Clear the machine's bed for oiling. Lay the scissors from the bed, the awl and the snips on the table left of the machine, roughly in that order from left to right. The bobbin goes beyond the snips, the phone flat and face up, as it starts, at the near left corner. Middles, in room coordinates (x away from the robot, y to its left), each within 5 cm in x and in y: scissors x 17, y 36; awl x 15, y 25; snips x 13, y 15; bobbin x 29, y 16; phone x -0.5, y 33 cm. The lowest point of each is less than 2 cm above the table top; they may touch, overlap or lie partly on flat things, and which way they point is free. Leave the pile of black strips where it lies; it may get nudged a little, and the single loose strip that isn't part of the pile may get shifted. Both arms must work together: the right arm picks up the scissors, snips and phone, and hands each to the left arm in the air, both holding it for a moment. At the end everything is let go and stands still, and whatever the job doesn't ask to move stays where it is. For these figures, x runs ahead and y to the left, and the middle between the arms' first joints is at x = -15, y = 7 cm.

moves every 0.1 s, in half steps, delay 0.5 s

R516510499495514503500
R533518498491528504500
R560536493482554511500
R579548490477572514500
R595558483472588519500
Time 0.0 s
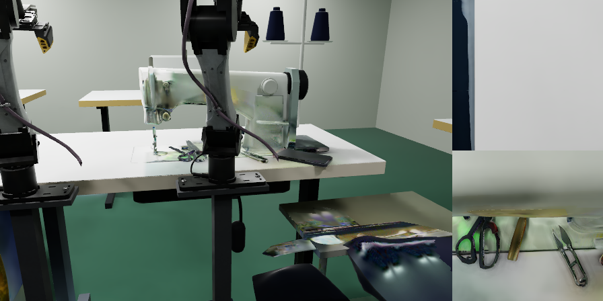C516 R501504493492588547598498521094 L369505487491587548598500519094

R600560478470594521500
R601560474469598523500
R597562469471598523500
R594566465473600525500
R594566465472600527500
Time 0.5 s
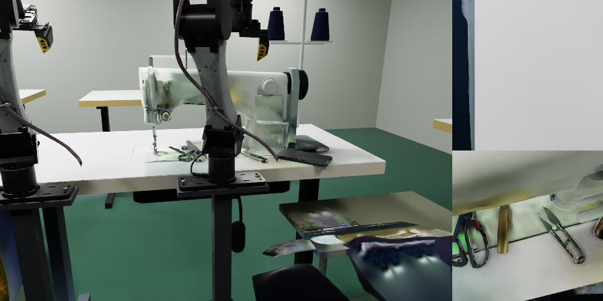C516 R511510493499592539600504492094 L369505487491587548598500519094

R593572473476600528500
R593576481480600529500
R590584486484602532500
R587592494485602534500
R585598502491604535500
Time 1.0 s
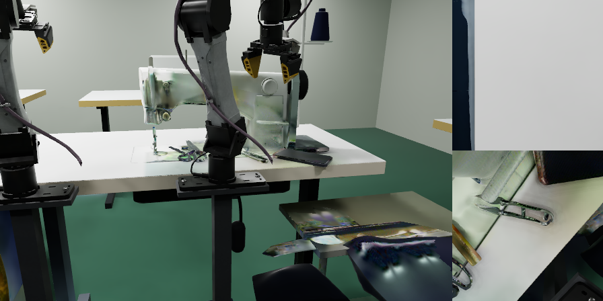C516 R532523487502598517572511432094 L369505487491587548598500519094

R584598510496604534500
R579592515500602531500
R580586519503598529500
R559568521505572519500
R539554522506548511500
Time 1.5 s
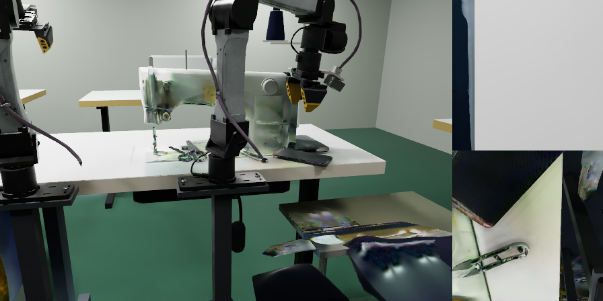C516 R553542483487599505512506401094 L369505487491587548598500519094

R519526520506526503500
R506510513504514503500
R497506507503508505500
R497506506501504504500
R497506504
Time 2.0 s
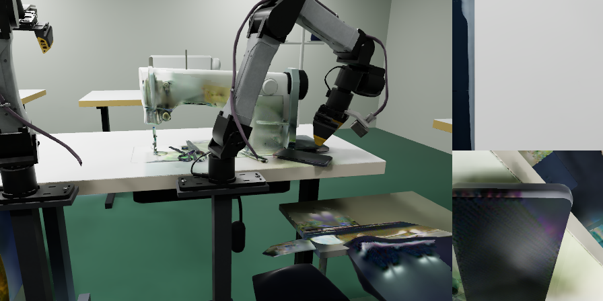C516 R568563483473595514454500411094 L369505487491587548598500519094

R499506504
R499504504
R499504504
hold
hold
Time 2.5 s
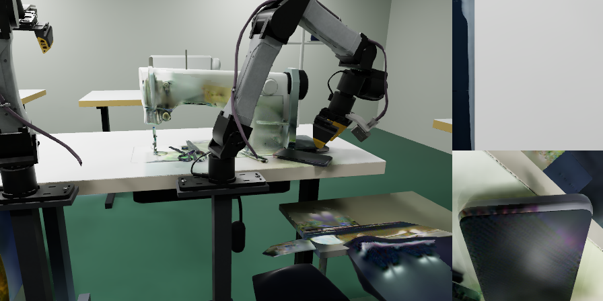C516 R570565484474595517448501415094 L369505487491587548598500519094

hold
hold
R489512514
R475526526
R460544527
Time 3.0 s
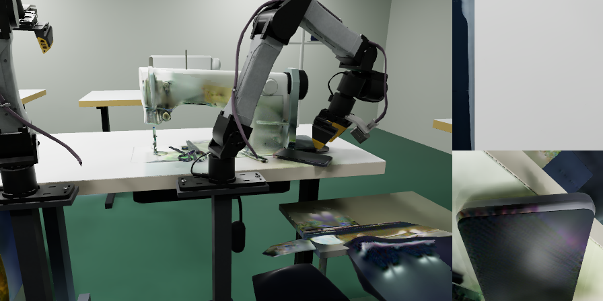C516 R570565485473595518447501415094 L369505487491587548598500519094

R455552522
R467546512
R477538506
R487530504
R489528502
R487520502
R487512502
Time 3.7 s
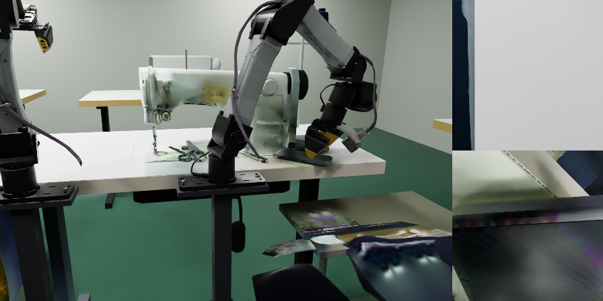C516 R566574489474595518447502415094 L369505487491587548598500519094

R487512502
R487512502
R487510502500496502460
R487510502500496502460
R490512500500496502460
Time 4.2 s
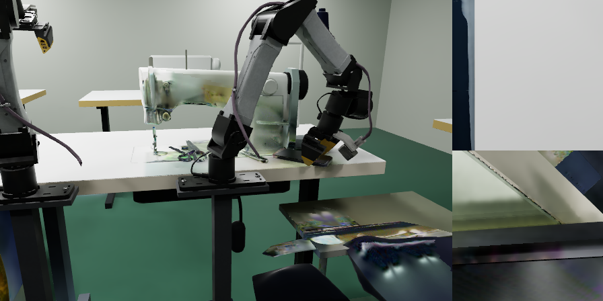C516 R565578489475595518446502416094 L369505487491587548598500519094

R488512500499496504460
R488512500500496502460
R488512500
R488512500
R488512500
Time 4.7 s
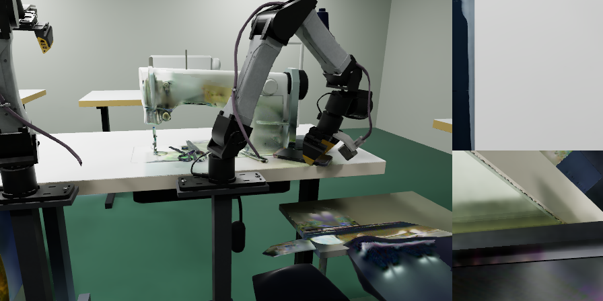C516 R565578489474595519446502416075 L369505487491587548598500519094

R488512500
R488512500
R488512500
R488512500
R488512500
R488512500
R488512500
R488512500
R488512500
R488512500
R488512500
R488488500
R488464500
R500428492498494500490
R515392485499490494490
R511382486494470466490
R488384479490450445490
R444394471482434435490
R415410466477424437490
R403424465482418435490
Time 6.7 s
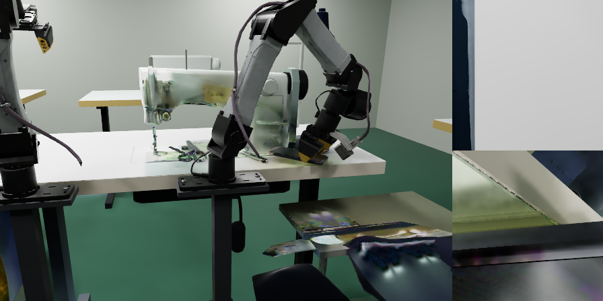C516 R561575487467593515447495416075 L369505487491587548598500519094

R400428469490414433490
R400432479504406436490
R404438490513402441490
R409452499517398450490
R411462506520396459490
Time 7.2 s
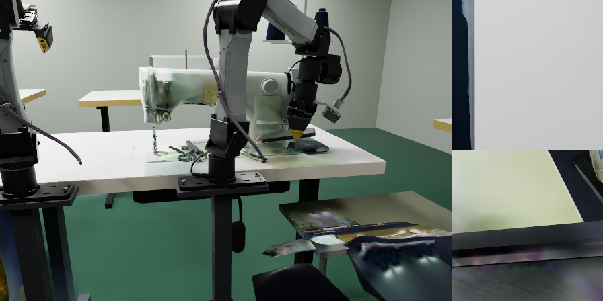C516 R549558485493600501478500402075 L369505487491587548598500519094

R413470506520396467490
R415474506520394469490
R414478504519392473490
R414480502519390475490
R413484496519390477490
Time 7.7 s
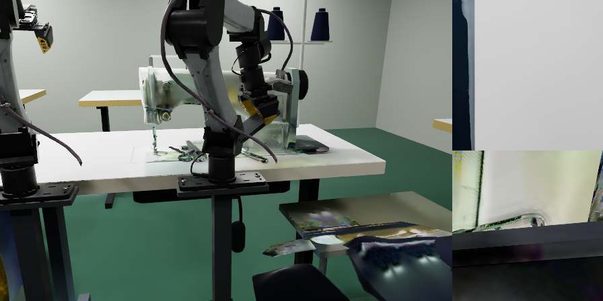C516 R523548484522596517545505411075 L369505487491587548598500519094

R408486491518388481490
R404490482515386483490
R401494475511386484490
R397498464507384487490
R394500458504386489490
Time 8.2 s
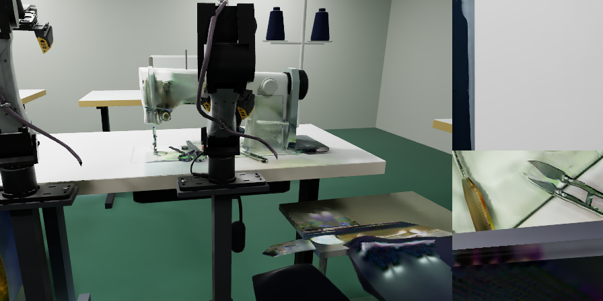C516 R502545484511589544594505466075 L369505487491587548598500519094

R389510442492388490490
R385520432480392488490
R379532428460428486490 L510518479495502503500
R371534431445464488490 L518536461490504508500
R368524455439520489490 L538562430485508514500
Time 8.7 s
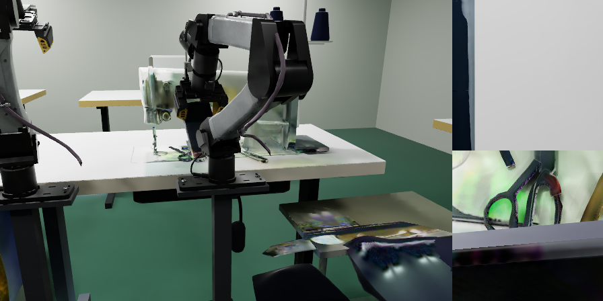C516 R480546478481587545591497542075 L369505487491587548598500519094

R366516477441562489490 L551574412485512517500
R370504500449592488490 L564582406490518512500
R373500513456606488490 L569586413495520507500
R373492527462614485490 L578590421498526498500
R369486536465616483490 L583594426500532490500
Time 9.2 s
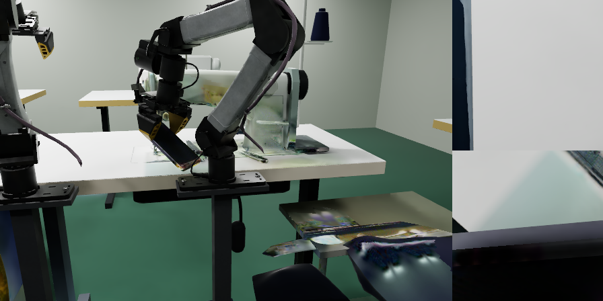C516 R458557464481598505555506583075 L371510483490590543598502518094

R366476552471616482490 L586592433503542484500
R366468562473614481490 L589590437506552481500
R389464559482594486490 L569578458503540482500
R412464548487576492490 L548566474501526486500
R452464526493548497490 L524538492500510490500
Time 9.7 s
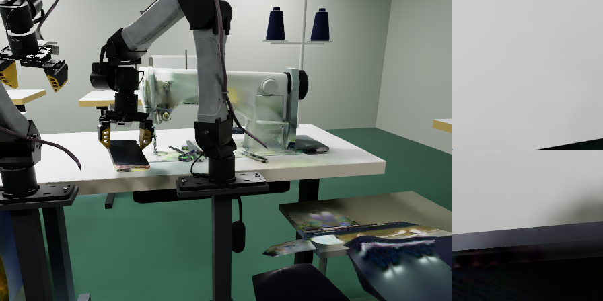C516 R433565466494598480591514538075 L387529463494592538600508497094

R471468515495528503490 L515518497500504492500
R484470507497514506490 L510504502501500492500
R488472508499508506490 L508502501503500494500
R488472508499506506490 L508502501
R488474508499504506490 L508502501
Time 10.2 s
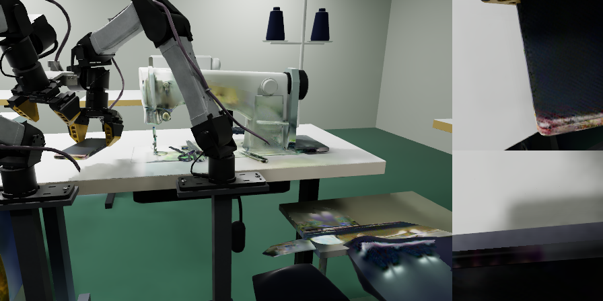C516 R411564477493595471597500477075 L400547452511592539595501469094

R489478506501504506490 L506502501
R493486503 L504500501
R500492502
R500492502
R500492502
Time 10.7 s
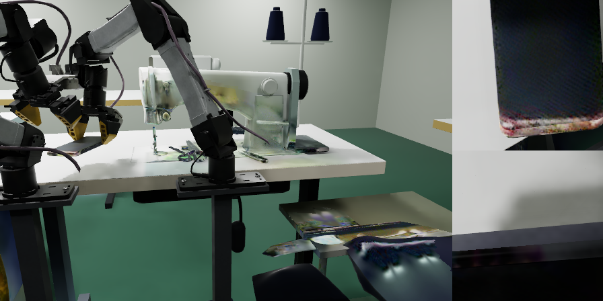C516 R410563477492595470596499472075 L400547452513591540595500469094

R500492500
R498494500
R500494500
R500494500
R500494500
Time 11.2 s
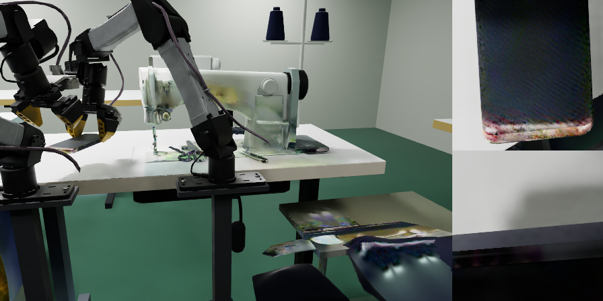C516 R409562478490595470596501471075 L401547453514591540595499469094

R500494500
R500494502
R500494502
R500494500
R500494500
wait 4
L503518505500496500500
L506536511500492500500
L506554513498490502500
L501560514496488501500
L497554514495490503500
L496546509495492503500
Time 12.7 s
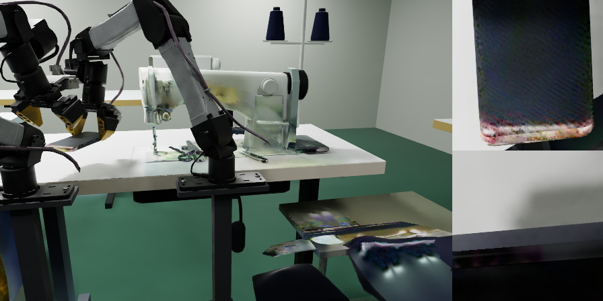C516 R409561478489595470596502471075 L401547453514590540595499469094

L497540506495496503500
L495540503495498505500
L496528501495498505500
L494518497495498505500
L496510497495498503500
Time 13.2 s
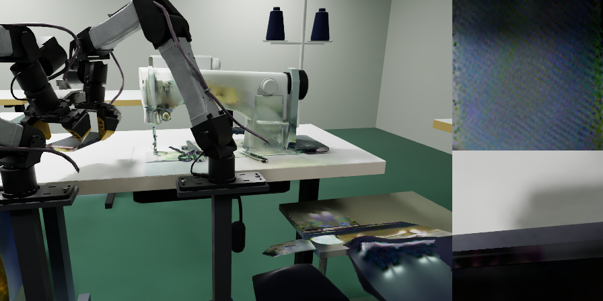C516 R409561478489595470596502471075 L403557457515590542596497472094

L496508497495498503500
L496506499495498503495
L496506499495498503495
L496504499497500504490
L496502499500500502490
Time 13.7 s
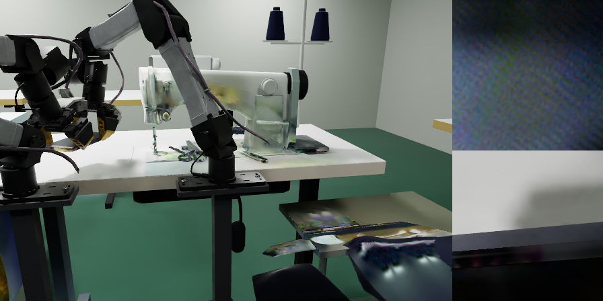C516 R409561478489595470596502471075 L404561458514590542596497473094

L498502500500500502490
L498502500500500502490
L498502500500500502490
L498502500500500502495
L498502500500500502495
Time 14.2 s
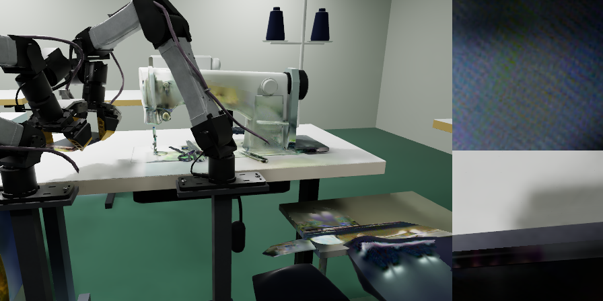C516 R409561478489595470596502471075 L403562458513590540596498473084

L498502500500500502495
R500502500500498500520 L498502500500500502505
R500500500500500500520
R500502500500500500517
L504492503
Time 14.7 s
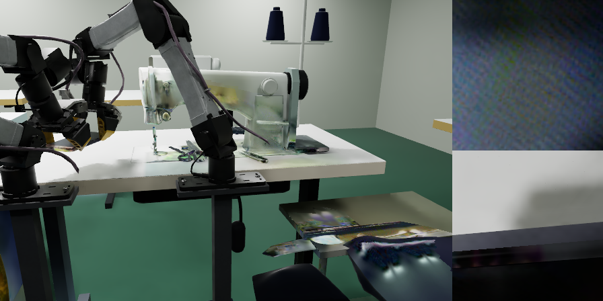C516 R409561478489595470596502470075 L403562458513590540596498474080

R502474509 L506490503
R505444515 L506490503
R505398525509498508500 L495472485490496500500
R506370532517496517500 L486454465477492504500
R516350521531496528493 L466446473477460506500
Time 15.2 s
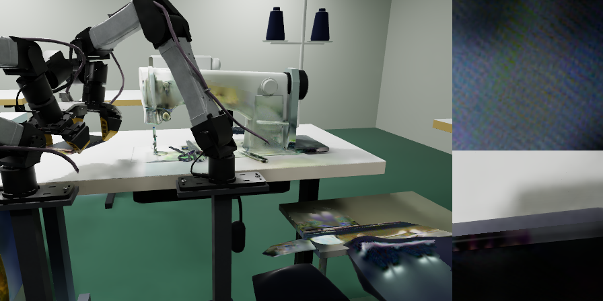C516 R409561478489595470596502471094 L402563457511591539597500474080

R524338511544496537493 L453446491486430510500
R552342504548502536490 L441462511498402510500
R571352501547506533493 L436474525510388512500
R604390501534524525489 L443480544521380506500
R629428504521540516492 L451482556530376504500
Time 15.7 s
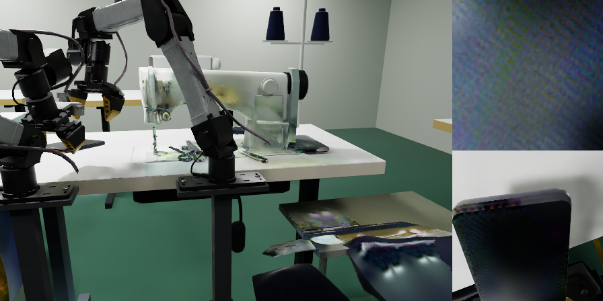C516 R412544480487595472595504469092 L401561451508596528597500475080

R649478510501564506488 L461490554531372500500
R655508509487580504492 L468498543527370495500
R653538506474594499489 L474510530523368496500
R648554505467604500492 L478520520520368500500
R636566503465610500491 L478540500514372511500
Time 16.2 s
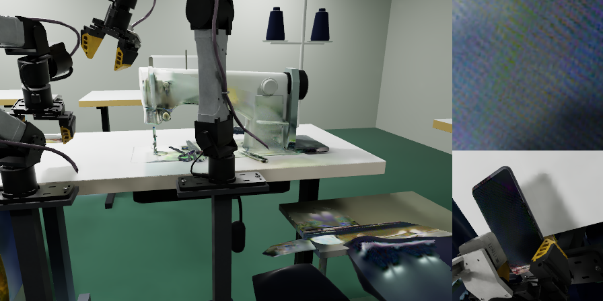C516 R426510478458591500587541471075 L393557453488596524595504531080

R630572502465612500494 L477558483510374520500
R624578503466612498494 L472574476506402522500
R620582502466612496500 L466582473504428521500
R621592504463610491500 L469564480505458517500
R626600503459608488500 L474546485501476514500
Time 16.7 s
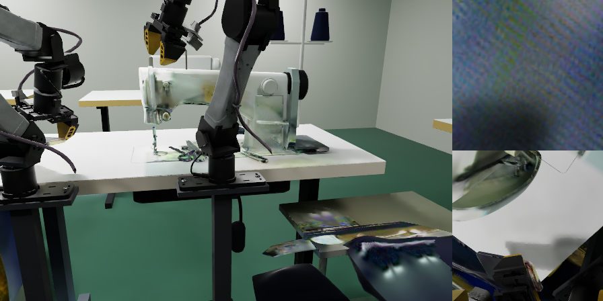C516 R460509480459589520553541426057 L390561459473595516548499588080

R631608504457602488500 L478522488502488513500
R633614507459594490500 L480508488500492512500
R635618509462578495500 L482502488498494510515
R631622504465564502500 L482500488498494510515
R626620501477546506500 L484502489499496508509
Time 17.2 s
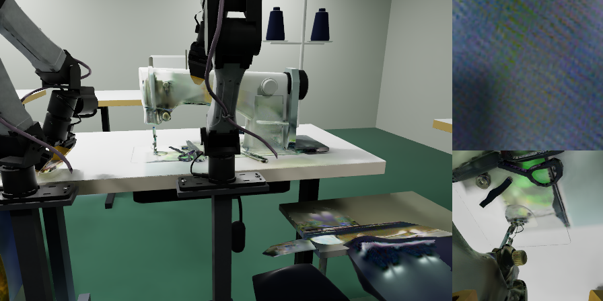C516 R487523480477593529482525405050 L388576457462592501502500600080

R618620498484528509500 L486504489497496506500
R577604492490512508500 L490486488497498506500
R536594491492498511500 L494468491
R504562489492494509500 L502440500
R494538489492494509500 L514420515507498497500
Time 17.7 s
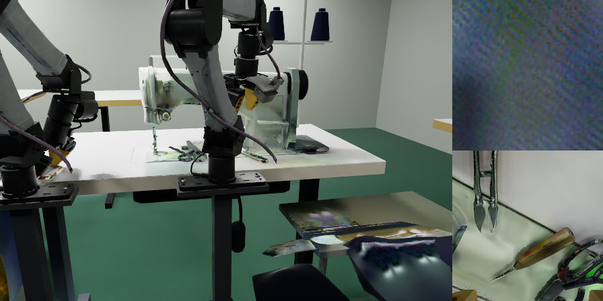C516 R516545484494598518427508432050 L387578457459591501499499600093

R492524490493494507500 L518424522511498496500
R493522493493496505500 L520438522511500496500
R493522493493496505500 L515464515507500497500
R495522493493498505500 L512478514507500497500
R495518493495498505500 L508488510505500497500
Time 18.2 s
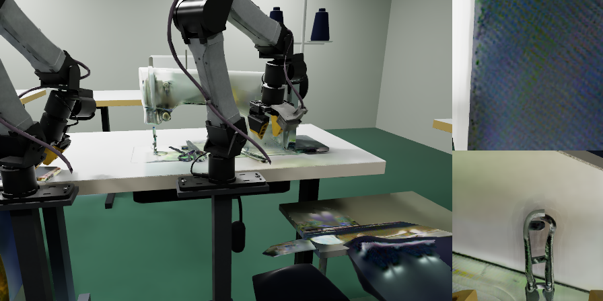C516 R531560484494598517419505442050 L385573453456590495497504600093

R497510495 L508488510
R498504498 L508488510
L508488510
L507492507
L504496503
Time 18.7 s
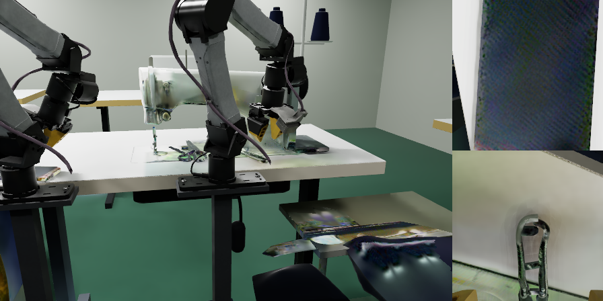C516 R530562484492599515420502441050 L387565455456590498496501600093

hold
hold
hold
hold
hold
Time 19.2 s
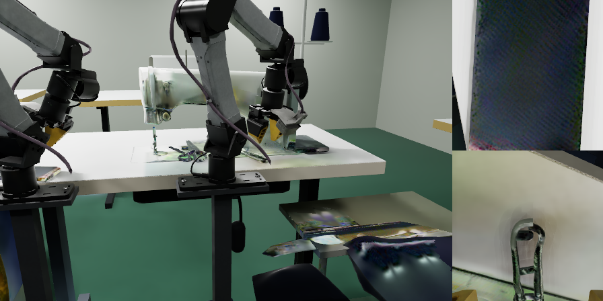C516 R530563483491599514420501440050 L387563456456590499497500600093

R501522504
R502542509500504500500
R497558507498506502500
R491560506497506504500
R489552506497504504500
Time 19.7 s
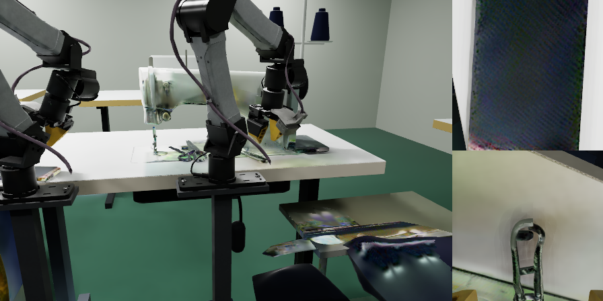C516 R530563483491599514420501440050 L388563456457590499497499600093

R487544504
R489534502
R492528500
R494516501
R494508501
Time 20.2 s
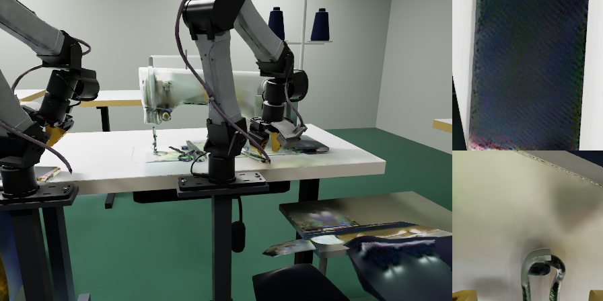C516 R531573485492599515419503441050 L388563456457590499497499600093

R494508501498502502460
R494506501498502502460
R496508501498502500472
R494508499496502501479
R494508497496502501479
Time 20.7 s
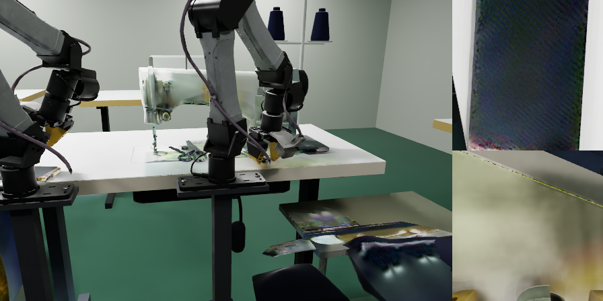C516 R530578485492599515419502441050 L388563456457590499497499600093

R494508497496500501479
R494484497
R494458497
R495418495498494500490
R511380504506490491490
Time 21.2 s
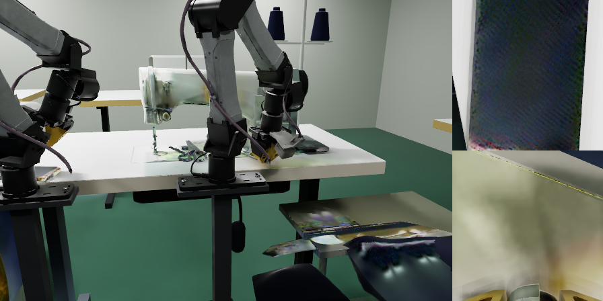C516 R530578486491598516419502442023 L388563456457590499497499600093

R490370519513458484490
R456382520515428485490
R424396516515404486490
R415400517517396487490
R410396516524390490490
R404396512528388493490
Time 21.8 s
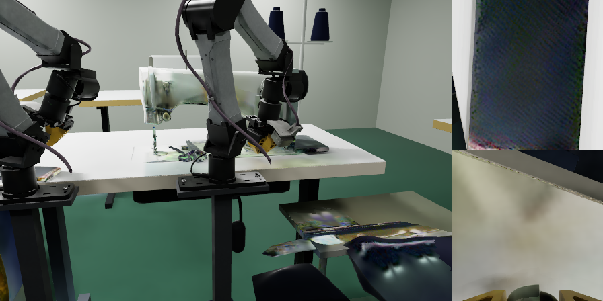C516 R526568482485598510421494439023 L388563456457590499497499600093

R397394509535388498490
R391394506538388503490
R384392501543390510490
R381392496542390516490
R376392489543390520490 L499488518514494490494
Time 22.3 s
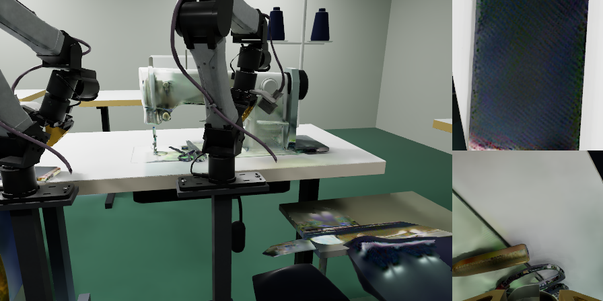C516 R507550483483598505472500404023 L388563456457590499497499600093

R375392485543390522490 L499478536526490482494
R367394481541392522490 L507462562537510466482
R363398480537392519490 L514454578541532455485
R355412491538396513490 L524460566532570459483
R351422501539400509490 L535472549522600472490
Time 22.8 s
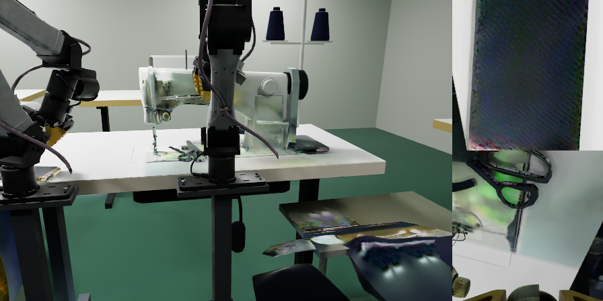C516 R483531483474596509546521414023 L388563456458591499496499600092

R353452523541414498490 L544486535517620487489
R357478544545428486490 L545492529517626497493
R377518569548448472490 L547498521521628508493
R392542586548462462490 L546504517524626515500
R423572593541478457490 L544506512531624520500
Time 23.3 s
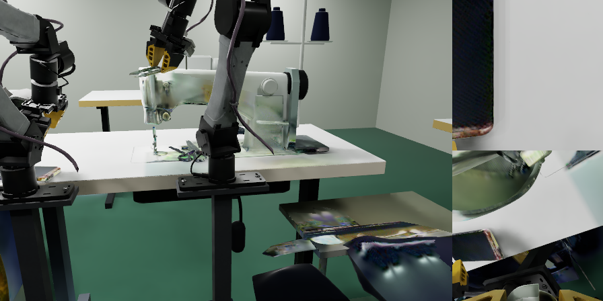C516 R450513480457590503588543480023 L388554470483594531509470595065

R441588597534488458490 L542504514536620523500
R464604581515512462490 L543504512542618528500
R473610568500530469490 L543502512545616533500
R480602541481562482490 L541500510550612536500
R483590525471588494490 L541498510554608539500
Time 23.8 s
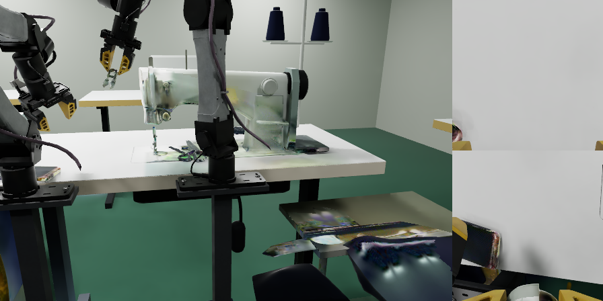C516 R424520490469595507594529520023 L392550475506588548564460565055

R486570512467602504490 L540498505556600539500
R483558503465608512490 L538498503558594537500
R483542495470590511490 L533516500546574527500
R490536486470572507490 L529532499531554518500
R494522489479546504490 L525532495517534507500
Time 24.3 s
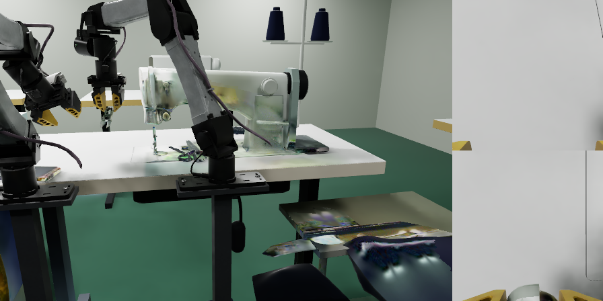C516 R417548501497600504600503509023 L396549479526575560595468499055

R494508491487528502490 L518524493506520501500
R495498495494516501490 L513516494503512496500
R496498497496510501490 L511514496501508494500
R498498500498506502490 L511514496499506494500
L509514496499504494500
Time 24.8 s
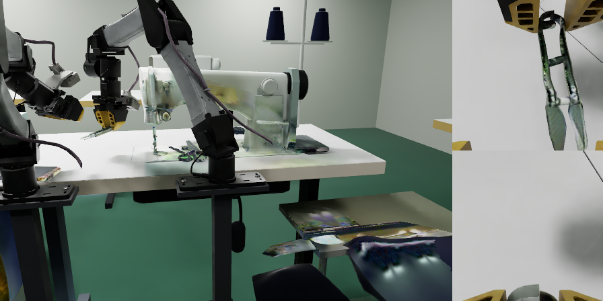C516 R416561503492599488588501453023 L400549481540563566586498449055

L507512495497504493500
L505506497
L504502499
hold
hold
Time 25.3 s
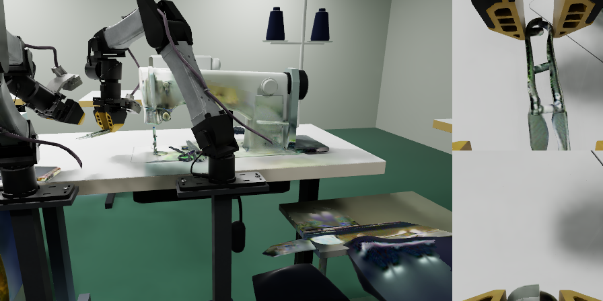C516 R415561502491599487586501448023 L401550481543562566584500445055

hold
L512514514500492500500
L523526527500484500500
L530538536494480499500
L523544541488476498500
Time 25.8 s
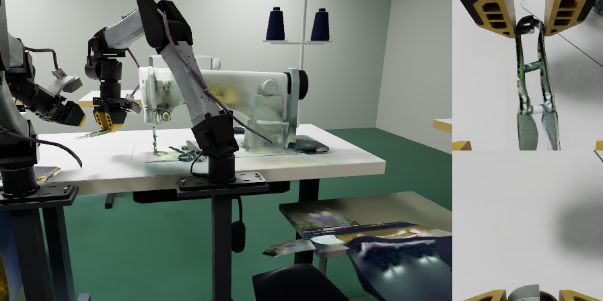C516 R415561502491599486585501447023 L401551481545562564583498444055

L507550536486478497500
L499558524484480497500
L494552511488484498500
L493544503492488499500
L494530499494490501500
L496514501496492501500
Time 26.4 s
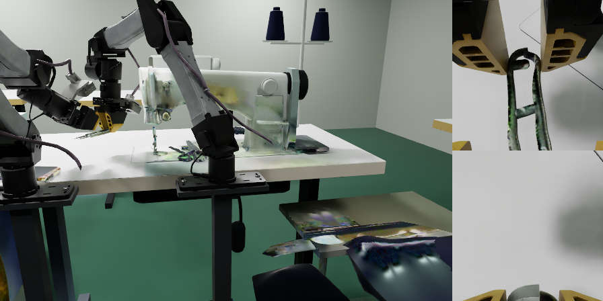C516 R415561502491599486585501447023 L408555488544558568583502445055

L495504503498494502500
L495502503498494502500
L495500503498494500460
L495500503500494500460
L496500501500496500467
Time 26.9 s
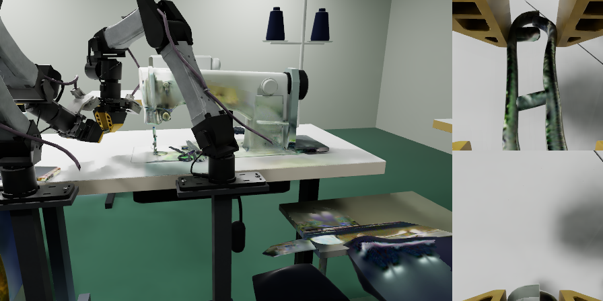C516 R415561502491599486585501447023 L408564490541562567586497449055

L496502501500496502477
L496500501500496502477
L496500501500496500477
L496500501
hold
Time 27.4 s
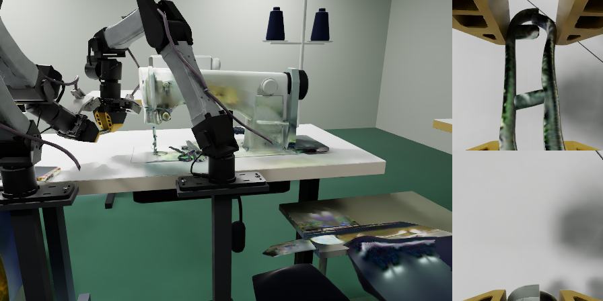C516 R415561502490599486585501447023 L408565490541562567586497450025

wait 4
R500498500500500500521
R500498500500500500521
R498498500500500500516
L506498499
R501470504 L506496499502506500490
R505444507 L506496499502506500490
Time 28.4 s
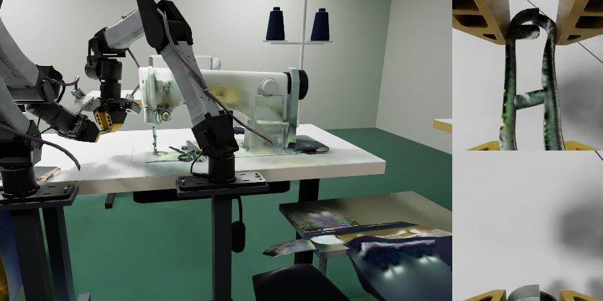C516 R415561502490599486585501447024 L408565490540562567587497450025

R505408495513486498500 L504498499498492491490
R508390481523472496500 L502500498491480482490
R517390444542450492500 L496506497482454464490
R519386410561430491500 L493512497477434451490
R551384392566436496494 L492516500474414444490
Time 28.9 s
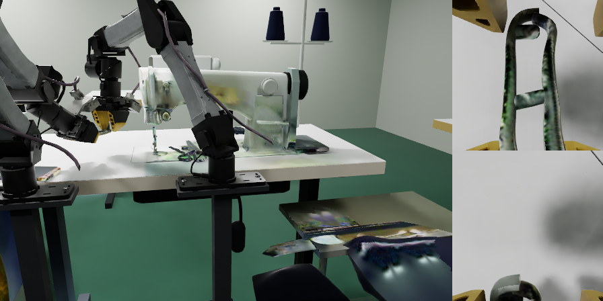C516 R415559502491599486585500448042 L407565490538563568588497453025

R582394399564452498494 L491516506472400442490
R500500500500500500500 L500500500500500500490
R500500500500500500500 L500500500500500500490
R465544536487508506500 L495478503510512510490
R507556503488500488500 L510478500507510505490
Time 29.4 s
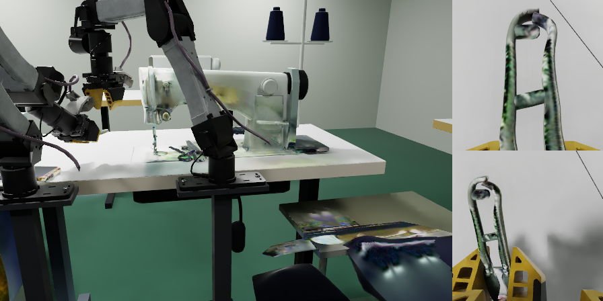C516 R415539492495600502595505468039 L408566488536562570593481470025

R502520490495496495500 L507480503506508503490
R502508490 L507486505504506503490
R503508493 L507488505502506502490
R503508493 L505488505502506502490
R503508493 L505488507504506503490
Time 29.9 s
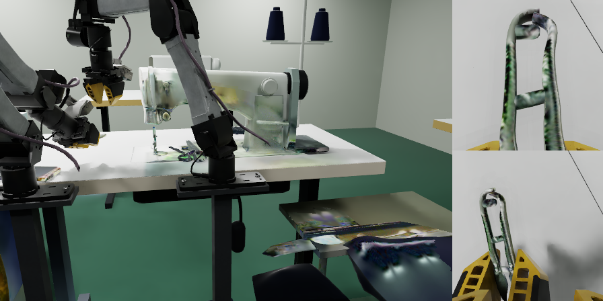C516 R417540494497600506594505467037 L408568487532563570595477478025

R503508493 L504484509506504501490
R501504494 L504486509
R499502496 L503490507
L501494504
L500498502
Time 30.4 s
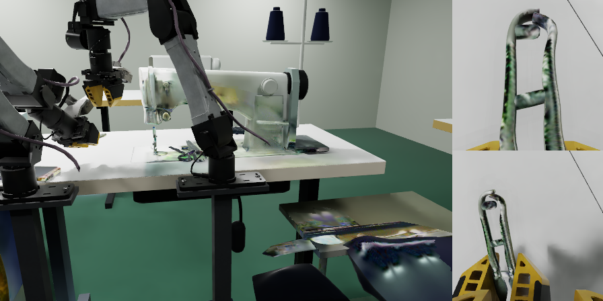C516 R417541493498600505594504467037 L408567487533563570594477476025

hold
hold
hold
R502470502507498495500
R506442503514496490500
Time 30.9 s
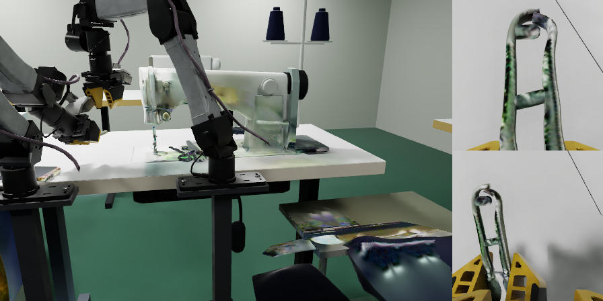C516 R417542493499600504595502469037 L408566488534562571594478475025

R514404490522494500500
R524386480526496511500
R561384458522494522500 L508508510500486508490
R586376443521494539500 L519514520503474517490
R623414440518480536495 L523526531503452525490
R639462445514466525495 L507542538500430531490
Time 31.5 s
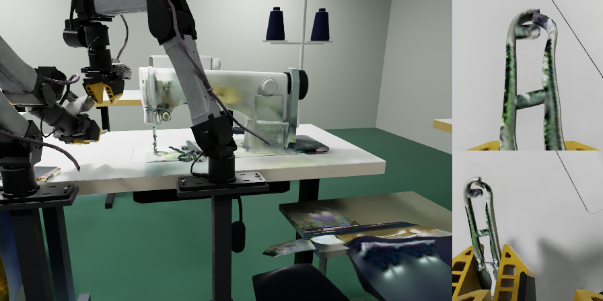C516 R418537491502600506596500471036 L408565488534562571594478474025

R642520461512456510500 L484550544503430527490
R639550477516452503500 L464544550508436522490
R632570488521458496500 L457534533510452514490
R627576495528464493500 L465532514504468509490
R621586508531478487500 L473518503503480505490
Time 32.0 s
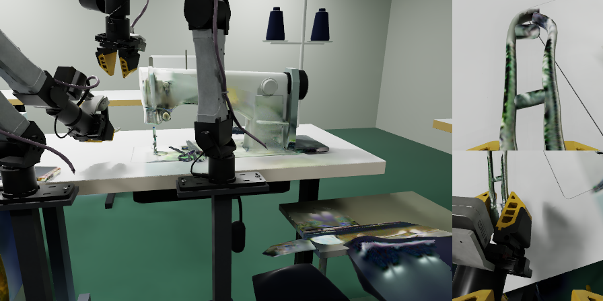C516 R434519480484597518596519481033 L418567491528561574596487475025

R619592516534488482500 L478512496501486504490
R615600528535500474500 L481508494500490502514
R613604536535508468500 L483508493500490502514
R608602545533514464500 L483510493500492502511
R605602548530518461500 L483510491500492502500
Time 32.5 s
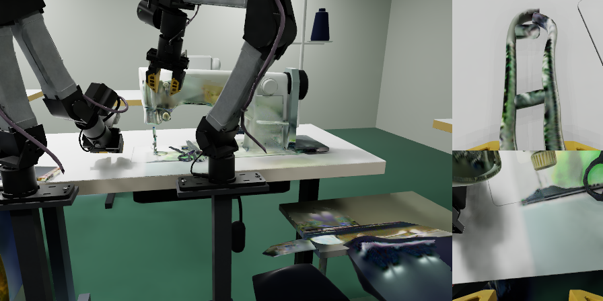C516 R463531476476593527597524504032 L417576498502561579600498499025

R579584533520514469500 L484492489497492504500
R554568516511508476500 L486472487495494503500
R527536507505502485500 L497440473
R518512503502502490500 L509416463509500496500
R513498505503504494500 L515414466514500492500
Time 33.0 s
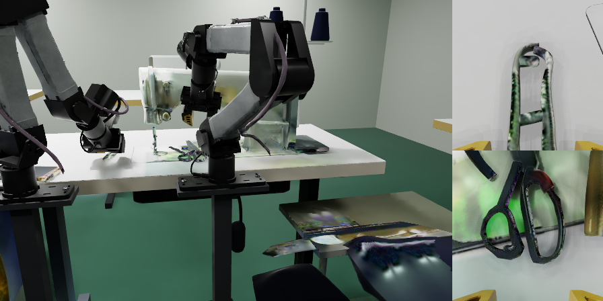C516 R486556484492585552600509500032 L417575499500560580600498502037

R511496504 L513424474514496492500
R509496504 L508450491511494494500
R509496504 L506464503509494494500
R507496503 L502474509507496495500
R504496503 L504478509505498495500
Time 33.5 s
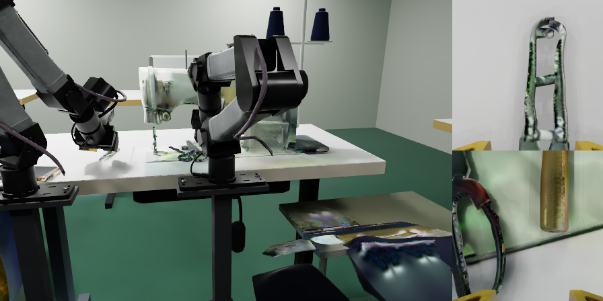C516 R491565485501583555600500499032 L414571490496565576600503502037

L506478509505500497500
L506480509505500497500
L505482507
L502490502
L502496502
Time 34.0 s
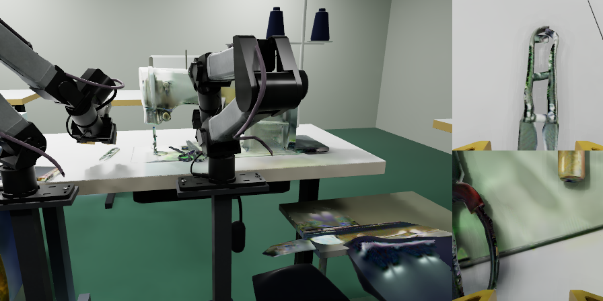C516 R493565486503583556600499497032 L415566487496563578600501504037

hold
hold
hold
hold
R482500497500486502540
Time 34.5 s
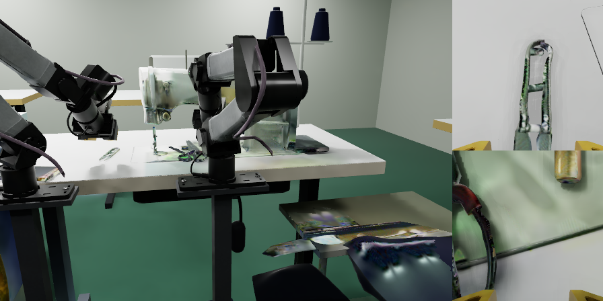C516 R493565486503583556600498497032 L415563488497561579600500504037

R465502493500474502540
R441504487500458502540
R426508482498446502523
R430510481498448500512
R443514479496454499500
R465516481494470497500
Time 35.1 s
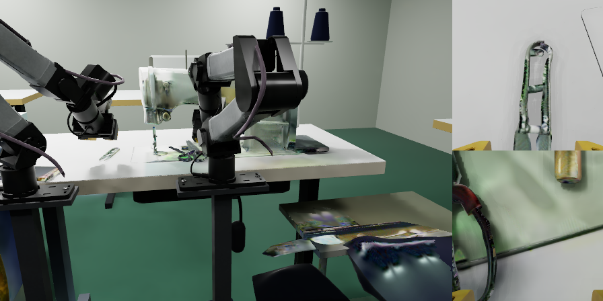C516 R492565486502583556600498498062 L415563488497561579600500504037

R483518485493480497500
R490518488493488497500
R492516488494490497500
R494516489494490497500
R496516489494492497500
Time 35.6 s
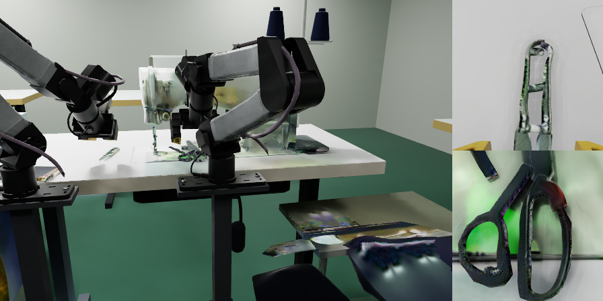C516 R481564484486581557597500525094 L415563488497561579600500504037

R496512491496492497500
R497508495496494499500
R498504498
R498502498
hold
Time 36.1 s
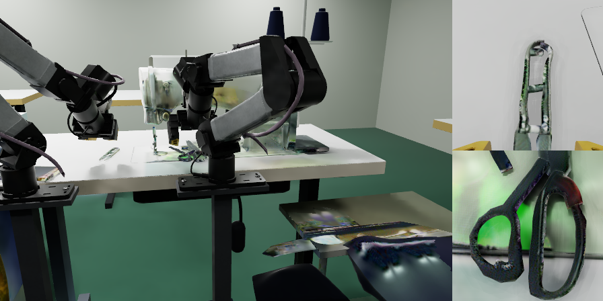C516 R479565483484582555596499529094 L415563488497561579600500504037

hold
hold
hold
R501514516
R498526530
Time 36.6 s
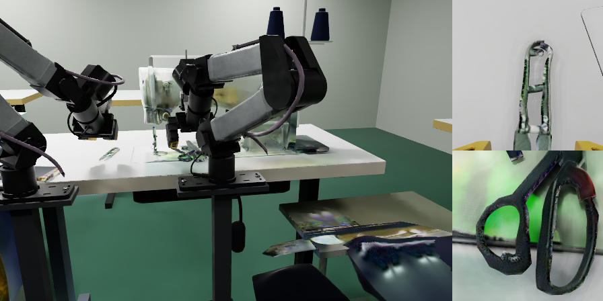C516 R478566482482583553594499533094 L415563488497561579600500504037

R496544532
R493552525497496495500
R493548515496496497500
R499542508496496497500
R500532502
R500526500
R498516498
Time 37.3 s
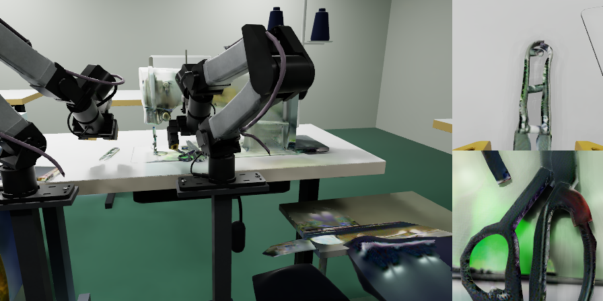C516 R478571489483582555595500530094 L415563488497561579600500504037

R498506498
R501506496
R501506496
R501504496498498500460
R501504496498500500460
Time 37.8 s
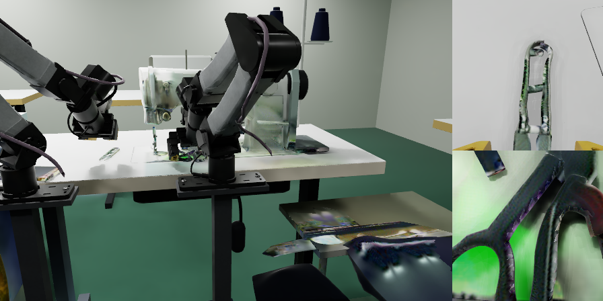C516 R477578490483582554595499531094 L415563488497561579600500504037

R501504496498500500460
R501506496498500498460
R501480492498500498460
R502456490
R505422462496498499490
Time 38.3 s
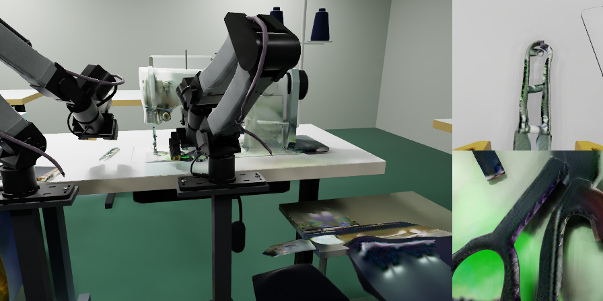C516 R477578491483582555595499531083 L415563488497561579600500504037

R504392444499498504490
R486366432483498505490 L491492502496488489500
R467346435470500507490 L483484505490476478500
R450338432457502504490 L470468509482452456505
R443354416448502505490 L461456511475434436505
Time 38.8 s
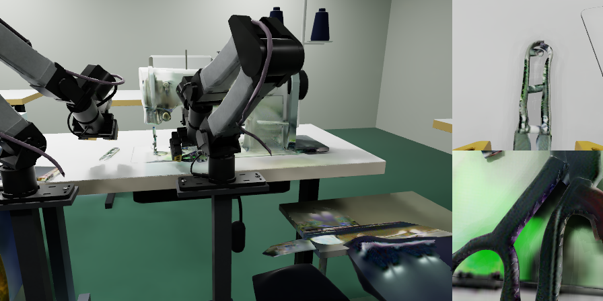C516 R479577486486586550595497532083 L415563488497561579600500504037

R414402427461474513490 L464444507469420425508
R389442440475446526490 L471442501464416420506
R368492477504432535490 L507450493443428426510
R354520509527428542490 L537458487425442433508
R362544533548440539490 L581474483418458438500
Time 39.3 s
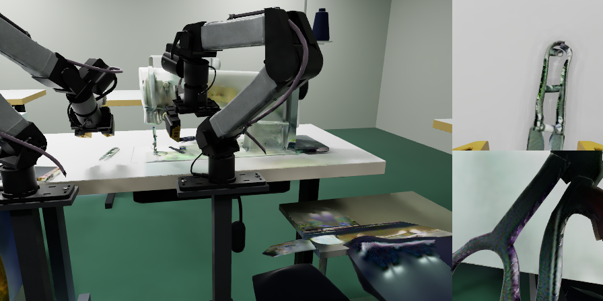C516 R480555465493598519591498542083 L411560488490568573598493519040

R384560541557452531490 L605488473415466443500
R413546543557468523490 L600500466430472452500
R439530542550482515490 L586504467446472463500
R470508531535492509490 L558500472468480474500
R485492524522498504490 L536498480483486483500
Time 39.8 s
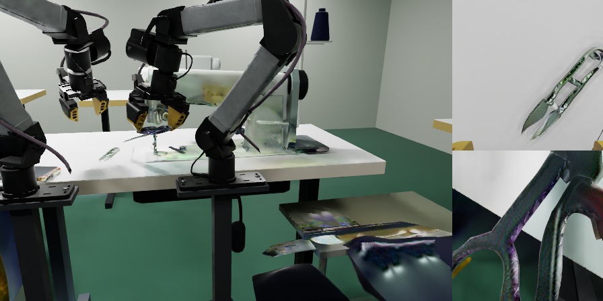C516 R454551459471596508568515572083 L407548487490594534572483568053

R493482517514500503490 L517498483490490490500
R488478512511500506490 L511500484491492494500
R488476512511500506490 L509500485491494494500
R488478512509500506490 L508500487493496495500
R488478510507500505490 L506502491494496497500
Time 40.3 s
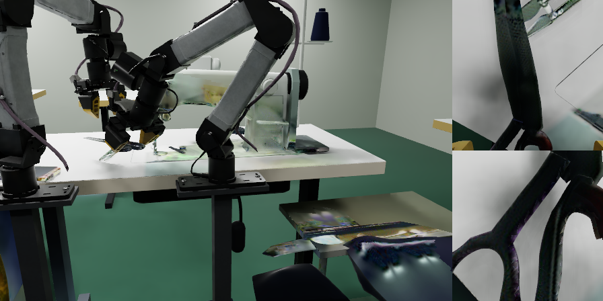C516 R439563464455586524551503586083 L421546484508600498558497581053

R487480506505500507490 L503502494
R487480504505500507490 L501502496
R489482502503500507490
R491484502
R491486502
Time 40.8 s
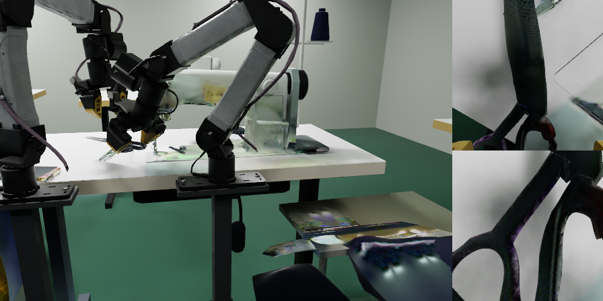C516 R440563465456586527551499586083 L423546483512599495556498583053

R494490501
R498496500
hold
hold
hold
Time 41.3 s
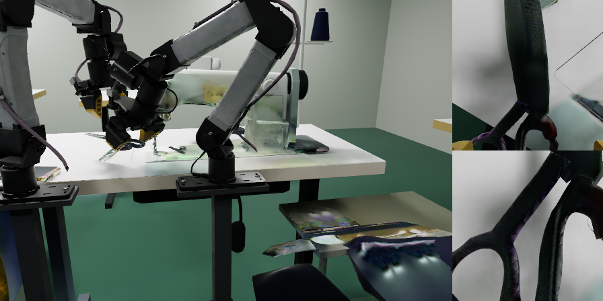C516 R439561465454584529551499586083 L423546482512599494555498584053

hold
L503522494500496500500
L506542491500492500500
L507566483498492502500
L506574479496492501500
L503566482496494501500
L501560484496494501500
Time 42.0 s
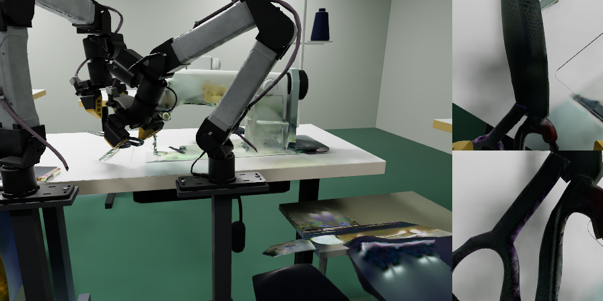C516 R438560465453584529551499586083 L423546482512599494555498584053

L498554487
L496552487
L496536487
L496522487
L496514489
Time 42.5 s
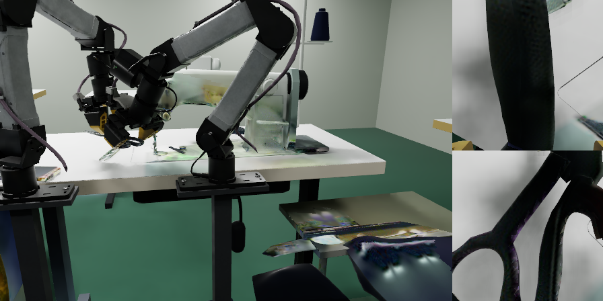C516 R438560465453584529551499586083 L425558481512599495552498585053

L496512491
L498512491498500500460
L498512491498500500460
L498508491498500500467
L495508493498500500476
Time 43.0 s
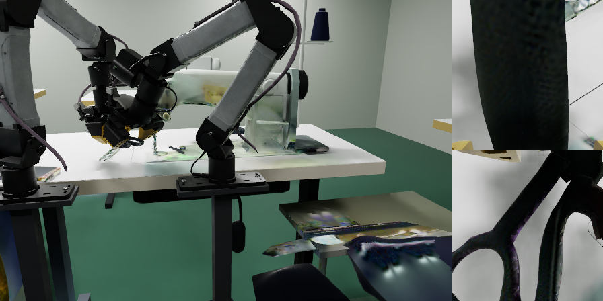C516 R438560465453584529551499586083 L425563481512599494551499586053

L495504495500502502476
R499498506 L497502495500502502476
R499498506 L496502497
R499498506 L496502497
R499498506 L496502497
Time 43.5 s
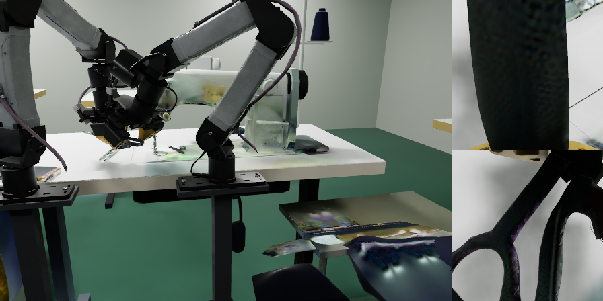C516 R438561465454584528550499586083 L425564480513599494550499586025

R499498506 L496502497
R499498506 L496502497
R499498506 L496502497
R499498506 L496500497
R499498504
R499498504
R499498504
R501498504
R501498504
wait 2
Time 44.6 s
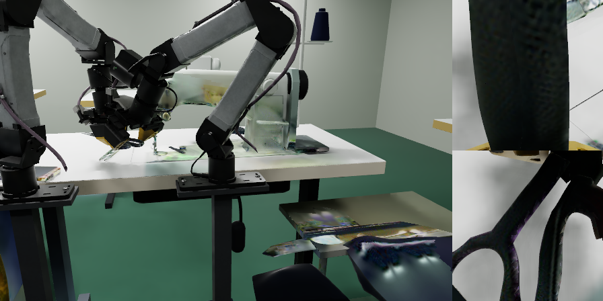C516 R438561465454584527550500586083 L425565480513599494550499587025

R500498502502500500514
R500498502502500500512
R500498502502500500510
R511508498497500493500 L504498501
R522484490497500493500 L504498503
R532460484497500493500 L504498503
R565440480496498489500 L469500514499508506490
R589434480491498482500 L434504526498520512490
R616462487475500469500 L402504547497534507490
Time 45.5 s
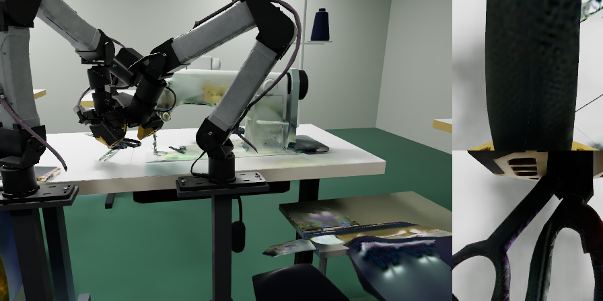C516 R437559465451582529551500586094 L425565480512599494551499586024

R632490502463502456500 L378498567497546506490
R642508500452520454500 L363494580500558498490
R636508493446536463500 L356494583503566494490
R622504490452558475500 L351494578506572489490
R614502491457574480500 L349496576508576487490
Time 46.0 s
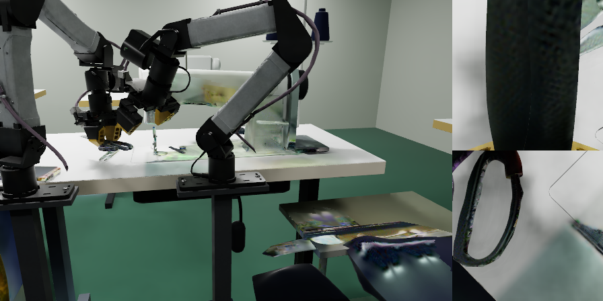C516 R452549465462587532554493584094 L418567479507599487557506582024

R605500491466586484500 L348496573513576484490
R605498495473594483500 L346496571515576483490
R607496496479600484500 L382516555515562486490
R609496496485606485500 L419538542516548489490
R617498495490610488500 L462542531514528492490
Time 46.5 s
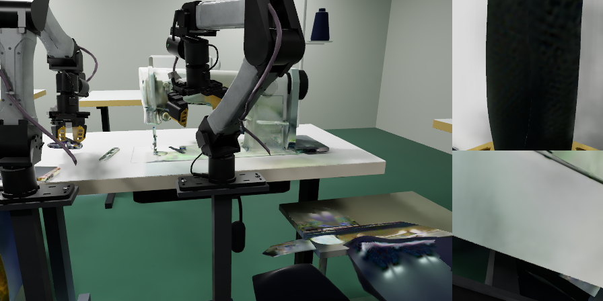C516 R487547471503598517581487557094 L388569489502598479581511558024

R625500497496612491500 L487538526511514494490
R636504501505606497500 L499522516507502495490
R642510504512596502500 L500510512505496495490
R642520504522580512500 L499500514507492497515
R639526508531566518500 L499500516507490497515
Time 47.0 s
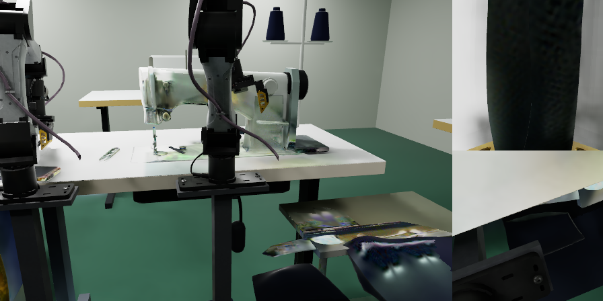C516 R514544472525597494596474490094 L362575497502598482597502523024

R628532510543548522500 L499500516507490497513
R618536520552532524500 L501502516507490495500
R583536526550516526500 L501502516507490495500
R555534535546506525500 L501502514507490497500
R515528541536496523500 L501500514507492497500
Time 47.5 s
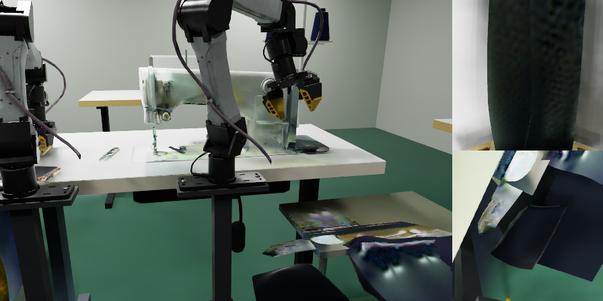C516 R550543472527595482560469426094 L361578497502598482599501515031

R496524544529492520500 L500500512504494499500
R484522540523490519500 L499500508
R485522536519490516500 L499500504
R484522534517492515500
R484522532515492515500
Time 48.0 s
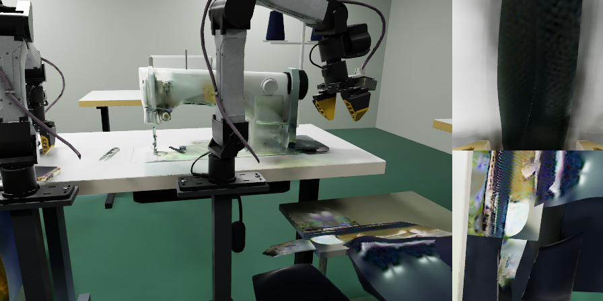C516 R576545468522597495537487408094 L362578498503599483598500517038

R485520528514494515500
R488514522512496510500
R489506516511496508500
R492502511507498505500
R493502505
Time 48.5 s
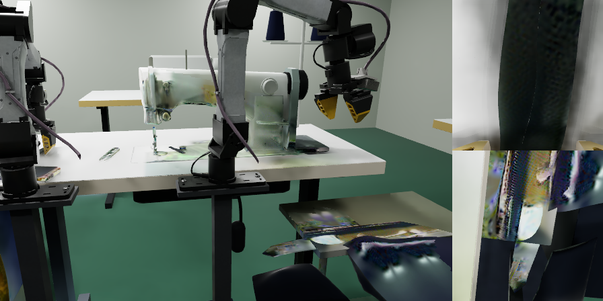C516 R576546470520598500539492408094 L362578499504599485598499520038

R496502501
hold
R498502498
hold
hold
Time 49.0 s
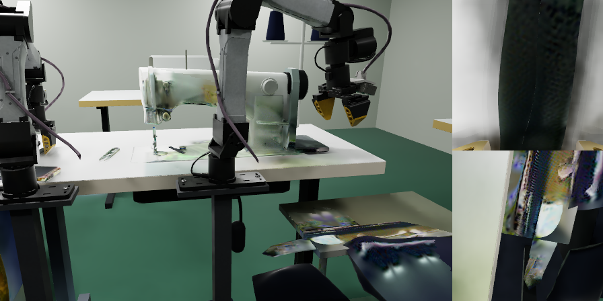C516 R575547474515599507541500409094 L362578499504599485598499520038

L500474498
L500448498
L525414484500516502500
L548390472499530506500
L580384452500562508500
L604390444502590513500
L617410420496608509500
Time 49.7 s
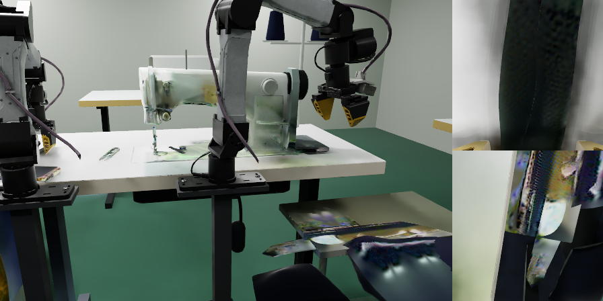C516 R575548474514599507541501409094 L362577499504599485598499520038

L618428404491614506500
L614436403495616503506
L613438405498616498506
L617442408502612490505
L619450410503608486500
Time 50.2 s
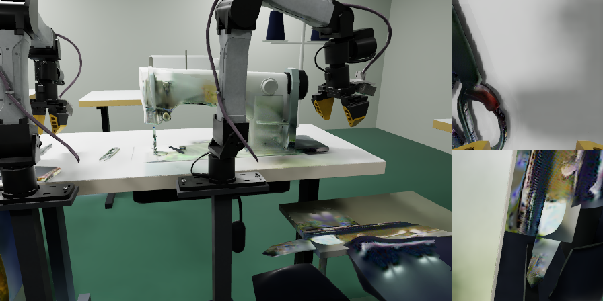C516 R575548474514599507541501409094 L377560492499598480599499489038

L627462418503598484500
L637472422502586480500
L642486435499568482500
L647490452503552484500
L653502478506534491505
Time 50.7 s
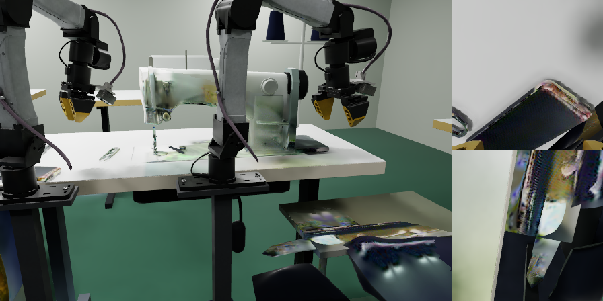C516 R575548474514599507541501409094 L406546475487598487557497418045

L654518494509520496505
L648530516514514499500
L640534532518514501500
L630538555526526505500
L623540570531536508500
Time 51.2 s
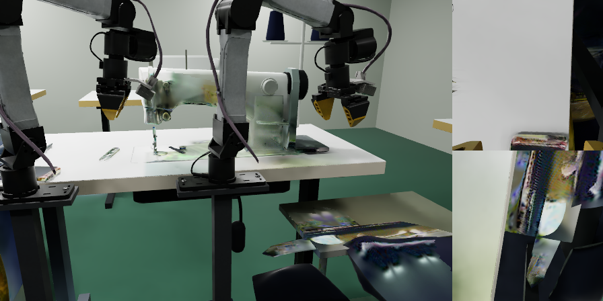C516 R575548474514599507541501409094 L434544465491599493511494401046

L613542580534560513500
L610540588537580517500
L594532587536598525500
L580522584535610533500
L564510579531616540500
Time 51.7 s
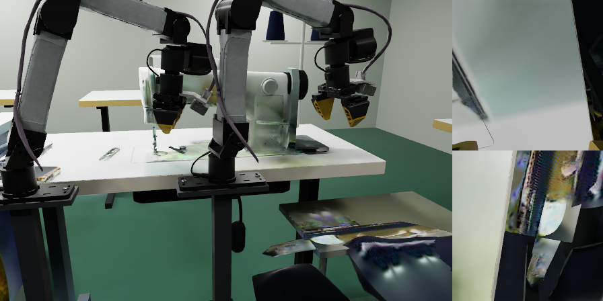C516 R575548474514599507541501409094 L467554471491600501494501400049

L557502576530618546500
L552496569528616548500
L547496564528614548500
L536492547522594543500
L522490533517576538500
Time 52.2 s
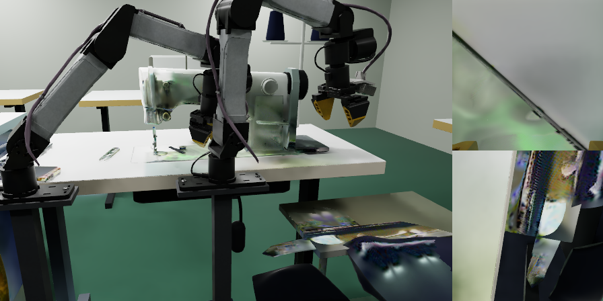C516 R575548474514599507541501409094 L490566488489596525446515417049

L513486519513548527500
L504486509509530518500
L501484504508516510500
L502486502507510507500
L500486500505506505500
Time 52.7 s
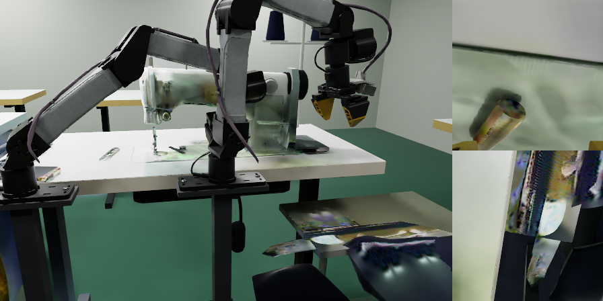C516 R575548474514599507541501409094 L501569501491589545404504473049

L498488498505504505500
L498488498
L499490496
L501490496
L500492498
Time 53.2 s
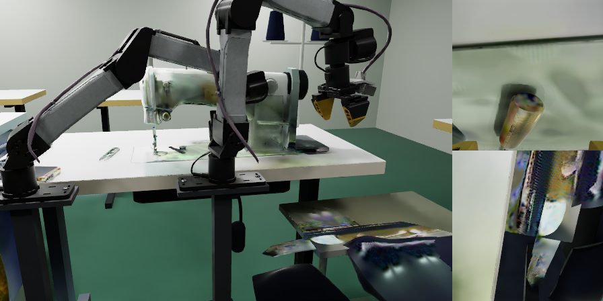C516 R575548474514599507541501409094 L502569503492587548401499485049

L500492500
L500492500
L500492500
L502492500
L502494500
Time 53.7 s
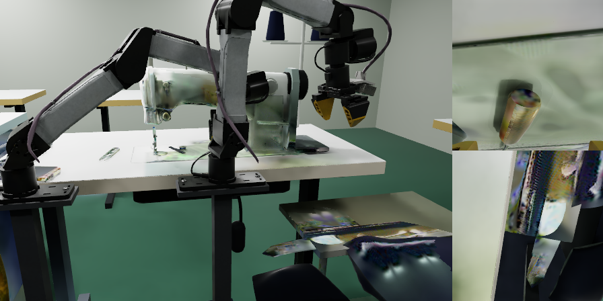C516 R575548474514599507541501409094 L502569502490586550401497487049

L502492500
L502494500
L502494500
L502494500
L502494500
L502494500
L500496500
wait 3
L505508519
L511520539498498498500
L510542547
L496584542493498507500
L483608527490500512500
L487602516492500511500
L487578504492502511500
L484568499490502512500
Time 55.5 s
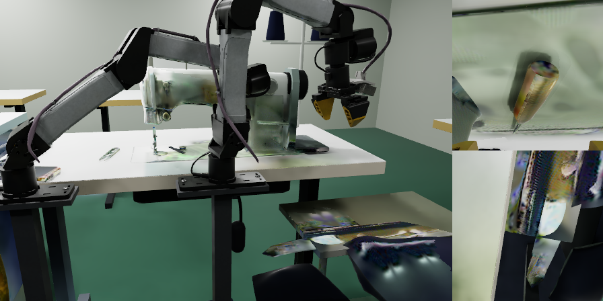C516 R575548474514599507541501409094 L505563505495585552401502487049

L484564499490500512460
L484564499492500511460
L484562499492500511472
L484562499492500511491
L484554499492500511500
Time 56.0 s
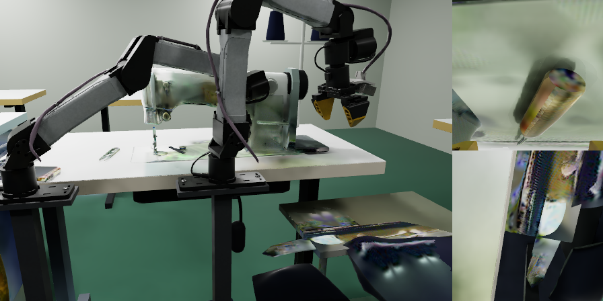C516 R575548474514599507541501409094 L506569510495585552401503486049

L488540500495500507500
L492520500
L500504500
L502482490
L504466480
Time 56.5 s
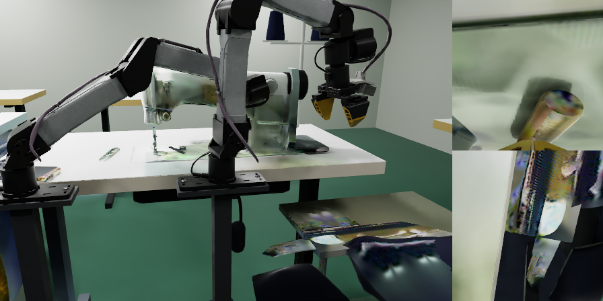C516 R575548474514599507541501409094 L505574509494586551401501487000

L505452462
L509436453
L514436458503498494500
L519438473504498489500
L520438490507496485500
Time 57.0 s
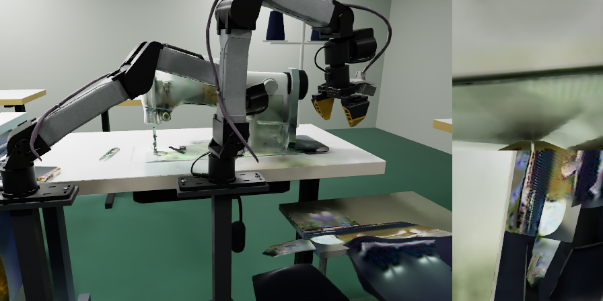C516 R575548474514599507541501409094 L503578509491587549401497487000

L516438499507496485500
L514438499507496487500
L516438499507496487500
L518440501509498485500
L516452501507498487500
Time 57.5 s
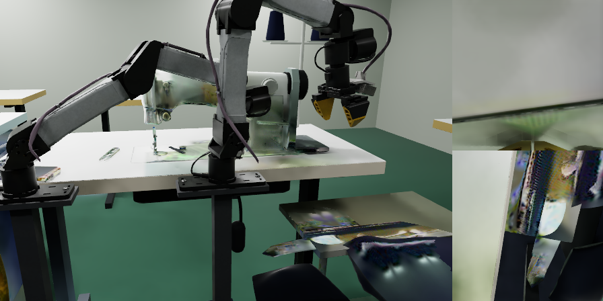C516 R575548474514599507541501409094 L502578503487588546401491488000

L507476497
L503504496
L498516498
L498516500
L498516500
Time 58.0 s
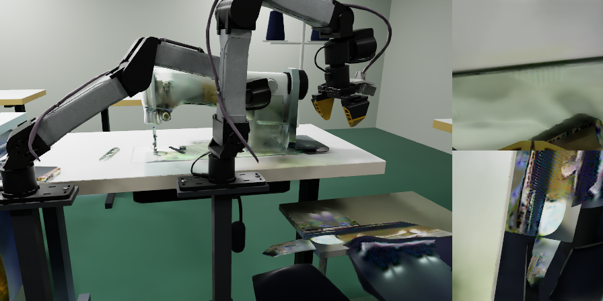C516 R575548474514599507541501409094 L503571504490587548401496486000

L498516500
L498516500
L498516500
L498516500
L496516499
L498512500
L498506500
L498504500
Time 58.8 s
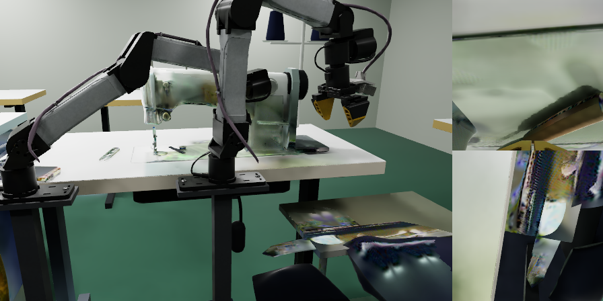C516 R575548474514599507541501409094 L504568503492587549401499485000

hold
hold
L500498490496488491514
L502496478489476482506
L508494459479452461505
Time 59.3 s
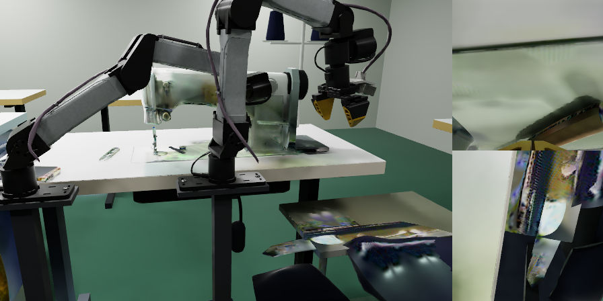C516 R575548474514599507541501409094 L504570503491587548401498485000

L515486444470432445500
L515478432464416434507
L519458430461408424506
L523442441465400418511
L518438448465398418509
L506448469470396421514
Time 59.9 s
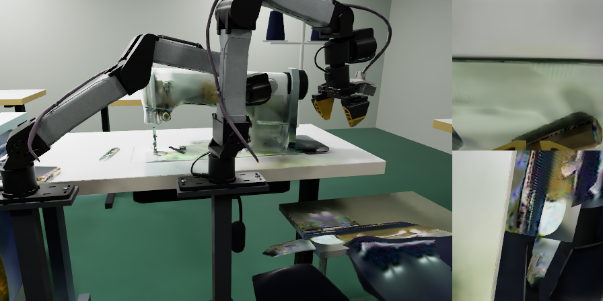C516 R575548474514599507541501409094 L504573500492591541406506468006

L493458482476394424510
L482462499488396422514
L469462514496396422510
L455462524501400419509
L447464531505402418505
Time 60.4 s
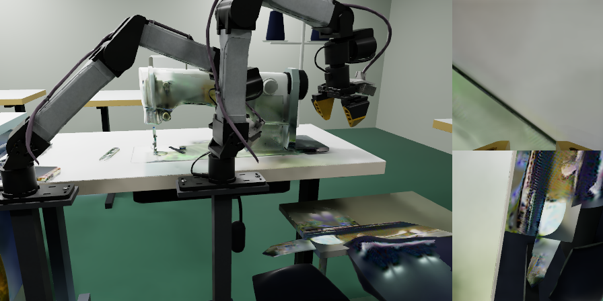C516 R575548474514599507541501409094 L507571490517595527449532420025

L435472533506408416500
L427478533504412413500
L413496532500418414500
L402508533495422416500
L409514528491436431500
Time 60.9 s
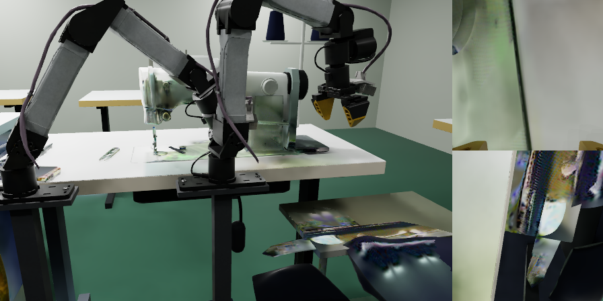C516 R575548474514599507541501409094 L505569491542579544516541410041

L420522528488450447500
L445520520489468470500
L461520511492480486500
L476506508495488493500
L482500507499492496500
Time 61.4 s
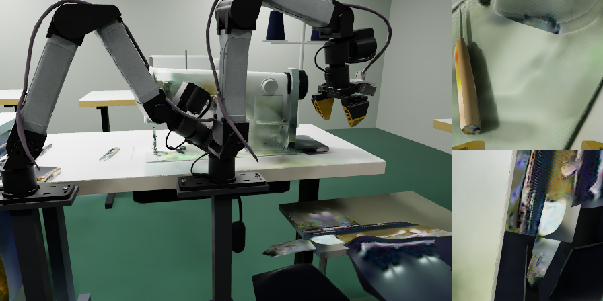C516 R575548474514599507541501409094 L495570495552548571574517435042

L483502505500494498500
L483502505
L485500505
L491498504
L495496503
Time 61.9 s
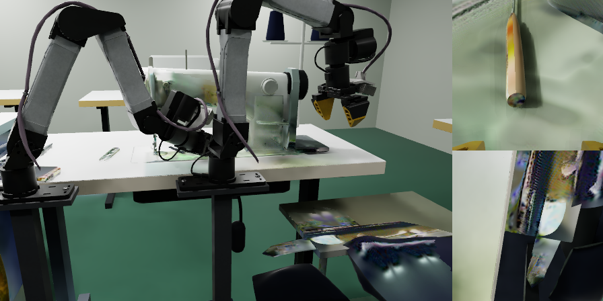C516 R575548474514599507541501409094 L488572498547542577585500448042

L500496500
L500496500
L500496500
L502496500
L502496500
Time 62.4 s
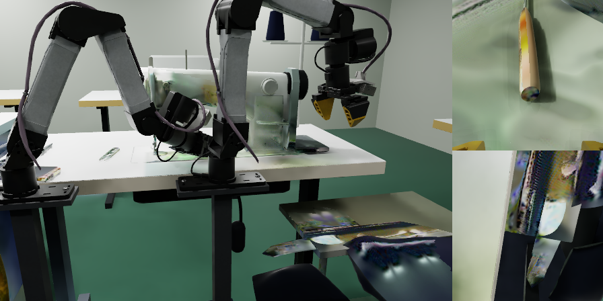C516 R575548474514599507541501409094 L486573498546543578586500450042

L502496500
L502496500
L502496500
L502496500
L509502516500498498500
L516508532500496498500
L526514546500494498500
L533520551
L530522544498496502500
L527520540
L528518536
L526516533
L525520527
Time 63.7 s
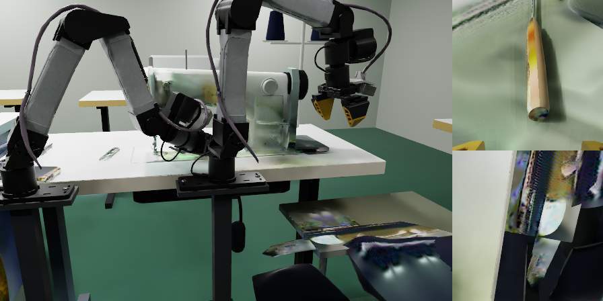C516 R575548474514599507541501409094 L488573503544541580588499452042

L522522524
L516514521
L513508519
L512502514500502500460
L510502514500502500460
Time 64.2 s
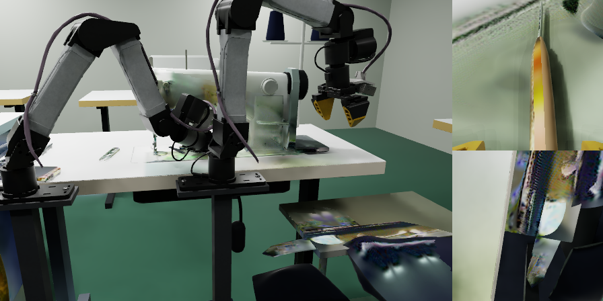C516 R575548474514599507541501409094 L491575510541542581589499455042

L510502514500502500482
L510502514500502500488
L510502514500502498488
L510502514500502498488
L508502514
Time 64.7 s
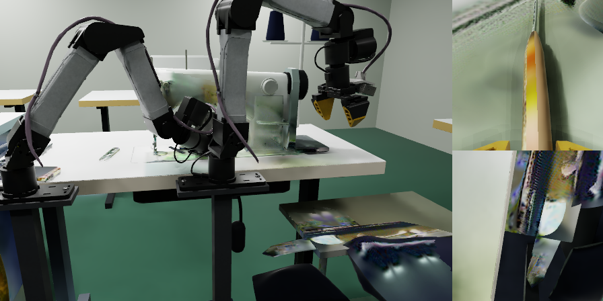C516 R575548474514599507541501409094 L493578511542543580589500454014

L508502514
L506502511
L504502511
L504502511
L504502511
L504502511
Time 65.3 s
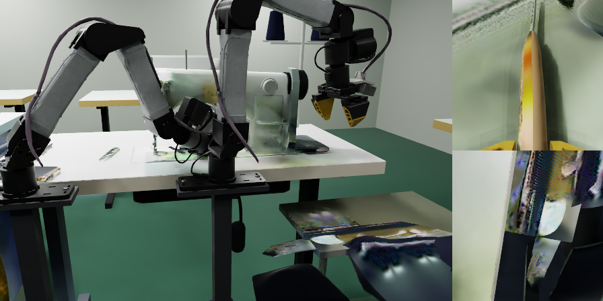C516 R575548474514599507541501409094 L493578511542542580589499454014

L504502511
L504502511
L504502511
L502502511
L502502511
L502502511
L502502511
L502502511
L502502509
L502502511
L495496495
L487492481
L477486461
L464480440
L457468417498502502490
L455454404498504502490
L446434386484516509490
L435422380470528517490
L425410380462534517490
L427408380459538513490
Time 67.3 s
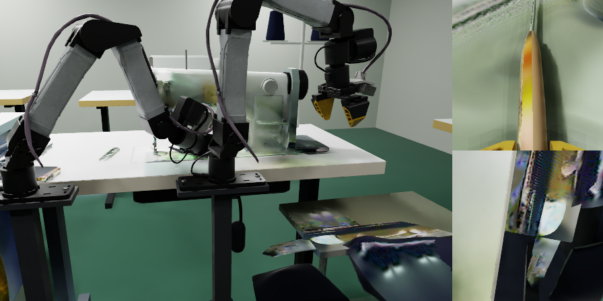C516 R575548474514599507541501409094 L489577508542543580589500454014

L409428387459532515490
L393444400460524517490
L381452421466510516490
L380450435471500513490
L381452463483472503490
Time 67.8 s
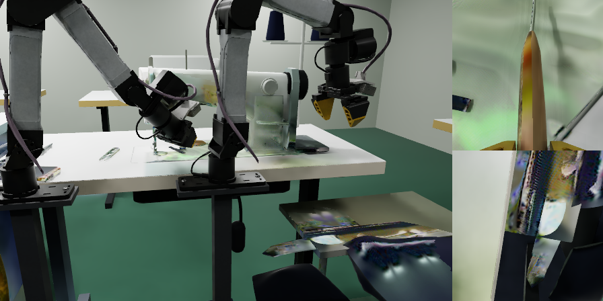C516 R575548474514599507541501409094 L473565487541565564582505443014

L381460486494450497490
L382480510507426495490
L381502526517412497490
L377532536528404501490
L369552538535402507490
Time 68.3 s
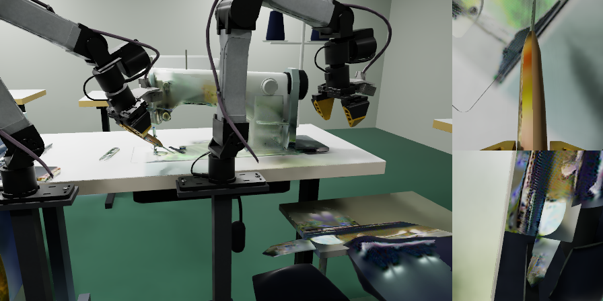C516 R575548474514599507541501409094 L444555470529587540580501440014

L371556547549402509490
L371556549556404515490
L370560545557406519490
L366564540555408521490
L386576519541428522490
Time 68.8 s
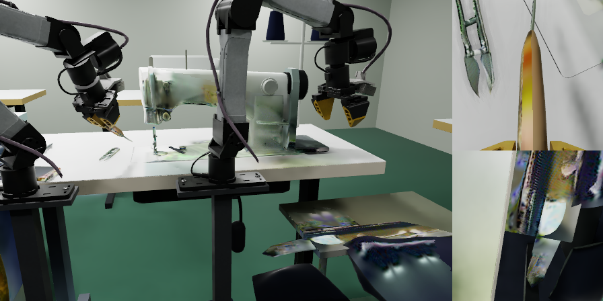C516 R575548474514599507541501409094 L423552474509583555599500483014

L411582499528448524490
L440570483515470519490
L456556473505482517490
L470530474502490513490
L478514478500492510490
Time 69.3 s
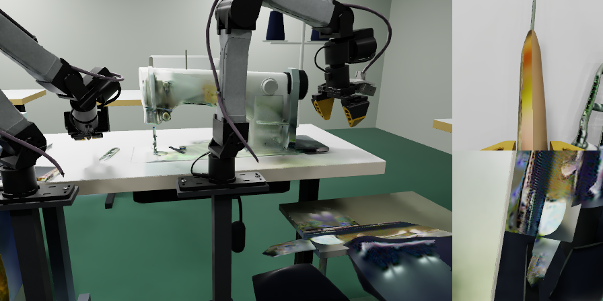C516 R575548474514599507541501409094 L404564488469558575591496541014

L482504478502494509516
L483500481503496507516
L485502481501496506512
L485504481501498506500
L489502484
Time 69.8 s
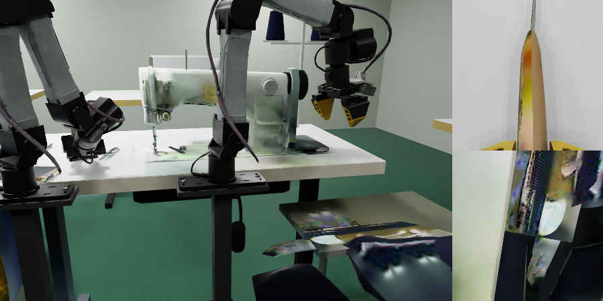C516 R575548474514599507541501409094 L397576490453549573584498555014

L492500488
L499498496
L502496500
L504498501
L504498501
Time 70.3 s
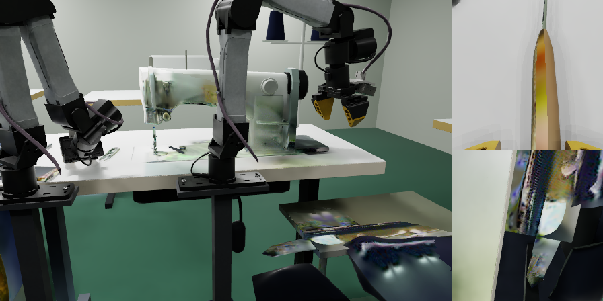C516 R575548474514599507541501409094 L394577487450548572582500557028

hold
hold
hold
hold
L500476502
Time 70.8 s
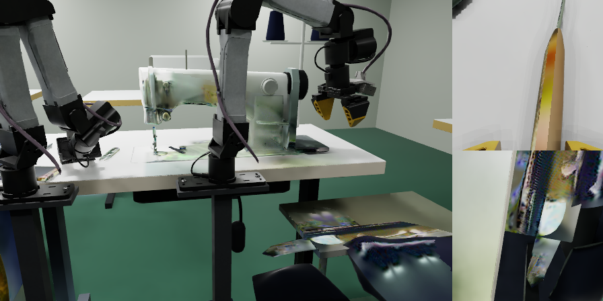C516 R575548474514599507541501409094 L394577487449547572582500557028

L497452504
L509426526487510502500
L521412553477520504500
L541436577453540510507
L554470583432560518507
L564502583417578519508
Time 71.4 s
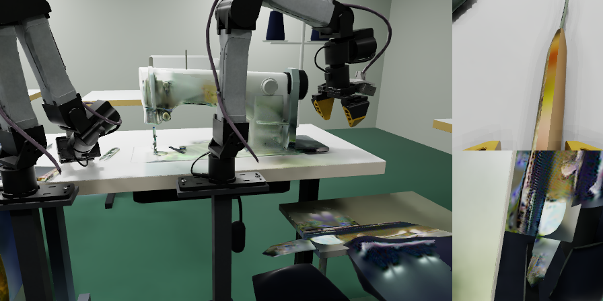C516 R575548474514599507541501409094 L393575486449548572582502557028

L570514580414592516505
L575512579419602507508
L579510580426610502506
L583508579436618494507
L585508577443622487505
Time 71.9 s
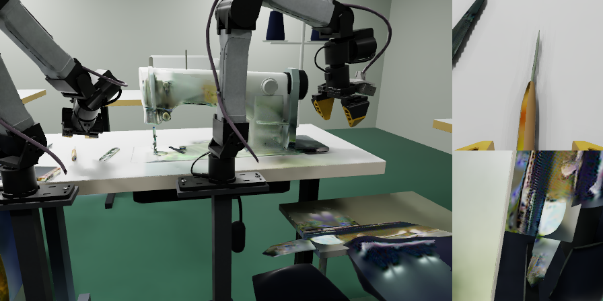C516 R575548474514599507541501409094 L396563495456562565589521541035

L586508575455626477508
L590506576463628469506
L594502575475630459507
L600500576485628448505
L609496571496624434500
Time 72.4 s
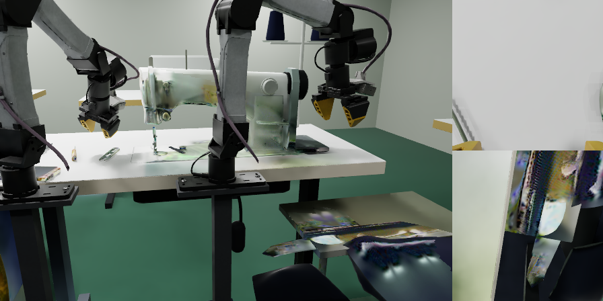C516 R575548474514599507541501409094 L406565509482589541591531473047

L617496569504618423500
L634494558509610410500
L647494550513600401500
L661500520510588394500
L668504495506576393500
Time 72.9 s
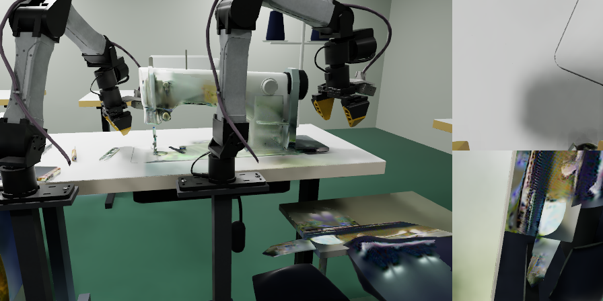C516 R575548474514599507541501409094 L420567524520597515551502414057

L647502477503558409500
L625498475504544423500
L573484489508524447500
L537480507511510461500
L516480511507502473500
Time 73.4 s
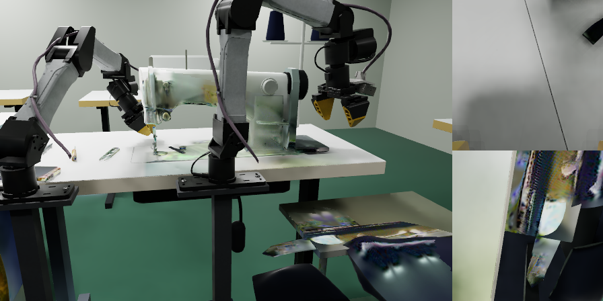C516 R575548474514599507541501409094 L442571534564575484490487401057

L510486510504500478500
L507492507501498484500
L507496507499498486500
L505498505498498487500
L503500505498498491500
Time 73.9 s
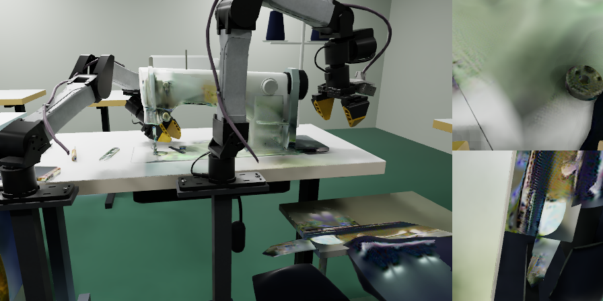C516 R575548474514599507541501409094 L460573528577553465463493407057

hold
L497498504
L497498504
hold
hold
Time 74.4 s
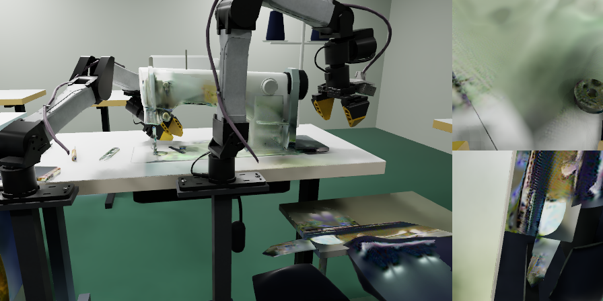C516 R575548474514599507541501409094 L462572529580548466463497407057

hold
hold
L506508481495504503495
L511512463493506503495
L516518446491510504490
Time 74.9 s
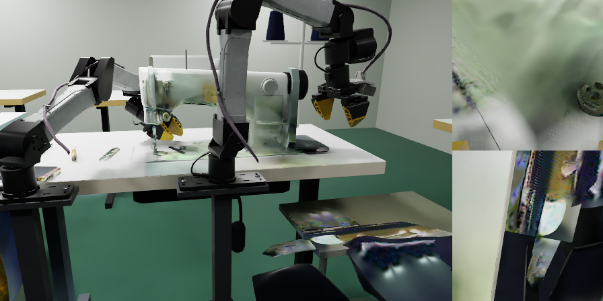C516 R575548474514599507541501409094 L462572530582547466463497407057

L521508441493512505492
L534486451504516503494
L539490454506518503500
L535492464506518503500
L532494469506518503500
L529498477508514501500
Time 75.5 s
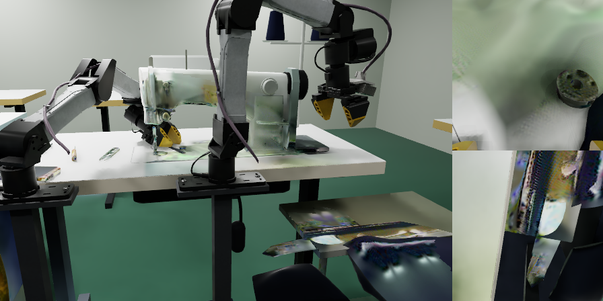C516 R575548474514599507541501409094 L462577524581544461462488408046

L525510484508510501500
L515514485504506503500
L509514485501504504500
L505512487
L505506487
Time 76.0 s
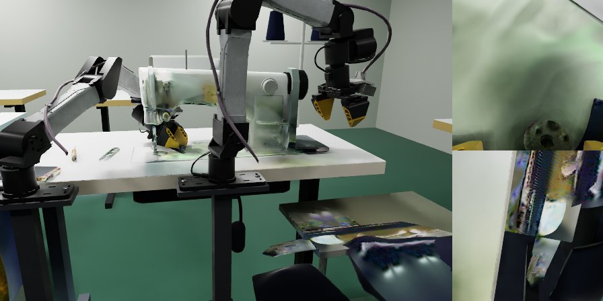C516 R575548474514599507541501409094 L468575518577544455454489412044

L505502487499504504495
L505502487499504504495
L506500491502504502490
L503500494502502502490
L501500494502502502490
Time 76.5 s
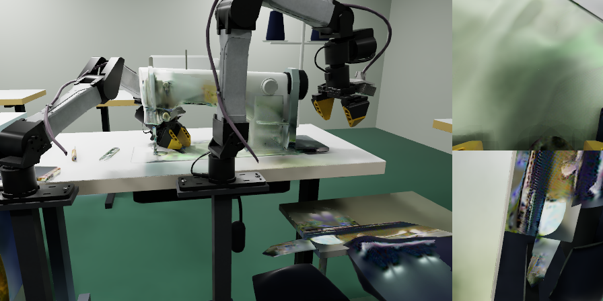C516 R575548474514599507541501409094 L470577518577545454453491412044

L499500496502502502490
L498500498501502504490
L498498500501502504490
L498500502504502503490
L497500504504500503490
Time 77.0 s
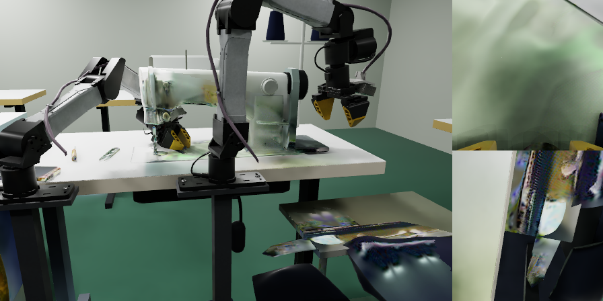C516 R575548474514599507541501409094 L470577517577544453452490413030

L498500502502500502495
L498498502502500502495
L498498502500500500495
L499498504500500500505
L499498504
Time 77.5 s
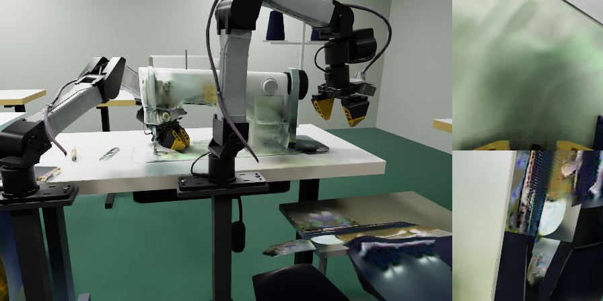C516 R575548474514599507541501409094 L471577516576545453452490413020

L499500504
hold
hold
hold
hold
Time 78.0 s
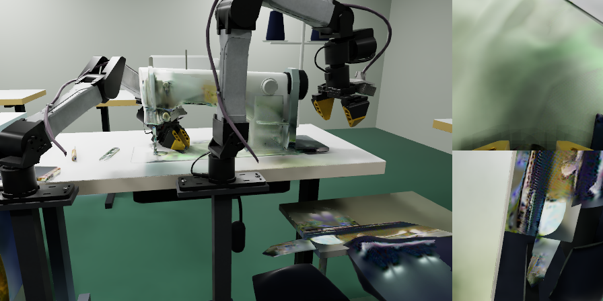C516 R575548474514599507541501409094 L470577516575546453451490413020

hold
hold
hold
hold
hold
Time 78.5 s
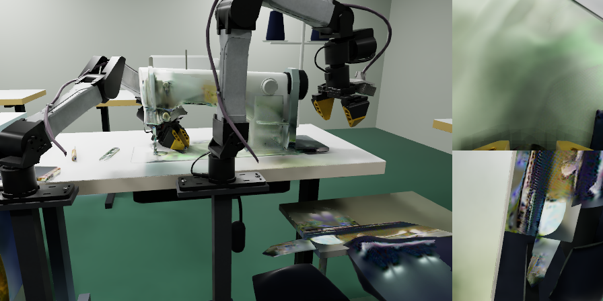C516 R575548474514599507541501409094 L470577516574548453451491413020

hold
hold
hold
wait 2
L491494506500498500500
L481488513500494500500
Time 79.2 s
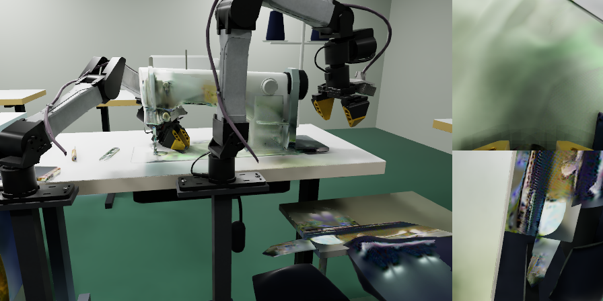C516 R575548474514599507541501409094 L471577516575546453451491413020

L469482527502488500500
L454478540504482503500
L434468557504476503500
L425452565503472505500
L402446569507466505500
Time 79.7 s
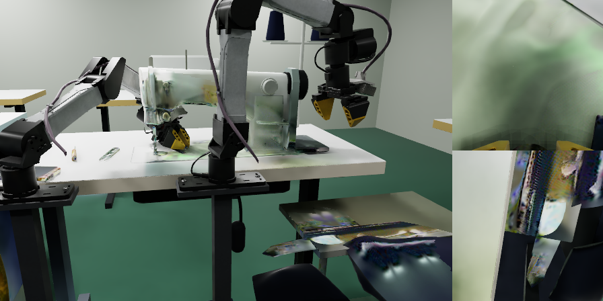C516 R575548474514599507541501409094 L471577516575546453452490413020

L383440570509462504500
L365438558507460505500
L359444549503460505500
L357458534504462503500
L357468522502462502500
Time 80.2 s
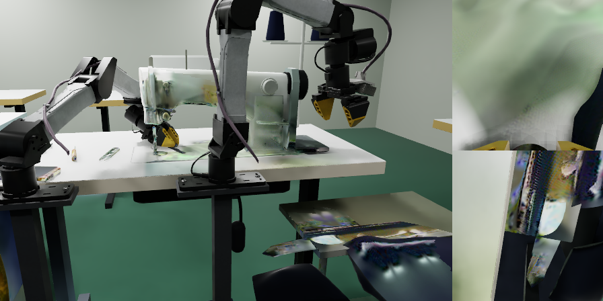C516 R575548474514599507541501409094 L458577526582545464466488407020

L359476512502464500500
L362476511504466499500
L403498506506476499500
L444518504508486501500
L482518499508496501500
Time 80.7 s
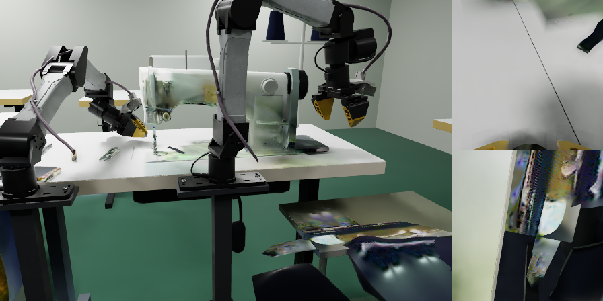C516 R575548474514599507541501409094 L428573536588546489493489401020

L503514494
L505508495
L505506493
L505504493500502500521
L506502491500502500521
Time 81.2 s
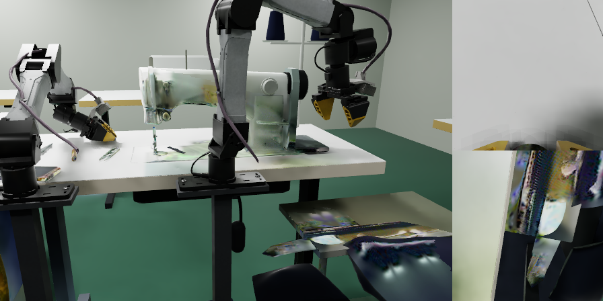C516 R575548474514599507541501409094 L407577539589546505511490401020

L505502493500502500512
L505504493
L505504493
L503504494
L501504494
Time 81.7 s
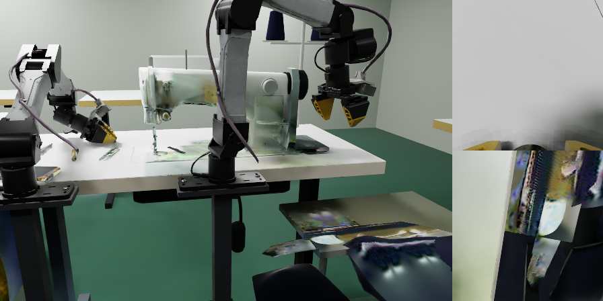C516 R574548474514599507541501409094 L407577539589546506511491401039

L501504496
L501504496
L501504496
L501504496
L499504496
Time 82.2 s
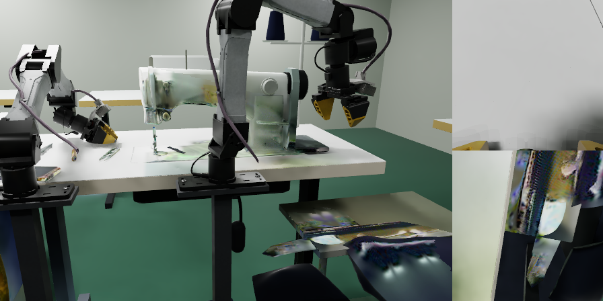C516 R574548474514599507541501409094 L408577538590544506511491401039

L498502498
hold
hold
hold
hold
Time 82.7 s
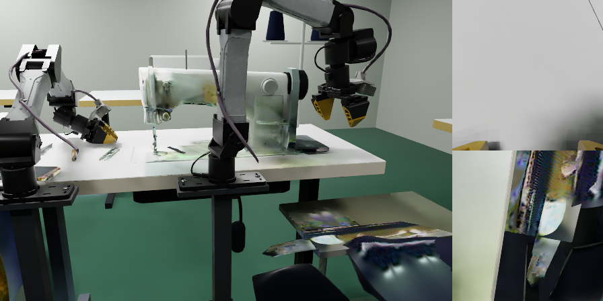C516 R574548474514599507541501409094 L408577538590544506511491401039

L498480500
L496458499
L472430499
L444404506506498499500
L437398521519496495500
L434412528525494495500
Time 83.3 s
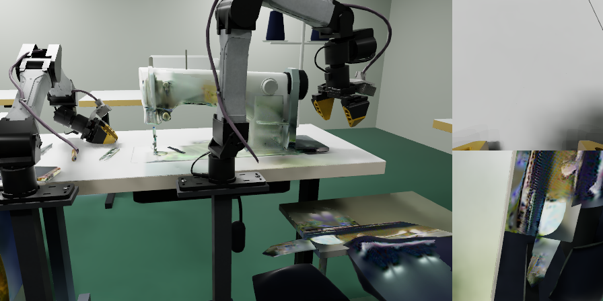C516 R574548474514599507541501409094 L408577538589545505510492401039

L455444522522494492500
L478464522518496491500
L490480519512494490500
L492482519510494490500
L492484519510494488500
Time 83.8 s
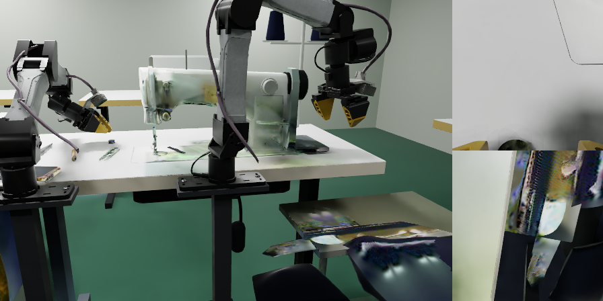C516 R574548474514599507541501409094 L403567534587549499508484402039

L494484519510492488500
L497486518508492487500
L498490512504494489500
L499494508501496492500
L499498506
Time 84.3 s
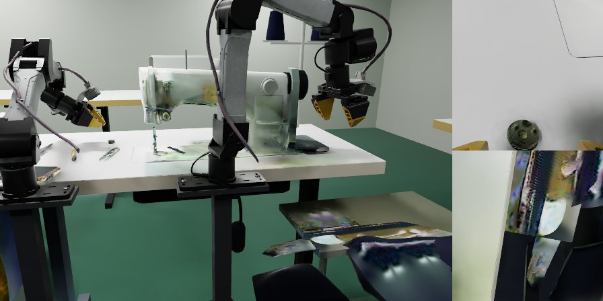C516 R574548474514599507541501409094 L399563535586551501507489401039

hold
hold
hold
hold
hold
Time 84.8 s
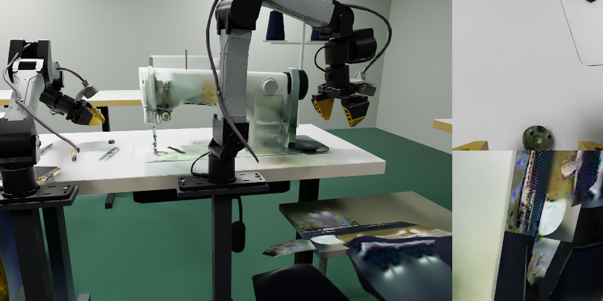C516 R574548474514599507541501409094 L399562537588547505509492401039

hold
hold
hold
hold
hold
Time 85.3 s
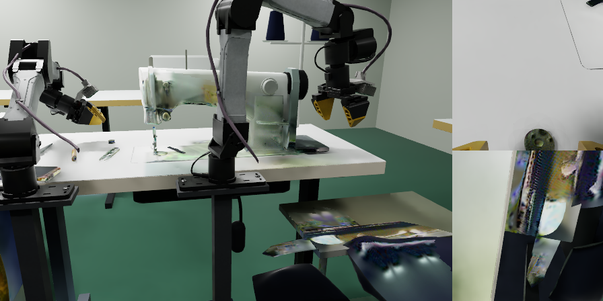C516 R574548474514599507541501409094 L399561537589546505510492401039

hold
hold
hold
hold
hold
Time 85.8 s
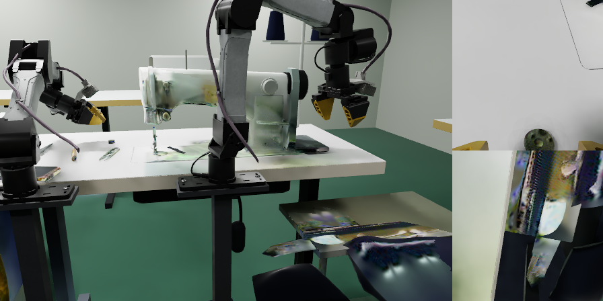C516 R574548474514599507541501409094 L399561537589546505510492401039

hold
hold
hold
hold
hold
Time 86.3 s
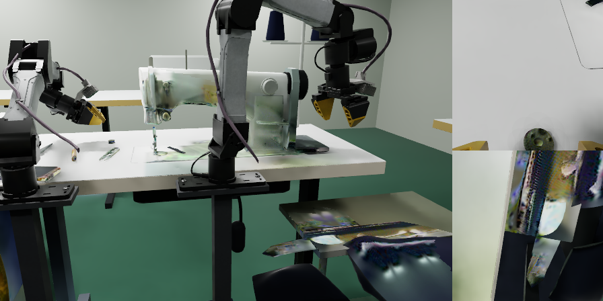C516 R574548474514599507541501409094 L399562537589546505510492401039

done
